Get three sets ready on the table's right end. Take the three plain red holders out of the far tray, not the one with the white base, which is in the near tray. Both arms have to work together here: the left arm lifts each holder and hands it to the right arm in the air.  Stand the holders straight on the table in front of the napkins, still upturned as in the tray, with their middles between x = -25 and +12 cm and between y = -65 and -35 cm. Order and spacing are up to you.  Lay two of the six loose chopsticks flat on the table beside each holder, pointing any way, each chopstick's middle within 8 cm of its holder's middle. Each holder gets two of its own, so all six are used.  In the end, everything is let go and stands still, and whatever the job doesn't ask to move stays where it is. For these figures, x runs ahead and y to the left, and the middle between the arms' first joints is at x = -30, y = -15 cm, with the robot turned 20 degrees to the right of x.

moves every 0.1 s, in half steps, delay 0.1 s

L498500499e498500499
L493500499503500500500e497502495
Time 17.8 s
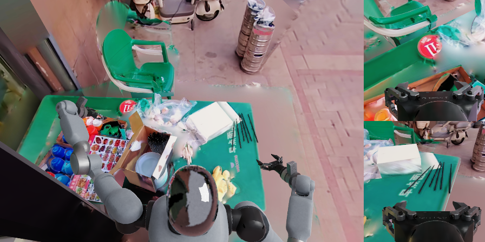C557 R624806388470558576594504534102e617772247 L370804463528582550584504446102e392741348

L486500499504498501500e492504488
L477500497507496501500e487508482
L473498496507496501500e482508478
L465496495510496500500e480506474
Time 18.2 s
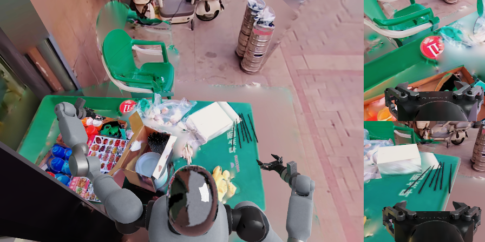C557 R624806388470558576594504534102e617772247 L367804463527580553585505448102e390743346

L458494495512494502500e475508467
L453494491514492501500e471512459
L452486490516494503500e469510455
L452482487516494503500e469506452
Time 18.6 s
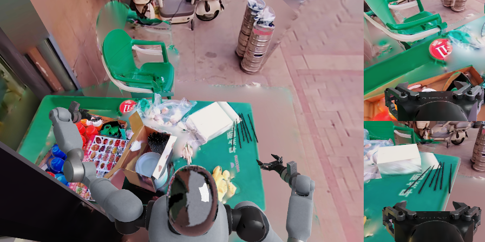C557 R624806388470558576594504534102e617772247 L359802462525575562588510453102e385744339

L450474488517492501500e467500448
L450470486519492502500e467498445
L450464483517492504500e465494441
L454458484519492502500e466488440
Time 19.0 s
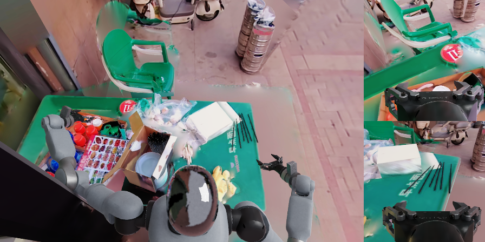C557 R624806388470558576594504534102e617772247 L348796460521566572590516460102e379744328

L458452482520492501500e466482440
L462452480517492501500e468476438
L468446482517492501500e469468439
L475442483518492499500e471462441
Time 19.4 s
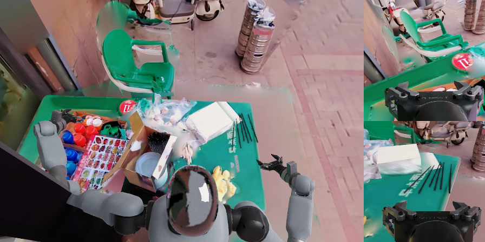C557 R624806388470558576594504534102e617772247 L340787457516556581593519468102e373741318

L482446481515492497500e474456443
L490446484512490497500e477450448
L496446486512490497500e479444452
L506450487512492494500e484438459
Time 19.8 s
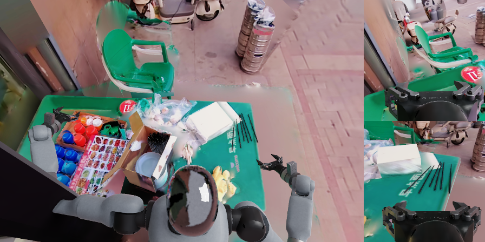C557 R624806388470558576594504534102e617772247 L335773454510544589596520480102e367730306

L507458488509490492500e488434467
L510466490506488489500e493430474
L516476493503488490500e495428481
L518488491500486487500e500428487
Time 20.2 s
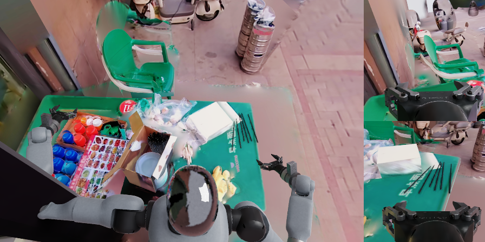C557 R624806388470558576594504534102e617772247 L335763452504536593599514490102e365717299

L522500492498486486500e504424495
L523512490494484488500e507426503
L521524486490482487500e511428509
L521536483488482486500e515430517
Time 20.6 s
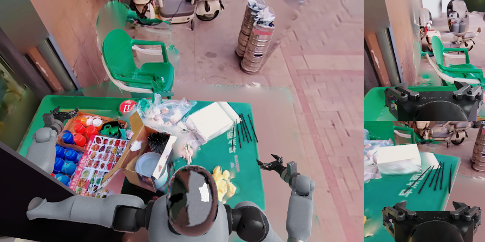C557 R624806388470558576594504534102e617772247 L336762451496537593600503503102e366702298

L519550479487480487500e517434524
L518560474484478487500e520440529
L519566467482478488500e523444532
L515572458480476489500e524448534
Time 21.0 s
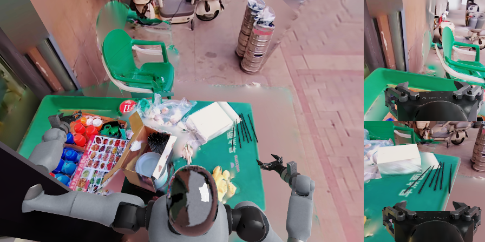C557 R624806388470558576594504534102e617772247 L338771446485546587598494520102e369689303

L512576453480476489500e526454538
L513578446479478491500e527460540
L509578441479478494500e527464540
L510574439478478495500e527470540
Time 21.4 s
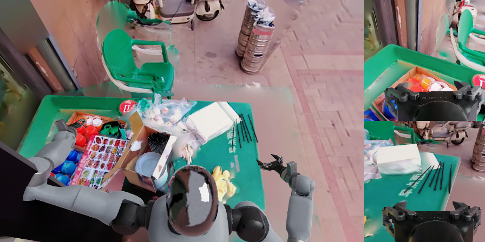C557 R624806388470558576594504534102e617772247 L339785437474558577592491538102e374680310

L510572436478478495500e526474538
L509562438481480498500e522478536
L508554439483482499500e522482533
L507548444483484499500e520486529
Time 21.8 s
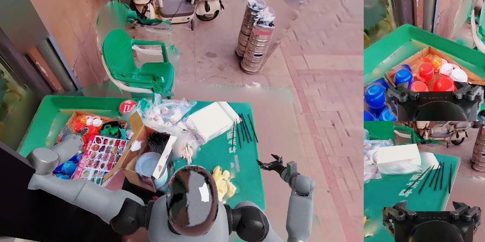C557 R624806388470558576594504534102e617772247 L340798425464569563584494554102e379675318

L506540451486488499500e517490524
L506530461490490500500e513492518
L502522468493492499500e512494514
L503514480494496501500e505496509
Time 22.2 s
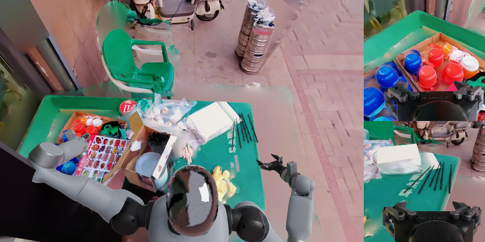C557 R624806388470558576594504534102e617772247 L341805416460574554579499561102e382673322

L500506490e502498504
L501502498
L500502500
hold
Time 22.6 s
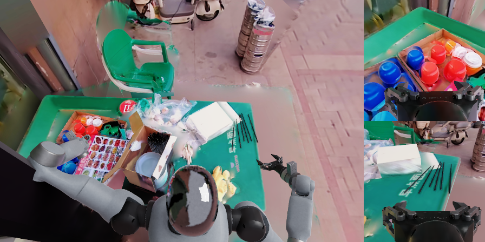C557 R624806388470558576594504534102e617772247 L341806414459575552578500562102e382673323

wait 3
R497504507498502499500 L499500502
R490508515497504500500 L497502503
R477514535496508499493 L494508508e473528473
R468522549494512498493e511508532 L492514509e464540468
R449530570491516498487e557464541 L490518512503498497495
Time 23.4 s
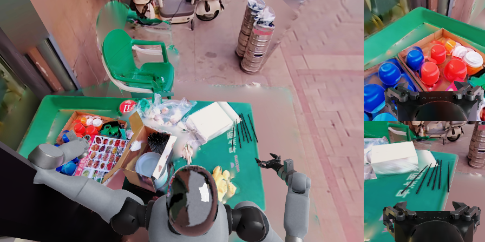C557 R622809393475561576596504528099e618773251 L340808414459575552579501562102e380676322

R442538582487520497491 L487516520501500498495
R435546584482520493485 L482524519500500500492
R435548587482520493490e573448626 L482526519500500500494e477548494
R440544585485518493486 L482524516500500500493e478548490
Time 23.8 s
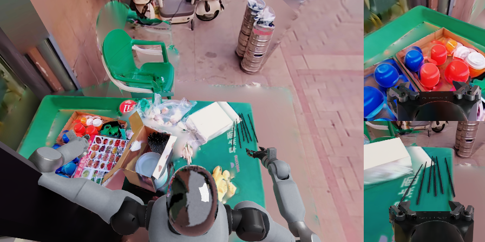C557 R612817410489568573599505511084e630765265 L338812418459575552579500561095e377682321

R444542586487518494490 L482522513
R449534577490516497488e496510623 L485518516501498498495
R456528570491514495493 L487518513
R471522556493512497492 L489514507
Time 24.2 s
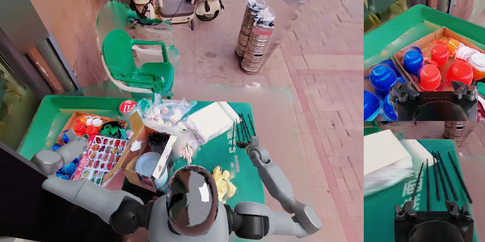C557 R602825425501574567600502497069e634764289 L335816422459575552579500562089e374689321

R469518545494510501495e478512569 L491512505
R485512529496508499500 L495508503
R488506521 L497506500e492514491
R495504509e503490518 L498504499e493512489
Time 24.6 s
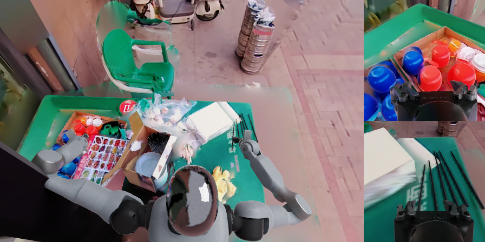C557 R597828432506577564599501490063e630767302 L334817423459575552579500562088e374691322

Re508486509 L497504497
R504500501
R502500501
hold
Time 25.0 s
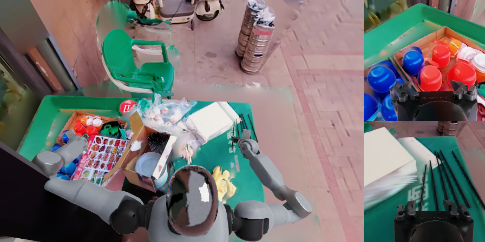C557 R597828433506577564599501490063e630766303 L334818423459575552578500562088e373692322

hold
R502508510 L496508505
R503516515 L492514509
R502532527 L483526517
R502542535e496486540 L479534527
R503540531e503478541 L479530527
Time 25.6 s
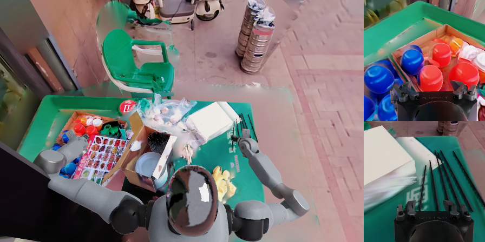C557 R597833437506577564599501490063e629767306 L332822425460575552578499562088e374695325

R510528523 L481522521
R507516513 L487512516e499522507
R500512510 L492506509e494518498
R499504504500500500485e512474517 L493502505500500500460
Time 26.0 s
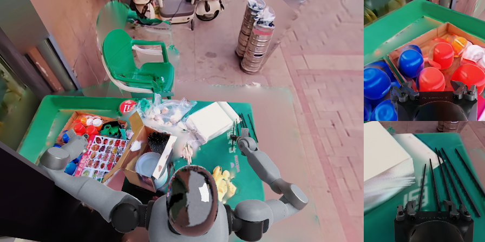C557 R598838441506577564599501490063e629764312 L329827429460575552579499562088e375700330

R497500500500500500485e517466517 L496502502499500502460
R504500495500500497474 L499500502499500502460
R500500497498500499482 L500498503500500500474
R497502497499500502474 L500498503502500501480e493508489
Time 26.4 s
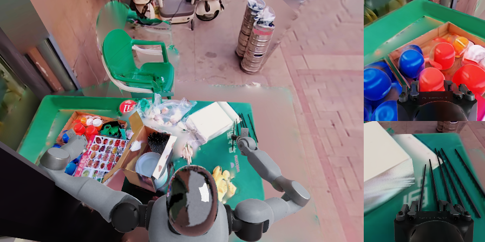C557 R598838442507577564599500489040e631760314 L329827429459575551578500562053e375701330

R498502499500500500483e510478510 L500498503502500501480e493508489
R498504499500500500471e511474512 L501502498500500500480
R503504500498498499479
R500502500500500500489
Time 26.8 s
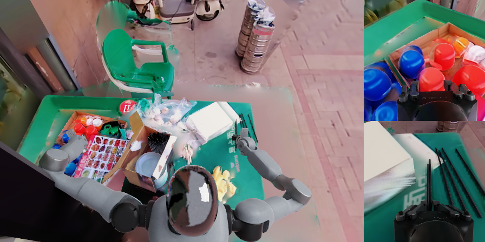C557 R598838442506577564599501490012e632758315 L328827429459575552578500562053e374702329

R503502500500500500491
R501502498500500500490
R501502498499500502490
hold
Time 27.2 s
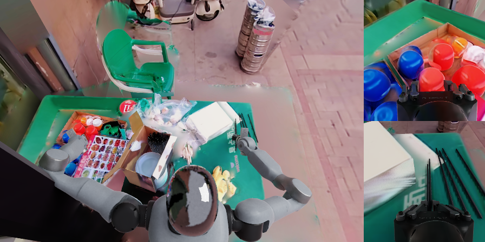C557 R598838442506577564599501490011e632757315 L329827429459575552579500562053e374702329

hold
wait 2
R501494498 L500488500
R501484498 L500474500
R500458500 L502438504
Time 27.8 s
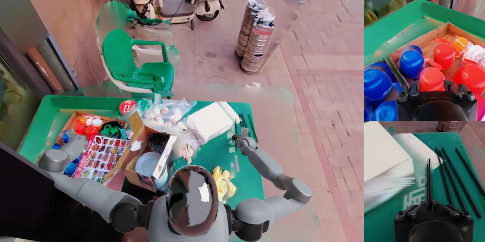C557 R598838441506577563599501490011e632756315 L329826429459575552579500562053e374701327

R496432505 L503412503
R492400509e522456502 L527390504501508498490
R489386504e523448503 L550382499501518498490
R477390497 L586394495503534497490
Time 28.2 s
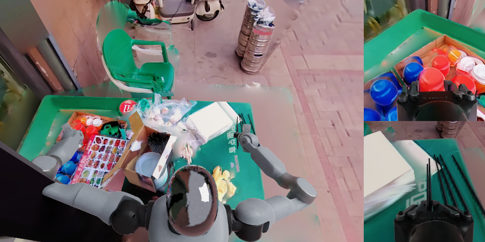C557 R598825441506578562599501489011e635752315 L331808428460575553581502559053e371694316

R462406487 L610412491503546497490
R448434479503480500490 L623426484500552497490
R445448479504462501490e526446480 L619422483500550500490
R445470469503456500490e528442478 L616424480500550500490
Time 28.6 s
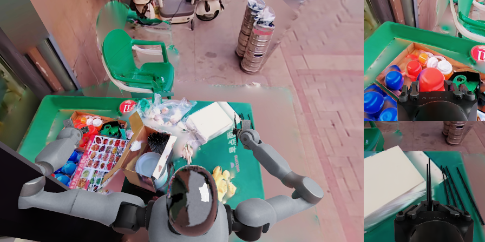C557 R590810437500577563600501499011e638745314 L352789426480575563595500530053e372681303

R440480462501454498490 L619426480500550500490
R424494454500454500490 L616426480500550500490
R421500452500454500490 L617426481500550500490
R416504448500454500490e507472498 L612424482500548500490
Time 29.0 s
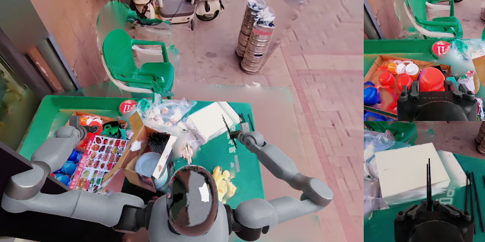C557 R577808429480577560595501531011e642737310 L377775423504575566600500493053e379667297

R418504449502454501490e505472504 L613422483500548500490
R421506455503454500490 L618424487502550501490
R425512456501454498490 L620428488503552500490
R430516462502454501490 L626440491501552498490
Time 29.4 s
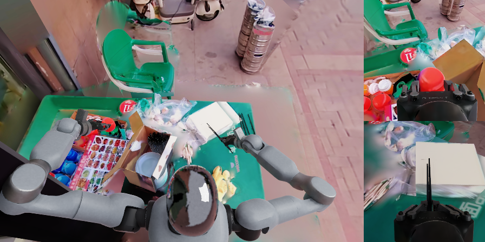C557 R564810420463577552582501557011e643733310 L398762419524576561593500463053e384660294

R438522468502456501490 L626450493500550500490
R455528476500464500490 L631464497502548501490
R458528482500470500490e488492534 L632472501502548501490
R464540484502484501490e490498528 L635488501500548500490
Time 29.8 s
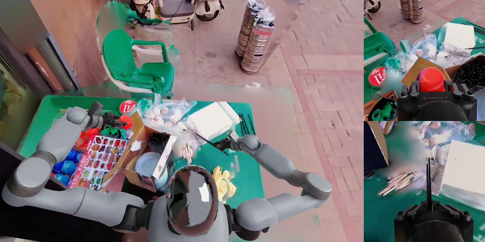C557 R550816412448577537559501581011e641734315 L428752416547575546570500429053e388657300

R465552482502494501490 L634496505501546498490
R471564482 L634502505500544500490
R476568486 L634504505502544501490e553486591
R487560494 L636504506502546501490
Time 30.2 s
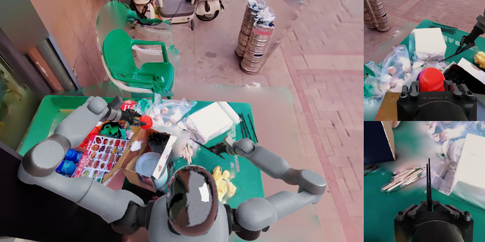C557 R545825409446577535555501584011e640735319 L452751416559575530547499412053e392656313

R491550495 L634506505500546500490
R494532501 L633506510500544500490
R496522502 L633504510503544500490
R496512502 L621504510503540500490
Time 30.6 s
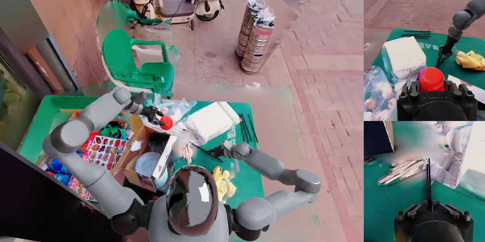C557 R544836408446577534555501584011e637739321 L484753416566575507511499401053e407655335

R496508502 L608502510500536500490
R494504501 L584502511500528500490
R496502499 L570498512503522500490
R496502499 L544498509503514500490
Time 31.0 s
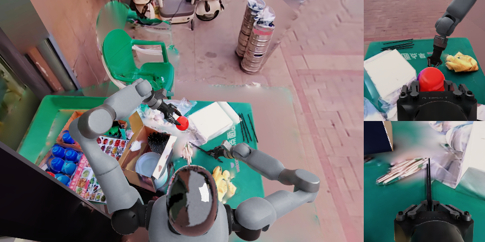C557 R544837408446577535555501584011e637740321 L504755416565575491487499401053e421658349

L531496507501510498490
L511498506
Re499494507 L505498504e512496502
Re499492507 L502496501e510494498
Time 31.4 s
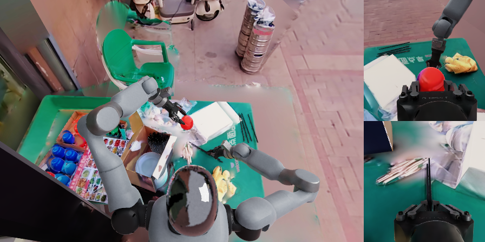C557 R544837408446577535555501584011e637740321 L509755417565575488482500402053e425660352

L499496502
L502496501
L502496501
L502496501
L500496503
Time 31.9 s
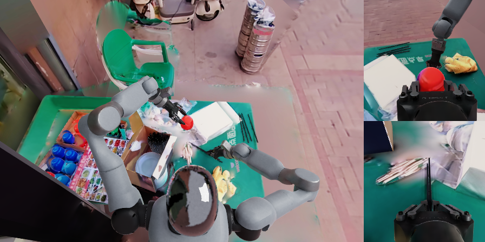C557 R543837408446577535555501584011e637739322 L509755417565575487481500402053e426659352

hold
hold
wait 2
R500500500500500500514
R500500500500500500510
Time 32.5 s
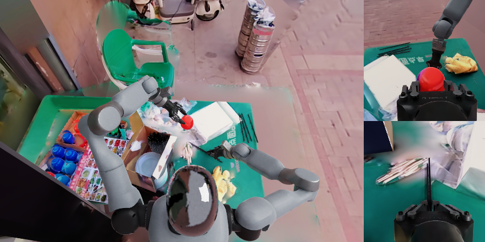C557 R543837408446577535555501584012e637739322 L509754417565575488481500402053e426659352

R500498500500500500508
R500496503
R508488499
R515478494
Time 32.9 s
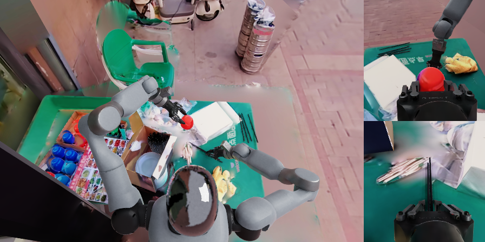C557 R543838408446577534554501584020e637739321 L509754417565575488481500402053e426659352

R520456491
R519440489502498501500
R500416500505492507511
R481402511507488511511
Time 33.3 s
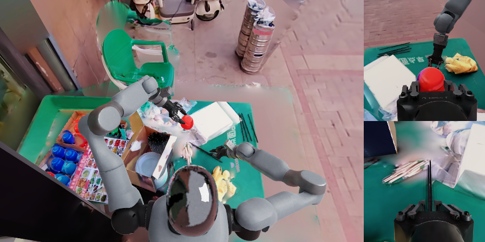C557 R546829405445576533553502585022e640735318 L509754417565575488481500402053e426659352

R468382521507486513519
R464370522507484513513
R466364524509484515520
R466364524509484515514
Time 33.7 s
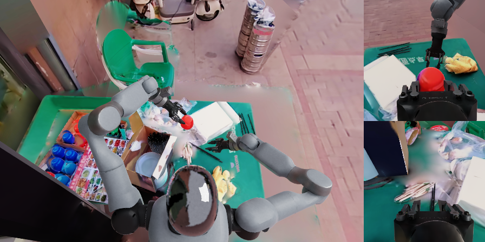C557 R540807408435570529544503590042e641730317 L509754417565575488481500402053e426659352

R467366522509484515520
R464366525509484515513e493492518
R466368524509484515519e490496522
R466368524509486515513
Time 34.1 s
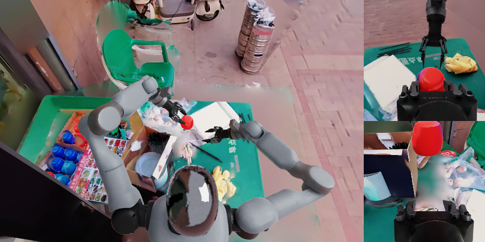C557 R532781411424561523532503595064e641726320 L509754417565575488481500402053e426659352

R471384520507488513517
R474394520507488511511
R479418517505490509511
R483430515505492507507
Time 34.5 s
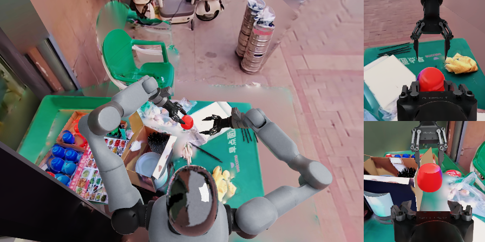C557 R526759414417553518522502597083e638724325 L509754417565575488481500402053e426659352

R490456510503496505506
R494468508
R497486503
R499492502
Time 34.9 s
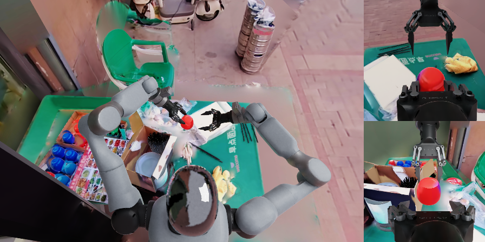C557 R524751415415551516520501598090e637722328 L509754417565575488481500402053e426659352

R500496503
hold
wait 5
R489508501
R476516504
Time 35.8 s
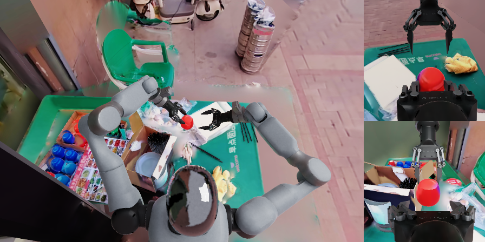C557 R524751416415550517520501598090e636722329 L509754417565575488481500402053e426659352

R454536506
R437550508
R438550507
R449538506
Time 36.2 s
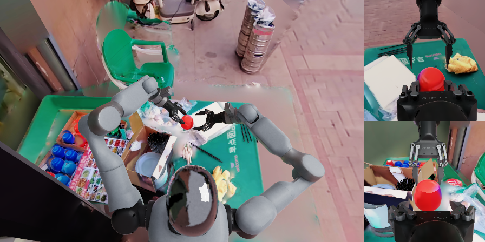C557 R515757417415550517520500598090e633725334 L509754417565575488481500402053e426659352

R469524506
R482516501
R493510502500498500460e497488507
R497508500500498500460e498486506
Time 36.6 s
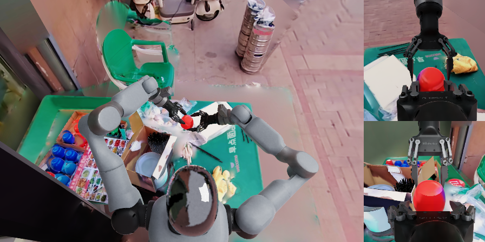C557 R509761418415550516519501598085e630726337 L509754417565575488481500402053e426659352

R500504503500500500460
R500502500500500500472
R500502500500500500480
R500502500500500500480
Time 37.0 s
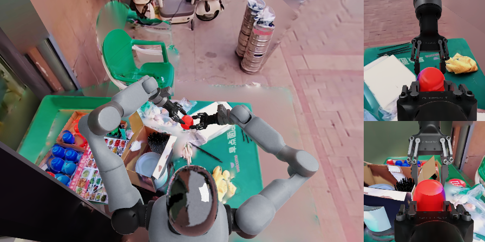C557 R508761418415550516519501598054e630725338 L509754417565575488481500402053e426659352

R500502500500500500480 L500500500500500500533
L500500500500500500533
L500500500500500500528
L500500500500500500510
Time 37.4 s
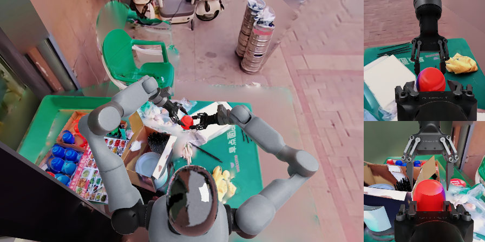C557 R508761418415550516519501598054e630725338 L509754417565575488481500402080e426659352

R501504498 L492490501
R504510498500502500490 L483482502
R512526492500506500490e513496484 L454466506502496501500
R516538487498506499490e517502475 L428456509502492501500
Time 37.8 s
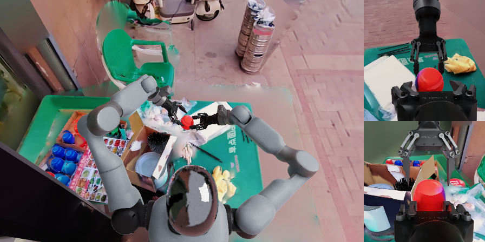C557 R509762419415550517520500598054e631725337 L507752417565575487481500402085e424658350

R522554479498508499490 L398468505500476500500
R526562477500512500490 L379490500500464500500
R532578469498514499490 L367508490497458500500
R532584467497514500490 L369512484497458500500
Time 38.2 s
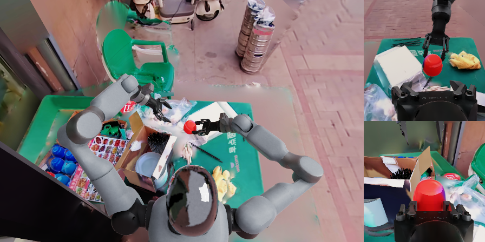C557 R514773416417550524528500596054e635728330 L485746420566575501501501400085e412655339

R533588465497514500490 L367512483497458500500
R534590464497514500490 L369512484498458499500
R534588464497514500490e517532447 L370514486500458500500
R533590465497514500490e514534450 L370514486498458499500e458498418
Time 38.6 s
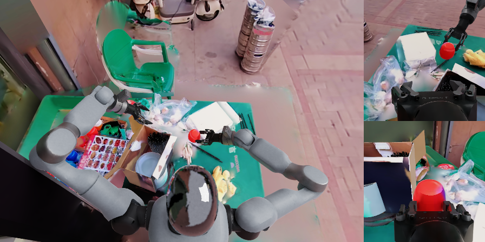C557 R521790411420550533538500593054e639732321 L458748419563575521531501405085e397655322

R533586468499514502490 L372518487498458499500e469500427
R533584468498514499490 L368524492497456500500
R532584469498514499490 L371534494498456499500
R527580470497514500490 L373540498500456500500
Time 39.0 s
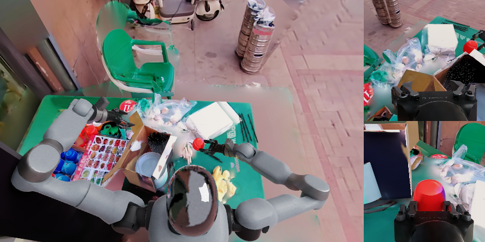C557 R528806406424550541548500588054e641737313 L431752418553575539559500419085e390655307

R523576475497512500490 L382552497498452499500
R518570481497508500490e497528482 L389558501498448499500
R513566487e493532489 L396570501498446499500
R509560492 L401576502498448499500
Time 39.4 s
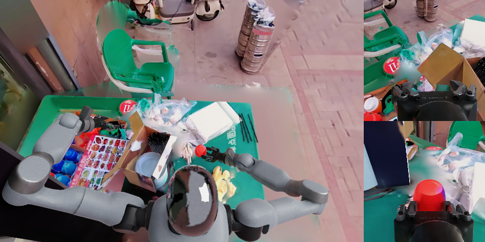C557 R532820402427550546554501584054e641741309 L405761420535575556584501446085e386659300

R507552495 L407584505497448497500e482524509
R505546497 L407590507498448499500e479530519
R503536497 L410596507497448500500
R501528498 L410600507497448497500
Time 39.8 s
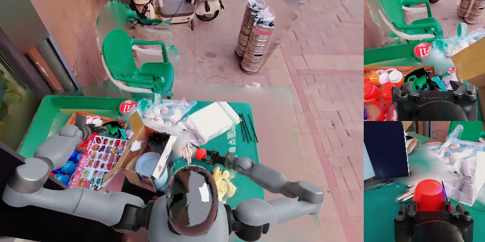C557 R533830401427550546554501584054e640745309 L384777423511574566598501482085e381665301

R501520498 L412594511498448499500
R500516497 L406590515500448500500
R500512497 L420584520500450500500
R500510497 L424582524498448499500
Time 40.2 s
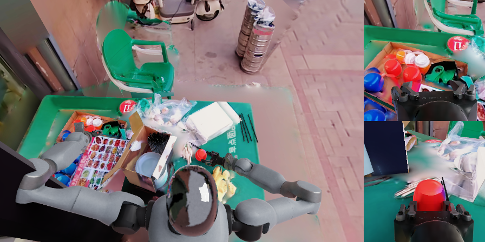C557 R533833401427550546554501584054e639747310 L367794425489575566599500516085e375676306

R500506497 L438576532501468498500
R500504497 L444574537501486498500
L452564534500494500500
L464550532
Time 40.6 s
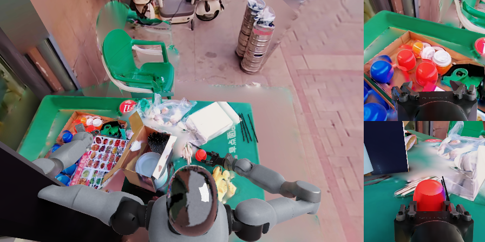C557 R533834401427550546554501584054e639747310 L354812432475575561592499539085e370694315

L478532524
L485520516
L494508508
L497502503
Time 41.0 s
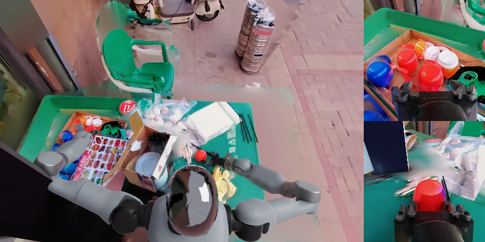C557 R533834401427550546554501584053e639747310 L350818436474575561592500540085e373697323

hold
hold
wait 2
R500500500500500500533
R500500500500500500533
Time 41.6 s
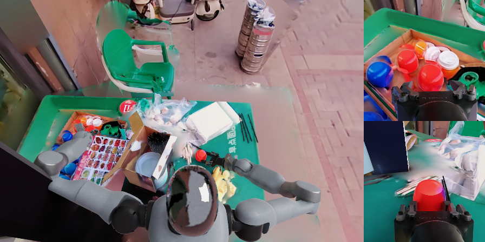C557 R533834401427550546554501584055e639747310 L350818437474575561592500540085e373697323

R500500500500500500528
R500500500500500500510
R511492493
R520486488
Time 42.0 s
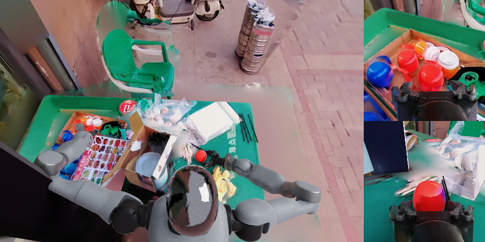C557 R533834401427550546554501584086e639746309 L350818437474575561592500540085e373697323

R544472477
R559460471
R577466497497512497495
R577476526494522495495
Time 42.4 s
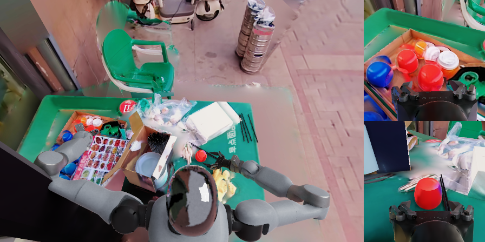C557 R543829396428551547555502583085e643741304 L350818437474575561592500540085e373697323

R589488559491532492489
R603492580489538491491
R615494593489542491486e500504490
R620496594488544490490e498512496
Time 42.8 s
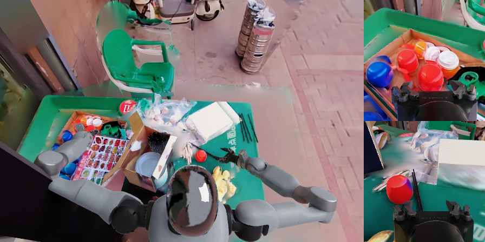C557 R558828405440557556571505571075e645736300 L350818436474575561592500540085e373697323

R618500592486544492485
R611498592486542492490
R614494594489542491486
R614492594489542491490
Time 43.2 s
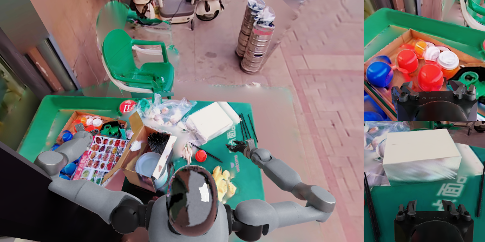C557 R585829425466568565591505542057e644739302 L350818436474575561592500540085e373697323

R606496585488540493487
R594492581491536492492e478528544
R575492566492528494491e480522541
R560494553494524498495
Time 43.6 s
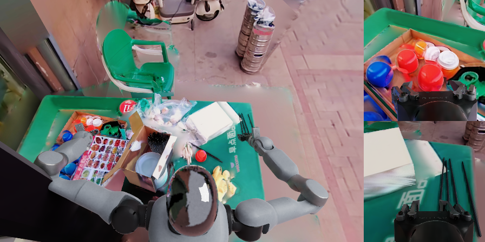C557 R605829441488575565599502516043e640743310 L350818436474575561592500540085e373697323

R542496534497516497495
R528494523497510497500
R512498510
R504494508e502490507
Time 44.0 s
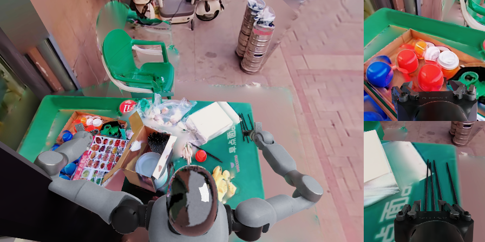C557 R612829446496577563600500506038e638745315 L350818436474575561592500540085e373697323

R500496503e503488503
R502494501
R504496501
R502496501
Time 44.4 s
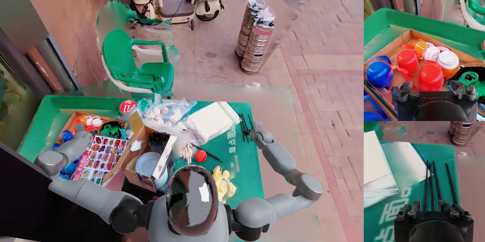C557 R612829447496577563600500505038e638744316 L350818436474575561592500540085e373697323

hold
hold
hold
hold
hold
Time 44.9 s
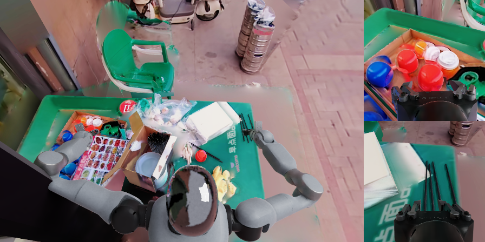C557 R613828447496577563600500505038e638744316 L350818436474575561592500540085e373697323

hold
R499508507 L498508506
R499516514 L496514512
R499532527 L490524522
R500542536 L485534532
R501538531e480504538 L483532530
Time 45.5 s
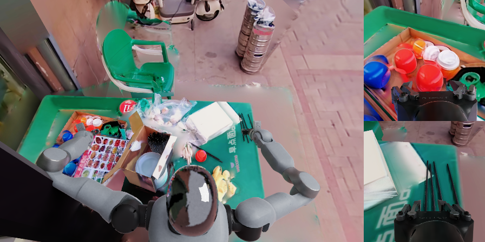C557 R612832451496577564600501506038e636745320 L350822440475575561592499540085e375699329

R502528522e486496530 L481524523
R505516517 L486512514
R502512510 L491508508
R501508506500500500483 L495504506502500501460
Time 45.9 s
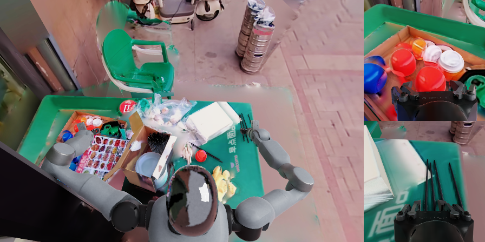C557 R612837455496577563600501505038e633746325 L347826444474575561592500540085e378702335

R500504503500500500483 L497502503500500500460
R499504502500500500468 L499500502500500500460
R499506502500498500477e501486508 L499498502500500500476
R499504502500498500488e501486508 L499500502500500500483
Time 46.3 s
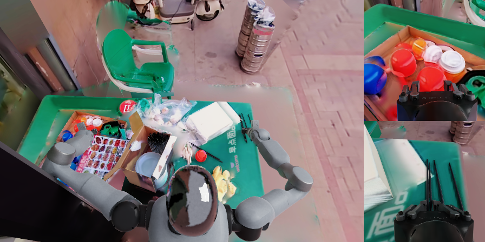C557 R612838456496577564600501505012e632746326 L347827444474575561592500540051e378702336

R501504498500500497490 L499500502500500500483
R503504497500502500490 L500500500500500500483
R500504497500500500490
R500504497
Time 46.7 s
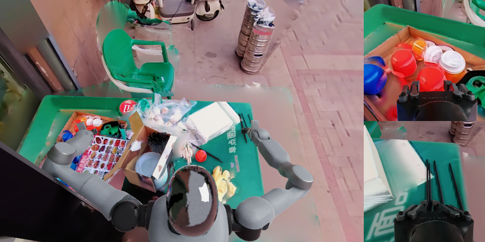C557 R612838456496577564600500505011e632745326 L347827444474575561592500540051e379702336

R501504498
R501504498
R501504498
R501504498
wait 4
R501498498 L498486499
R500492497 L498474496
R498478496 L498440493
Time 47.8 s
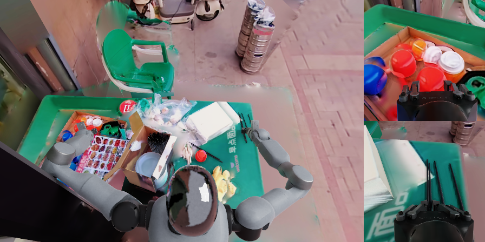C557 R612838456496577564600500506011e633745326 L347825444474575561592500539051e378701334

R497464497 L500416487
R494448495 L523390485503508500490
R488440490 L546382475501518498490
R479448478503502503490e523468478 L579396466500534497490
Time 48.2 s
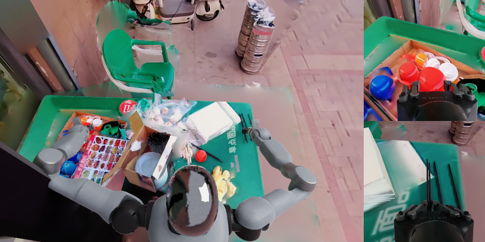C557 R612834453497578563600500506011e634743325 L347810442474575561593501538051e374694324

R471458469503504503490e522470476 L599406466501548498490
R464474453503504500490 L613418462500552497490
R455482441503504500490 L611418461498550499490
R448490430502504501490 L608414461500550500490e533410468
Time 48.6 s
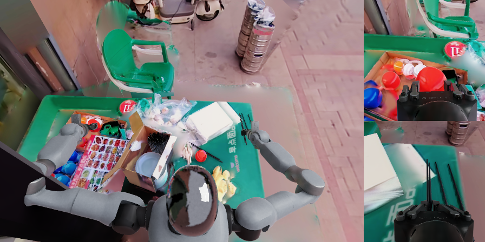C557 R608827445499577564600500501011e639738318 L368787434498575566600500504051e371684305

R447490429500504503490 L605418459500550500490e537416473
R445490428500504503490 L602420459499550502490
R448490427502504501490 L603418462499550502490
R448492430502504501490 L606418464502550501490
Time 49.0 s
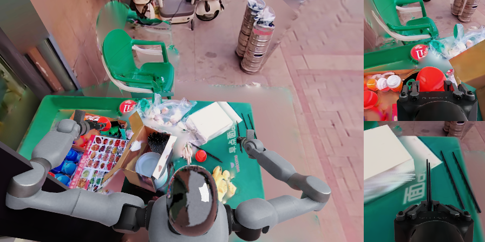C557 R599827430502578563600500497011e642737311 L390770426522575562594499467051e378669300

R451492433502504501490 L609420467502552501490
R458494441 L619432473500552500490
R461496446502502501490 L623440481501552498490
R470502458502504501490 L628460485500550500490
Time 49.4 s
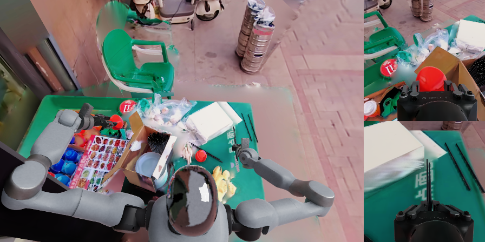C557 R591827417504577563600500494012e644736306 L414755419544575550576499435051e383662299

R470506463500504503490 L628472490502544501490e529474547
R480512471 L636486496502542501490e535476562
R482516478 L642500496499542502490
R488524486 L641510497497542500490
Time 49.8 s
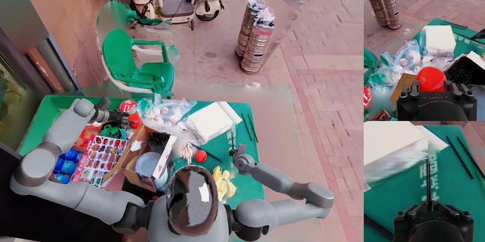C557 R587829410505577563600500492012e644737305 L437750417555575537554501416051e387658306

R489528491 L638510503500542500490
R494524498 L636510506500542500490
R497518500 L637508505500542500490
R499510504e497516497 L636508506500540500490
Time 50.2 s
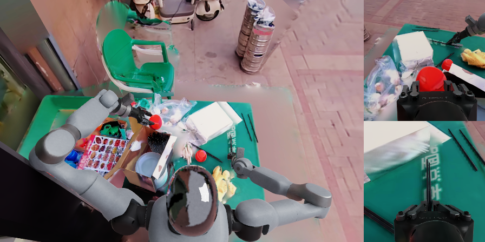C557 R585835407505578563600500492012e643739305 L469752416564575515523500403051e398657326

R499506504e497514497 L635508508500540500490e590500593
R498502506 L623508509500536500490e590504583
R498500506 L609506511502532501490
R498498506 L587504510501524498490
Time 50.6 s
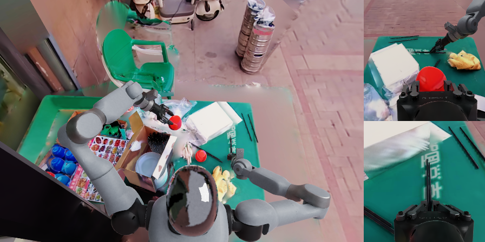C557 R586838407505577563600500492012e643741305 L495754416566575496495499400051e415657343

R499498504 L572502509501520498490
R499496504 L545502508500512500490
R497496503 L532500505500508500490
R497496503 L512500504
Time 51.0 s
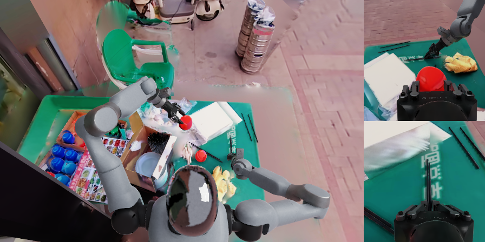C557 R585838408505577563600500492012e642741305 L508754417565575488483500402051e424659351

R497496503 L506502502
R497498503
R500498503
R500498503
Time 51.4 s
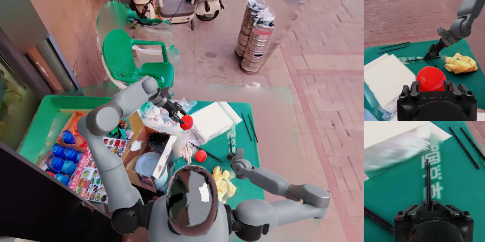C557 R585838408505577563600501492012e642741305 L509754417565575488482500402051e425660352

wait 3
R500498500500500500514
R500498500500500500511
R500498500500500500508
hold
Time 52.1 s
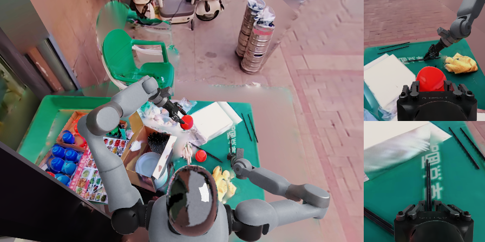C557 R585838408505577563600501492021e642741305 L509754417565575488482500402051e425660352

R499488492
R498478483
R490458477502496501500
R482444475503490503500
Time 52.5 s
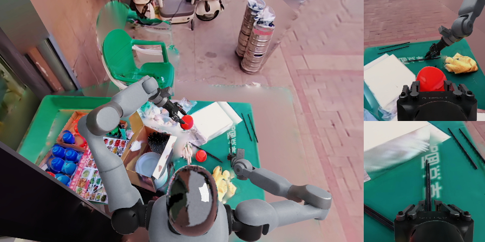C557 R585835406505577563600501492021e643739303 L509754417565575488482500402051e425660352

R458424492507474503510
R437412508509458505510
R428396516512452507517
R428390519514450508512
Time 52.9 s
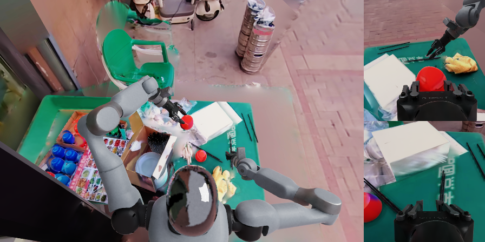C557 R575820404487574566599504514031e646732298 L509754417565575488482500402051e425660352

R425388520512448507517
R428388522512448507511
R429386525514448508516
R433390526512450507511e497506523
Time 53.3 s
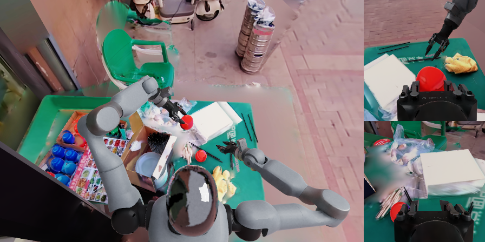C557 R558798407457567561585508551050e647727296 L509754417565575488482500402051e425660352

R430390526512450507517e493512541
R426390525514450508512
R429392525514450508516
R427390526514450508511
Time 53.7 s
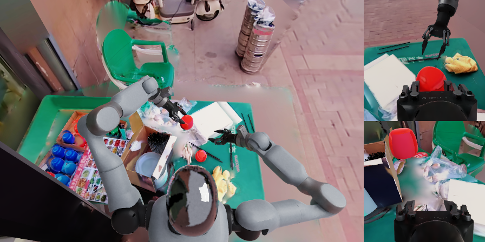C557 R542777410433559544559507580068e645728304 L509754417565575488482500402051e425660352

R435398527511454509514
R442408525509460508509
R456428523509468505510
R462442518507474503506
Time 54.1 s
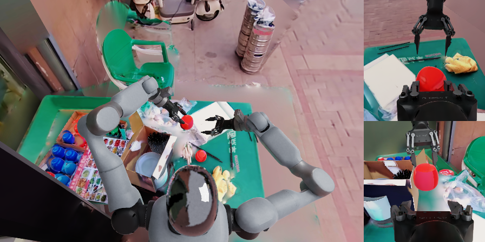C557 R529758413418553524530503595084e640728321 L509754417565575488482500402051e425660352

R477466512505484504505
R485478509503490503500
R496492505e497484510
R497496503e499484504
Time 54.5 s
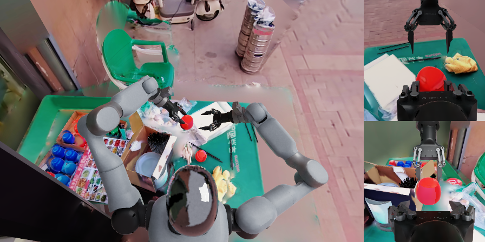C557 R524751415415550516519501598089e636727328 L509754417565575488482500402051e425660352

R502502504
R503502503
hold
hold
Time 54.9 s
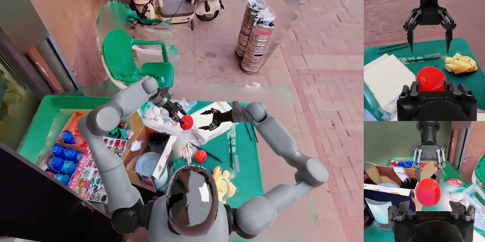C557 R524751415415550516518501598089e636725329 L509754417565575488482500402051e425660352

hold
R488508503
R475518506
R448536504
R430550508
R431546503
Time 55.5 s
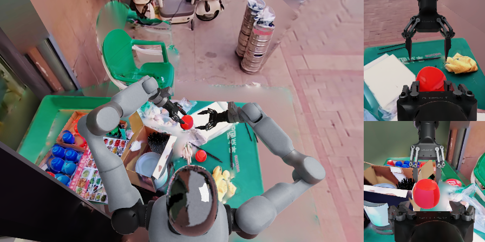C557 R518755417415550517520500598089e634727332 L509754417565575488482500402051e425660352

R443538503
R466524504
R479516501e493490512
R492508501500500500460e498484506
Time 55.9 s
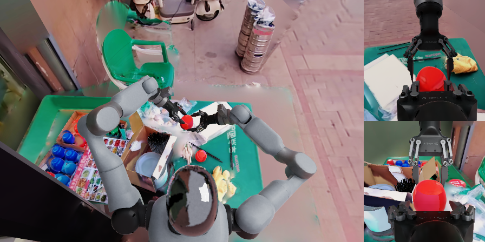C557 R508761418415550516519501598089e630729338 L509754417565575488482500402051e425660352

R496504502498500499460
R497502500500500500460
R498502499500500500473
R498502499500500500483
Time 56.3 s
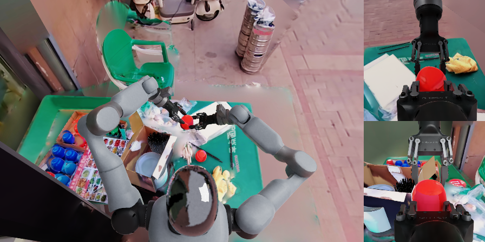C557 R507761418415550516519501598051e629728338 L509754417565575488482500402051e425660352

R498502499500500500483
R498502499500500500483 L500500500500500500536
L500500500500500500536
L500500500500500500529
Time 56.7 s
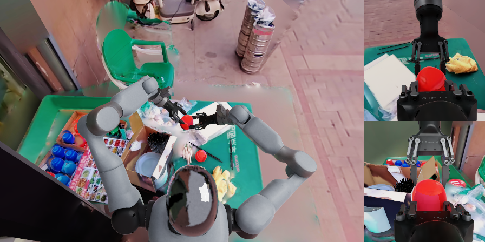C557 R507761418415550516519501598051e629728338 L509754417565575488482500402065e425660352

L499500502500500500511
R506504499e505486497 L490490502
R511510499500502500490e509486492 L482480503
R527520498501508498490 L453464508502496501500
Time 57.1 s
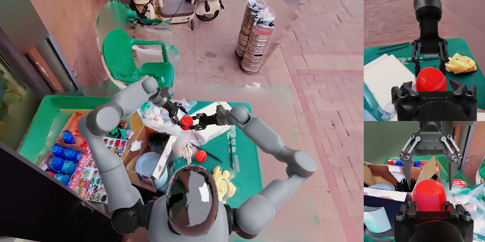C557 R508762418415550516519501598051e630727338 L508754417565575487481499402085e424660352

R535528498500510500490 L429454512502492501500
R549544493497512500490 L397468510503476500500
R562556493498514499490 L378488502501460498500
R572564491498516499490 L365506489497456500500
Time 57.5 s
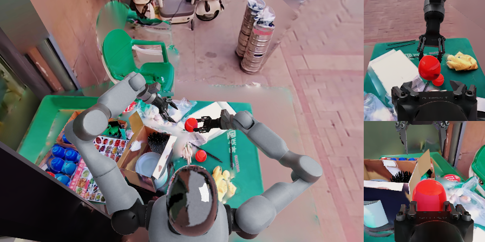C557 R516769418417550523526500596051e634728331 L492746419566575496494501400085e415657343

R576568489500518500490 L369512484497456500500
R577570490499518502490 L368512486500456500500
R578572489497518500490 L366512485500456500500e441494407
R579572491498518499490 L369512484498456499500e453496411
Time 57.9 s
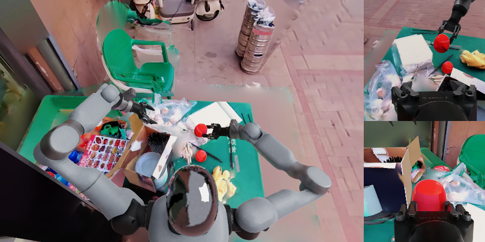C557 R531782417420550533538500592051e640730319 L465748419564575518526501403085e398656325

R579572491498518499490 L368512489498456499500
R579572491498520499490e515514446 L368518492498454499500
R580572490498520499490e513514446 L369520494500454500500
R579568491499518502490 L372526497500454500500
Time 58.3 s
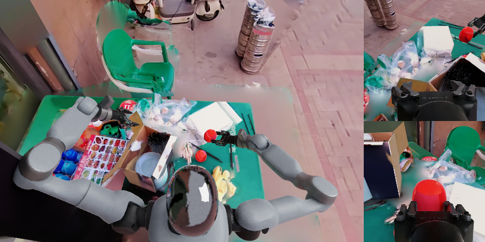C557 R546796415425550543550500587051e644731308 L437751418555575537556500417085e390656309

R580568493499518502490 L372534500498454499500
R582572494498520499490 L374544504498452499500
R579574491497520497490 L374550509500452500500
R565570493497518500490 L380558512500452500500e488512493
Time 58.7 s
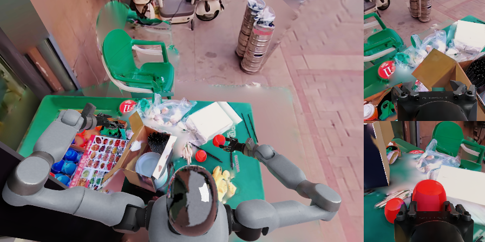C557 R561809414431550552560500580051e646732301 L410758420539575553580500441085e385659299

R555568495497516500490 L383564514498452499500e486516504
R541566494498510499490 L387572517498454499500
R531562497498506499490 L384578520498452499500
R520558498e492530504 L386578521499452502500
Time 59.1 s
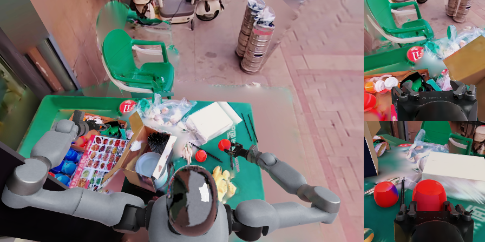C557 R570821413436550558567501574051e645734299 L387770424519575564596500471085e382664300

R516556500e491532505 L387576522499454502500
R509542502 L389576524498454499500
R506532502 L386576524500454500500
R503520500 L386574524500452500500
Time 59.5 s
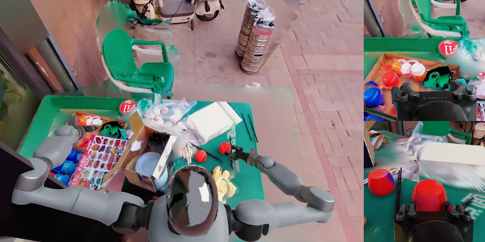C557 R573831413437551558568501573051e644739301 L364786429497575566600500505085e376675305

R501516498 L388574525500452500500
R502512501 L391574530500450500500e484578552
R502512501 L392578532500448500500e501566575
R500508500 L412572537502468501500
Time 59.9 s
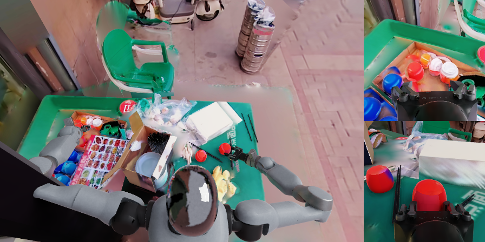C557 R573833413437551558568501573051e643740302 L342801435475575561592499540085e372690315

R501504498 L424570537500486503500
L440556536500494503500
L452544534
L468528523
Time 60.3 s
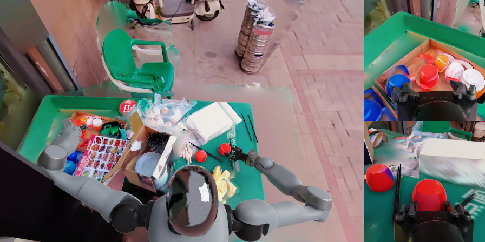C557 R573834413436551558568501573051e643741302 L330815442469575558587499549085e376698330

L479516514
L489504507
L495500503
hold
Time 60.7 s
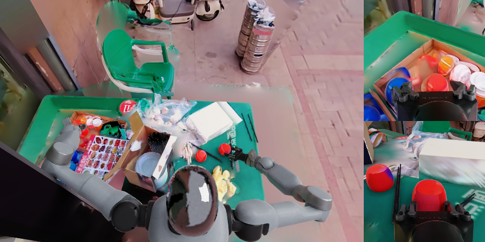C557 R573834413437551558568501573051e643741302 L327818444468575558587500549085e378702335

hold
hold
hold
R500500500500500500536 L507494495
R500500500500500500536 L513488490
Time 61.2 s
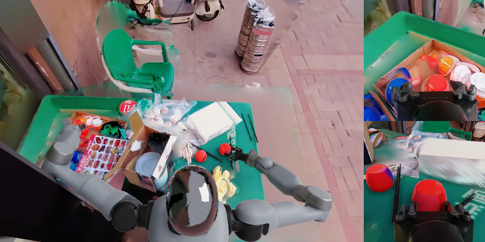C557 R573834413437551558568501573054e643741302 L327818445467575558587500549085e378701335

R500500500500500500529 L526494480
R500500500500500500510 L535504472
R508494493 L532512477
R517488485 L521514486
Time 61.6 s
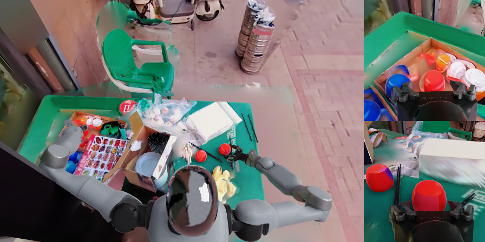C557 R573834413437551558568501573085e644740301 L331816441467575558587500549085e376699331

R534474471 L508508493
R544464461 L502504494
R555464483498508499500 L499502494
R556468507494514498500 L500502497
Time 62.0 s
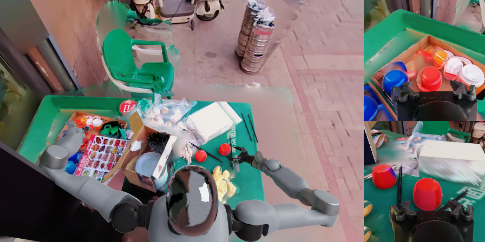C557 R581829407437551559569501573085e646735296 L333818440468575558587500549085e376699330

R563472546489524494500
R575472576486532492500
R583474595486534492500
R589484600486534492500
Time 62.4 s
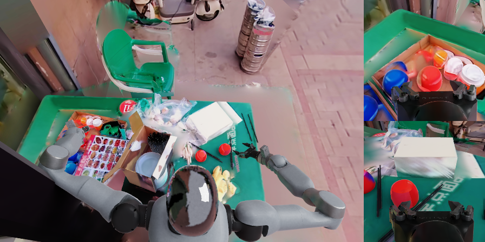C557 R595825416451560564581504558085e647732295 L333818440468575558587500549085e376699330

R591494601486538492491e487536538
R588502599485542490491e481544546
R576510587483540492485
R568512578485534493489
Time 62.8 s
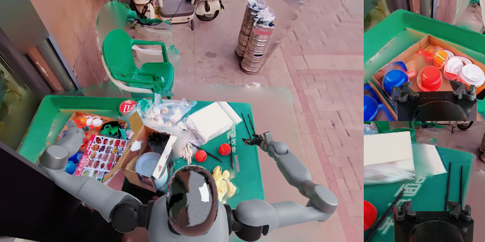C557 R614826434474570566594503533077e644737303 L333818440468575558587500549085e376699330

R557506566489528494488
R547506553492522494493
R528504535495514496495
R518500525498508499500
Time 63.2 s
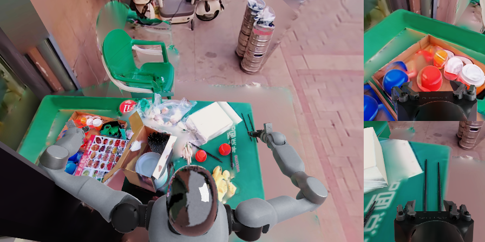C557 R624829446490576564599501515064e640742312 L333818440468575558587500549085e376699330

R510500513
R503498505e499492507
R499496502e501490506
R500496503
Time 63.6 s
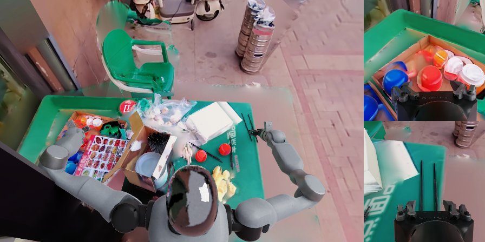C557 R626829448491577563599501513062e639743315 L333818440468575558587500549085e376699330

R500496503
hold
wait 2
R498508509 L497508503
R496516515 L494514508
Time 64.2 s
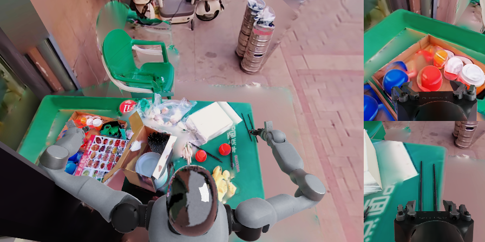C557 R626829448492577564599500513062e639742316 L333818440468575558587500549085e376699331

R494532523 L487524523
R497542533 L482528535
R497538529 L481526531
R501528521e482502532 L480520522
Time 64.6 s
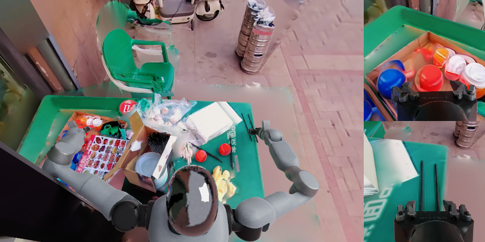C557 R625835453491577564599500513062e635745321 L332824444468575557587499549085e379703337

R504516514e490494522 L486510517
R502512510 L493504512
R500506503500500500485 L497500510500500500460
R498502499499500502485 L499500507500500500460
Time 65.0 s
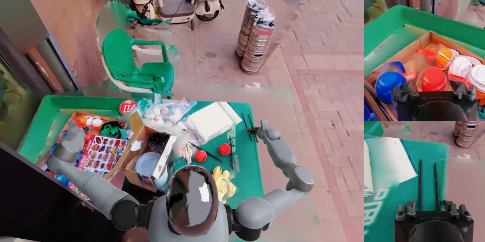C557 R625838456492577564599500513060e633745325 L329827446467575557587500549081e381707340

R500500497499500502475 L501498506500500500460
R501502496498500499483 L501496506500500500476
R501504496498500499475 L501496506500500500482e495504493
R500504497500500500482e502486507 L501496506500500500482e493506492
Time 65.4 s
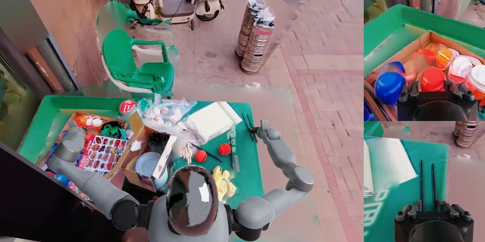C557 R625838456492577564599500513033e633745325 L330827446467575557587500549052e381707341

R500504497499500502470e502486507 L497498500501500498482
R504506498498500499479
R503504500500500500489
R498504499500500500490
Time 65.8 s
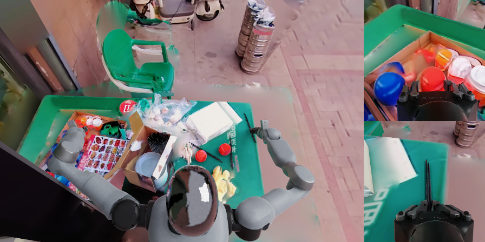C557 R625838456491577563599500513011e633744326 L330827447468575557587500549052e380708340

R498504499500500500490
R498504499500500500490
R498504499
R498504499
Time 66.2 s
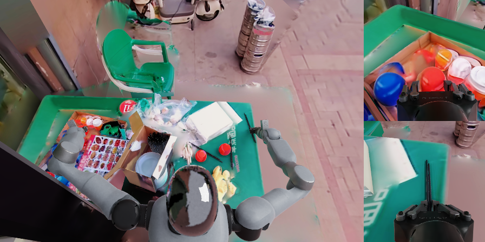C557 R625838456492577564599500513011e633744326 L329827447468575558587500549052e380708340

hold
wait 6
R500496497 L500486500
R500490497 L500474500
R499474494 L505438504
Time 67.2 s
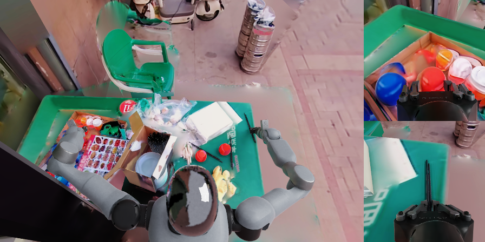C557 R625838456491577563599500513011e633743326 L329825446468575557587500549052e379707338

R501456496 L509414502
R498444490 L532390498503508500490
R494440482 L557386487501518498490
R489452463502504501490 L594402475501534496490
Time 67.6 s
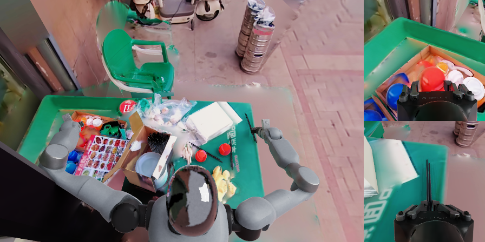C557 R625832453492578562599500513011e636740322 L331807445469575558589501546052e375698328

R487462449502506501490 L615416472501544496490
R480478430502504501490e533468437 L630430463501548496490e481470408
R478490416502504501490e531466433 L633426466503548497490e498448432
R477492410503504500490 L628426462500548500490
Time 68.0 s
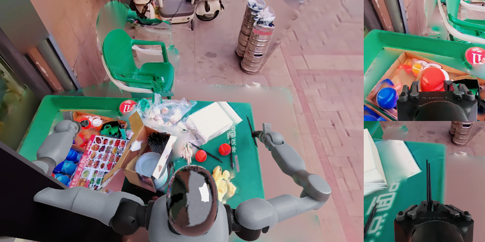C557 R623827441494578563600501508011e642735311 L351790439488575565598500518052e370691309

R475492410503504500490 L625426459498548499490
R474494407500504500490 L621426458498546499490
R476494409502504501490 L618426459500546500490e539414477
R476492409502506501490 L621428458500548500490e542418483
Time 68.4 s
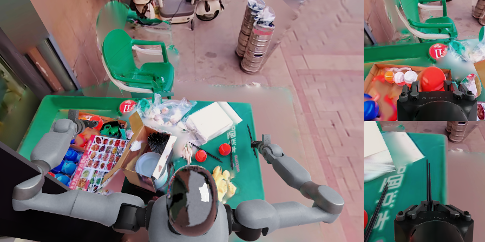C557 R620827424497577563600500504011e646730299 L372776432507575565599500489052e373679301

R477494404 L616428457500546500490
R475492410502504501490 L618432459500546500490
R480494413502506501490 L623432462500548500490
R479496421500506500490 L630440469501548498490
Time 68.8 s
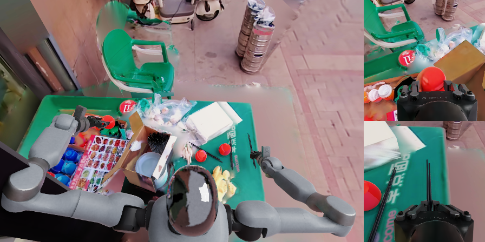C557 R616827404500577564600500500011e648723286 L399761422531576558588500453051e380665297

R482496429 L632448476501548498490
R482498442502504501490 L638466478500548500490e526472534
R489502450 L641476485500548500490e531470548
R489508463 L642492489499546502490
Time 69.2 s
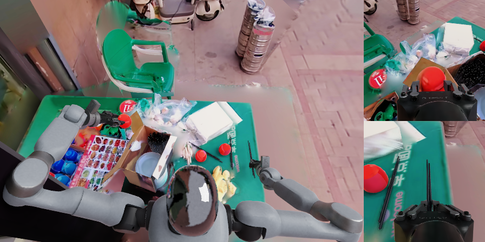C557 R613828390502577564600500496011e649717279 L426751418549575545567500426051e384661301

R494512472500502500490 L640500495500544500490
R496522479 L642504499500544500490
R495528483 L641508500500544500490
R498528490 L641508503500544500490
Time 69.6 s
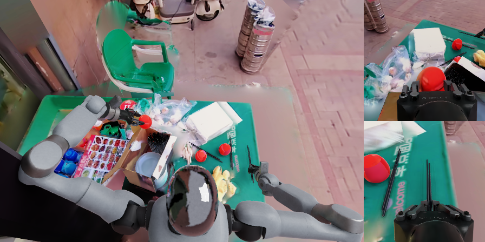C557 R611832384503577563600501495011e648716278 L455751417561575527541500409051e391658316

R503524500 L638508503500544500490
R503514505 L638506503500544500490
R503508505 L638506503500542500490e594496596
R501504506 L624506505500538500490e593502585
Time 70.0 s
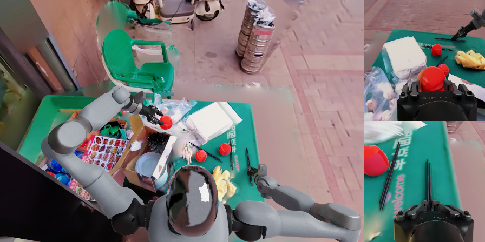C557 R611837383503578563600501495011e649718280 L483753416566575507510500401051e405657335

R501502506 L610506506500534500490
R501500506 L586504508500528500490
R502498504 L573500505500522500490
R502498504 L547498505501514498490
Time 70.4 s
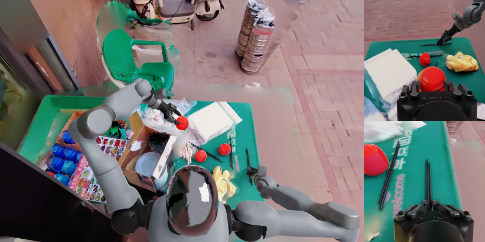C557 R611838383503577563600501495011e649719281 L503754417565575491487499401051e420659349

R502498504 L532498502501510498490
R502498504 L513500503
R502498504 L507500501
hold
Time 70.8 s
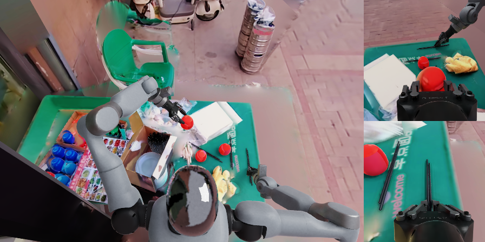C557 R611838383503577563600501495011e649719281 L509754417565575488482500402051e425660353

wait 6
R500498500500500500514
R500498500500500500510
R500498500500500500508
hold
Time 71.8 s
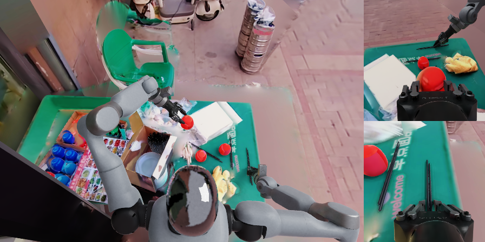C557 R611838383503577564600501495020e649719281 L509754417565575488481500402051e425660353

R499490492
R498480483
R492464478502498501500
R485452477502496501500
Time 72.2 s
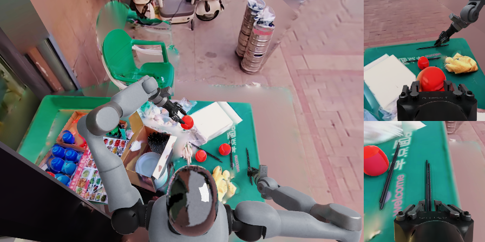C557 R611835381503577564600501495020e648717278 L509754417565575488481500402051e425660353

R461442497503484503507
R439436518506472505507
R423424535511464506513
R413414541511462506509
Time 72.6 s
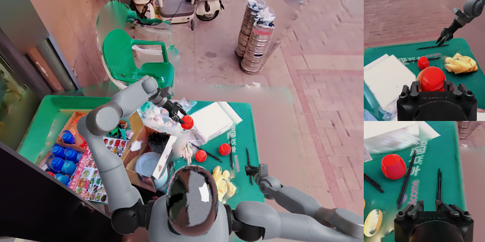C557 R604826381494576565600503506026e648712273 L509754417565575488481500402051e425660353

R407408546509460508513
R407406546511458509509
R408406547512458507514
R408408547512458507510
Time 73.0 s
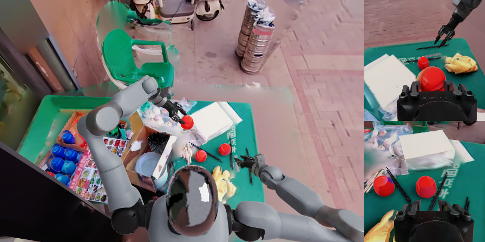C557 R583807389468570563592507539042e648712273 L509754417565575488481500402051e425660353

R407406549512458507514
R410408548511458506509
R410406548512458507513
R412406550512458507509
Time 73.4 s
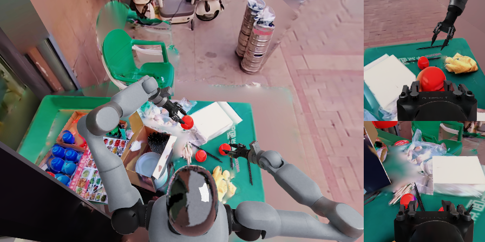C557 R564789397446564554575508566057e648718282 L509754417565575488481500402051e425660353

R412408550512458507514
R409406550511460509510e484558603
R410408548509460508513e475552611
R411410547511460509509
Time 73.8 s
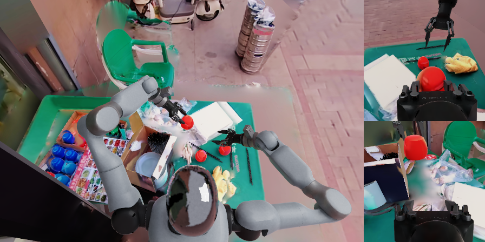C557 R545771405428558538551506586073e646727300 L509754417565575488481500402051e425660353

R422420545509464508511
R431426542509470508507
R445442533506476505508
R454456525505480504505
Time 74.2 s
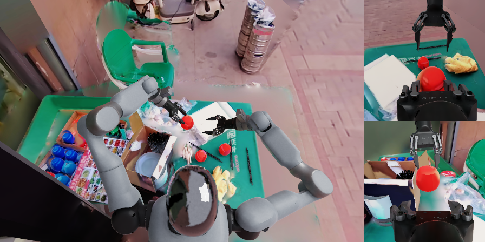C557 R530756412418552522528503596085e640731320 L509754417565575488481500402051e425660353

R471470517503488503500
R480482512503492503500e489478527
R492492507e498478512
R499500504
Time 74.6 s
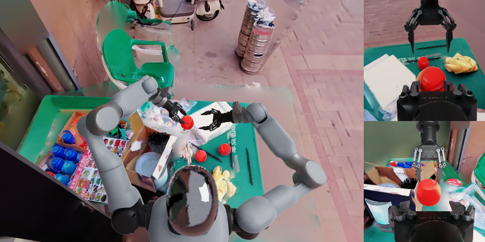C557 R524751415415550516519501598088e636729328 L509754417565575488481500402051e425660353

hold
hold
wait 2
R488508503
R476516504
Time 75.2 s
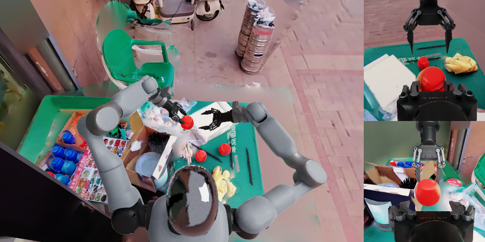C557 R524751416415550516519501598089e635729329 L509754417565575488481500402051e425660353

R452536505
R434550509
R435548504
R448536504e479502529
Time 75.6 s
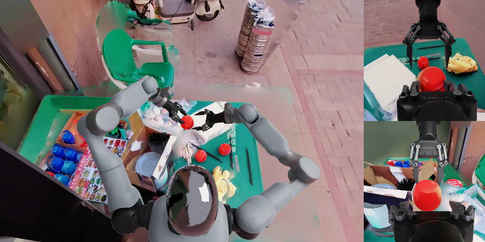C557 R514757418415550516519500598089e632731334 L509754417565575488481500402051e425660353

R468522505e488492518
R482514501
R493506502498500499460
R496502502498500499460
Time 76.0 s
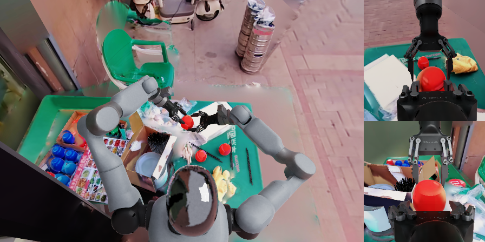C557 R508761418415550516519501598084e629731337 L509754417565575488481500402051e425660353

R497502500500500500460
R498500499500500500473
R501502498500500500481e503490500
R501502498500500500481e503490500
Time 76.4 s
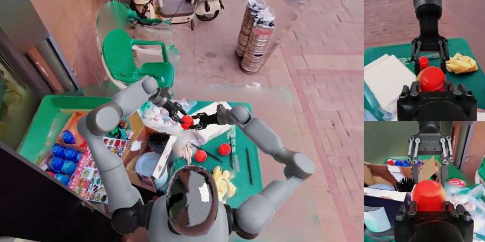C557 R508761418415550516519501598053e629731338 L509754417565575488481500402051e425660353

R501502498500500500481
hold
hold
L500500500500500500535
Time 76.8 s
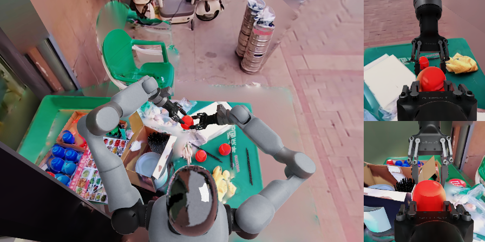C557 R508761418415550516519501598053e629730338 L509754417565575488481500402051e425660353

L500500500500500500535
L500500500500498500529
L500500500500498500511
R510504498500502500490e509484492 L492490501
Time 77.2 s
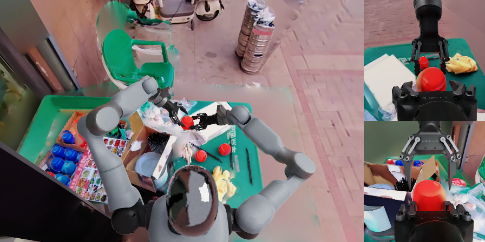C557 R508762418415550516519501598053e630730337 L509755417565575488482500402084e425660352

R521510493e517484483 L483482505
R549530483501508498490 L467462509
R568544475500512500490 L455450515
R593566464498516499490 L454446519
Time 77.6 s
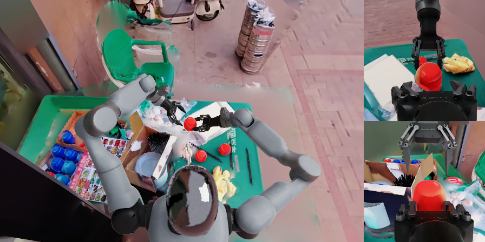C557 R514765417416550520523500597053e634728331 L505750417565575487481499402085e423659351

R604574460498518499490 L459454516
R612578456497520500490 L471470510
R613578455497520500490 L480480509
R613578455496520499490 L489492504
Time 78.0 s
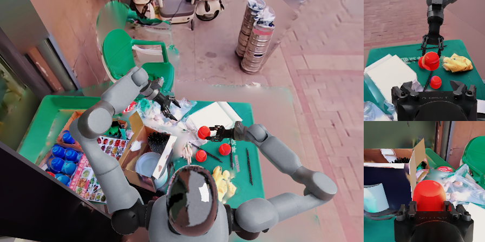C557 R536778410419550531535500594053e643728312 L499742419565575487482500402085e420658348

R612578456497520497490 L493496505
R612578456498518499490 L496500502
R613578455497518500490e511482419 L496500502
R616580457497520500490 L496500502
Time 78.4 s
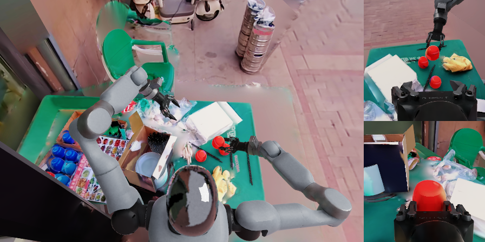C557 R557792401423550541547500588053e648724293 L498741419565575488482500402085e420658348

R619580460498522499490 L497500503
R618580459497522497490
R616580457496520499490
R604576463496518499490
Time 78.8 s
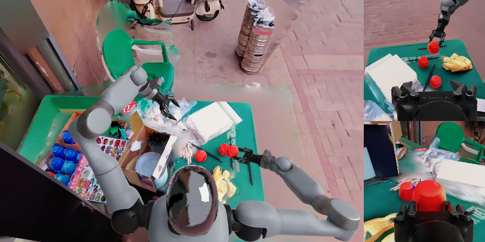C557 R580806394430549551559500581053e649720283 L498741419565575488482500402085e420658348

R593578467497518497490
R566574476498514499490
R550574479497510500490
R528570487
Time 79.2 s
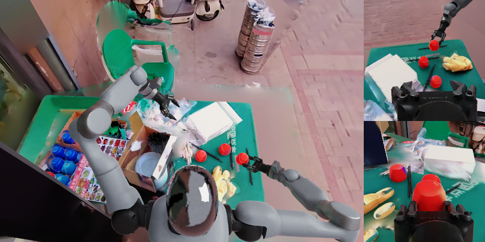C557 R596820389436550558567500574053e649720281 L498741419565575488482500402085e420658348

R520572491
R508554496
R505538497
R503524500
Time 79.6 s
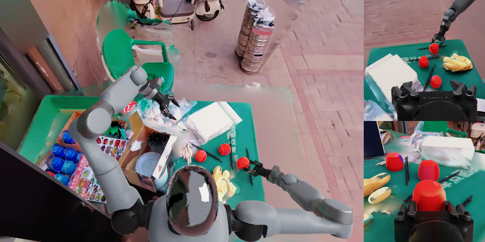C557 R599831387436550559568501573053e648725285 L498741419565575488482500402085e420658348

R501520498
R500512497
R500506497
R500504497
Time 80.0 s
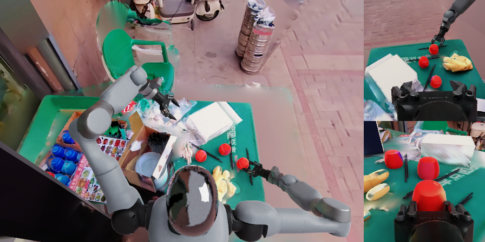C557 R599834387437550559568501573053e648726287 L498741419565575488482500402085e420658348

R500504497
R500504497
hold
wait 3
R500500500500500500534
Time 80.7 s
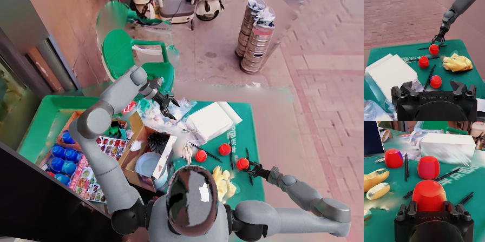C557 R599834387436550559568501573053e648726287 L498741419565575488482500402085e420658348

R500500500500500500534
R500500500500500500528
R500500500500500500510
R508494493
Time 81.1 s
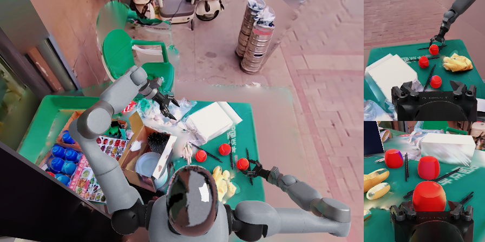C557 R599834387436550559568501573085e648726286 L498741419565575488482500402085e420658348

R516488487
R534474471
R545460457
R547442458
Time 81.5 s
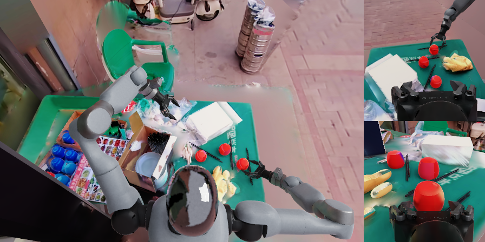C557 R602831385436550559568501573086e648724285 L498741419565575488482500402085e420658348

R539430464
R523430480
R516438490
R505456494
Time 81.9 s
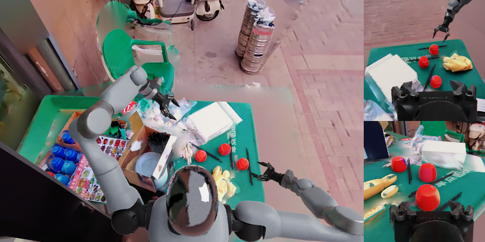C557 R610819377437551559568501573086e648713275 L498741419565575488482500402085e420658348

R504470498
R500486500
R500492503
R499496502
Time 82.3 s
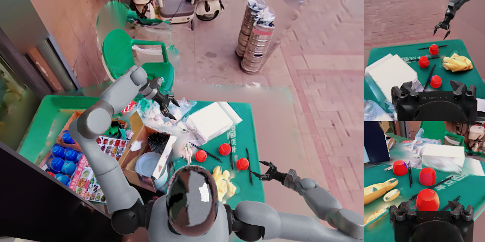C557 R611814376437550559568501573086e648710272 L498741419565575488482500402085e420658348

R499496502
hold
hold
hold
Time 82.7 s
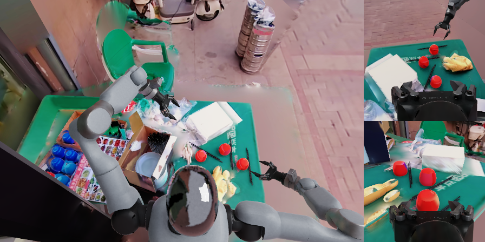C557 R611814376437550559568501573086e648710272 L498741419565575488482500402085e420658348

hold
hold
hold
hold
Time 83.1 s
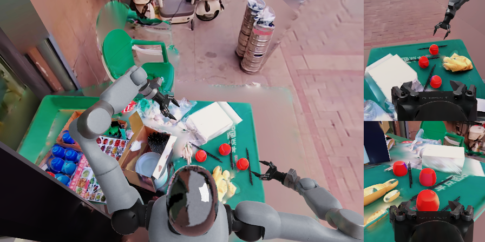C557 R611814376436550559568501573086e648710272 L498741419565575488482500402085e420658348

hold
hold
hold
hold
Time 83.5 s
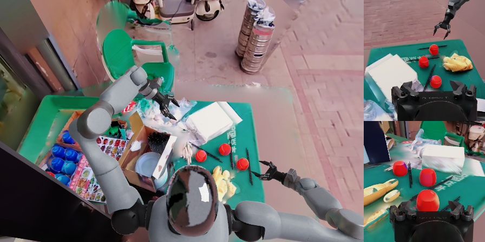C557 R611814376436550559568501573086e648710272 L498741419565575488482500402085e420658348

hold
hold
hold
hold
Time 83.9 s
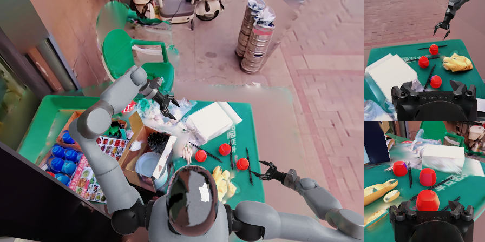C557 R611814376436550559568501573086e648710272 L498741419565575488482500402085e420658348

done
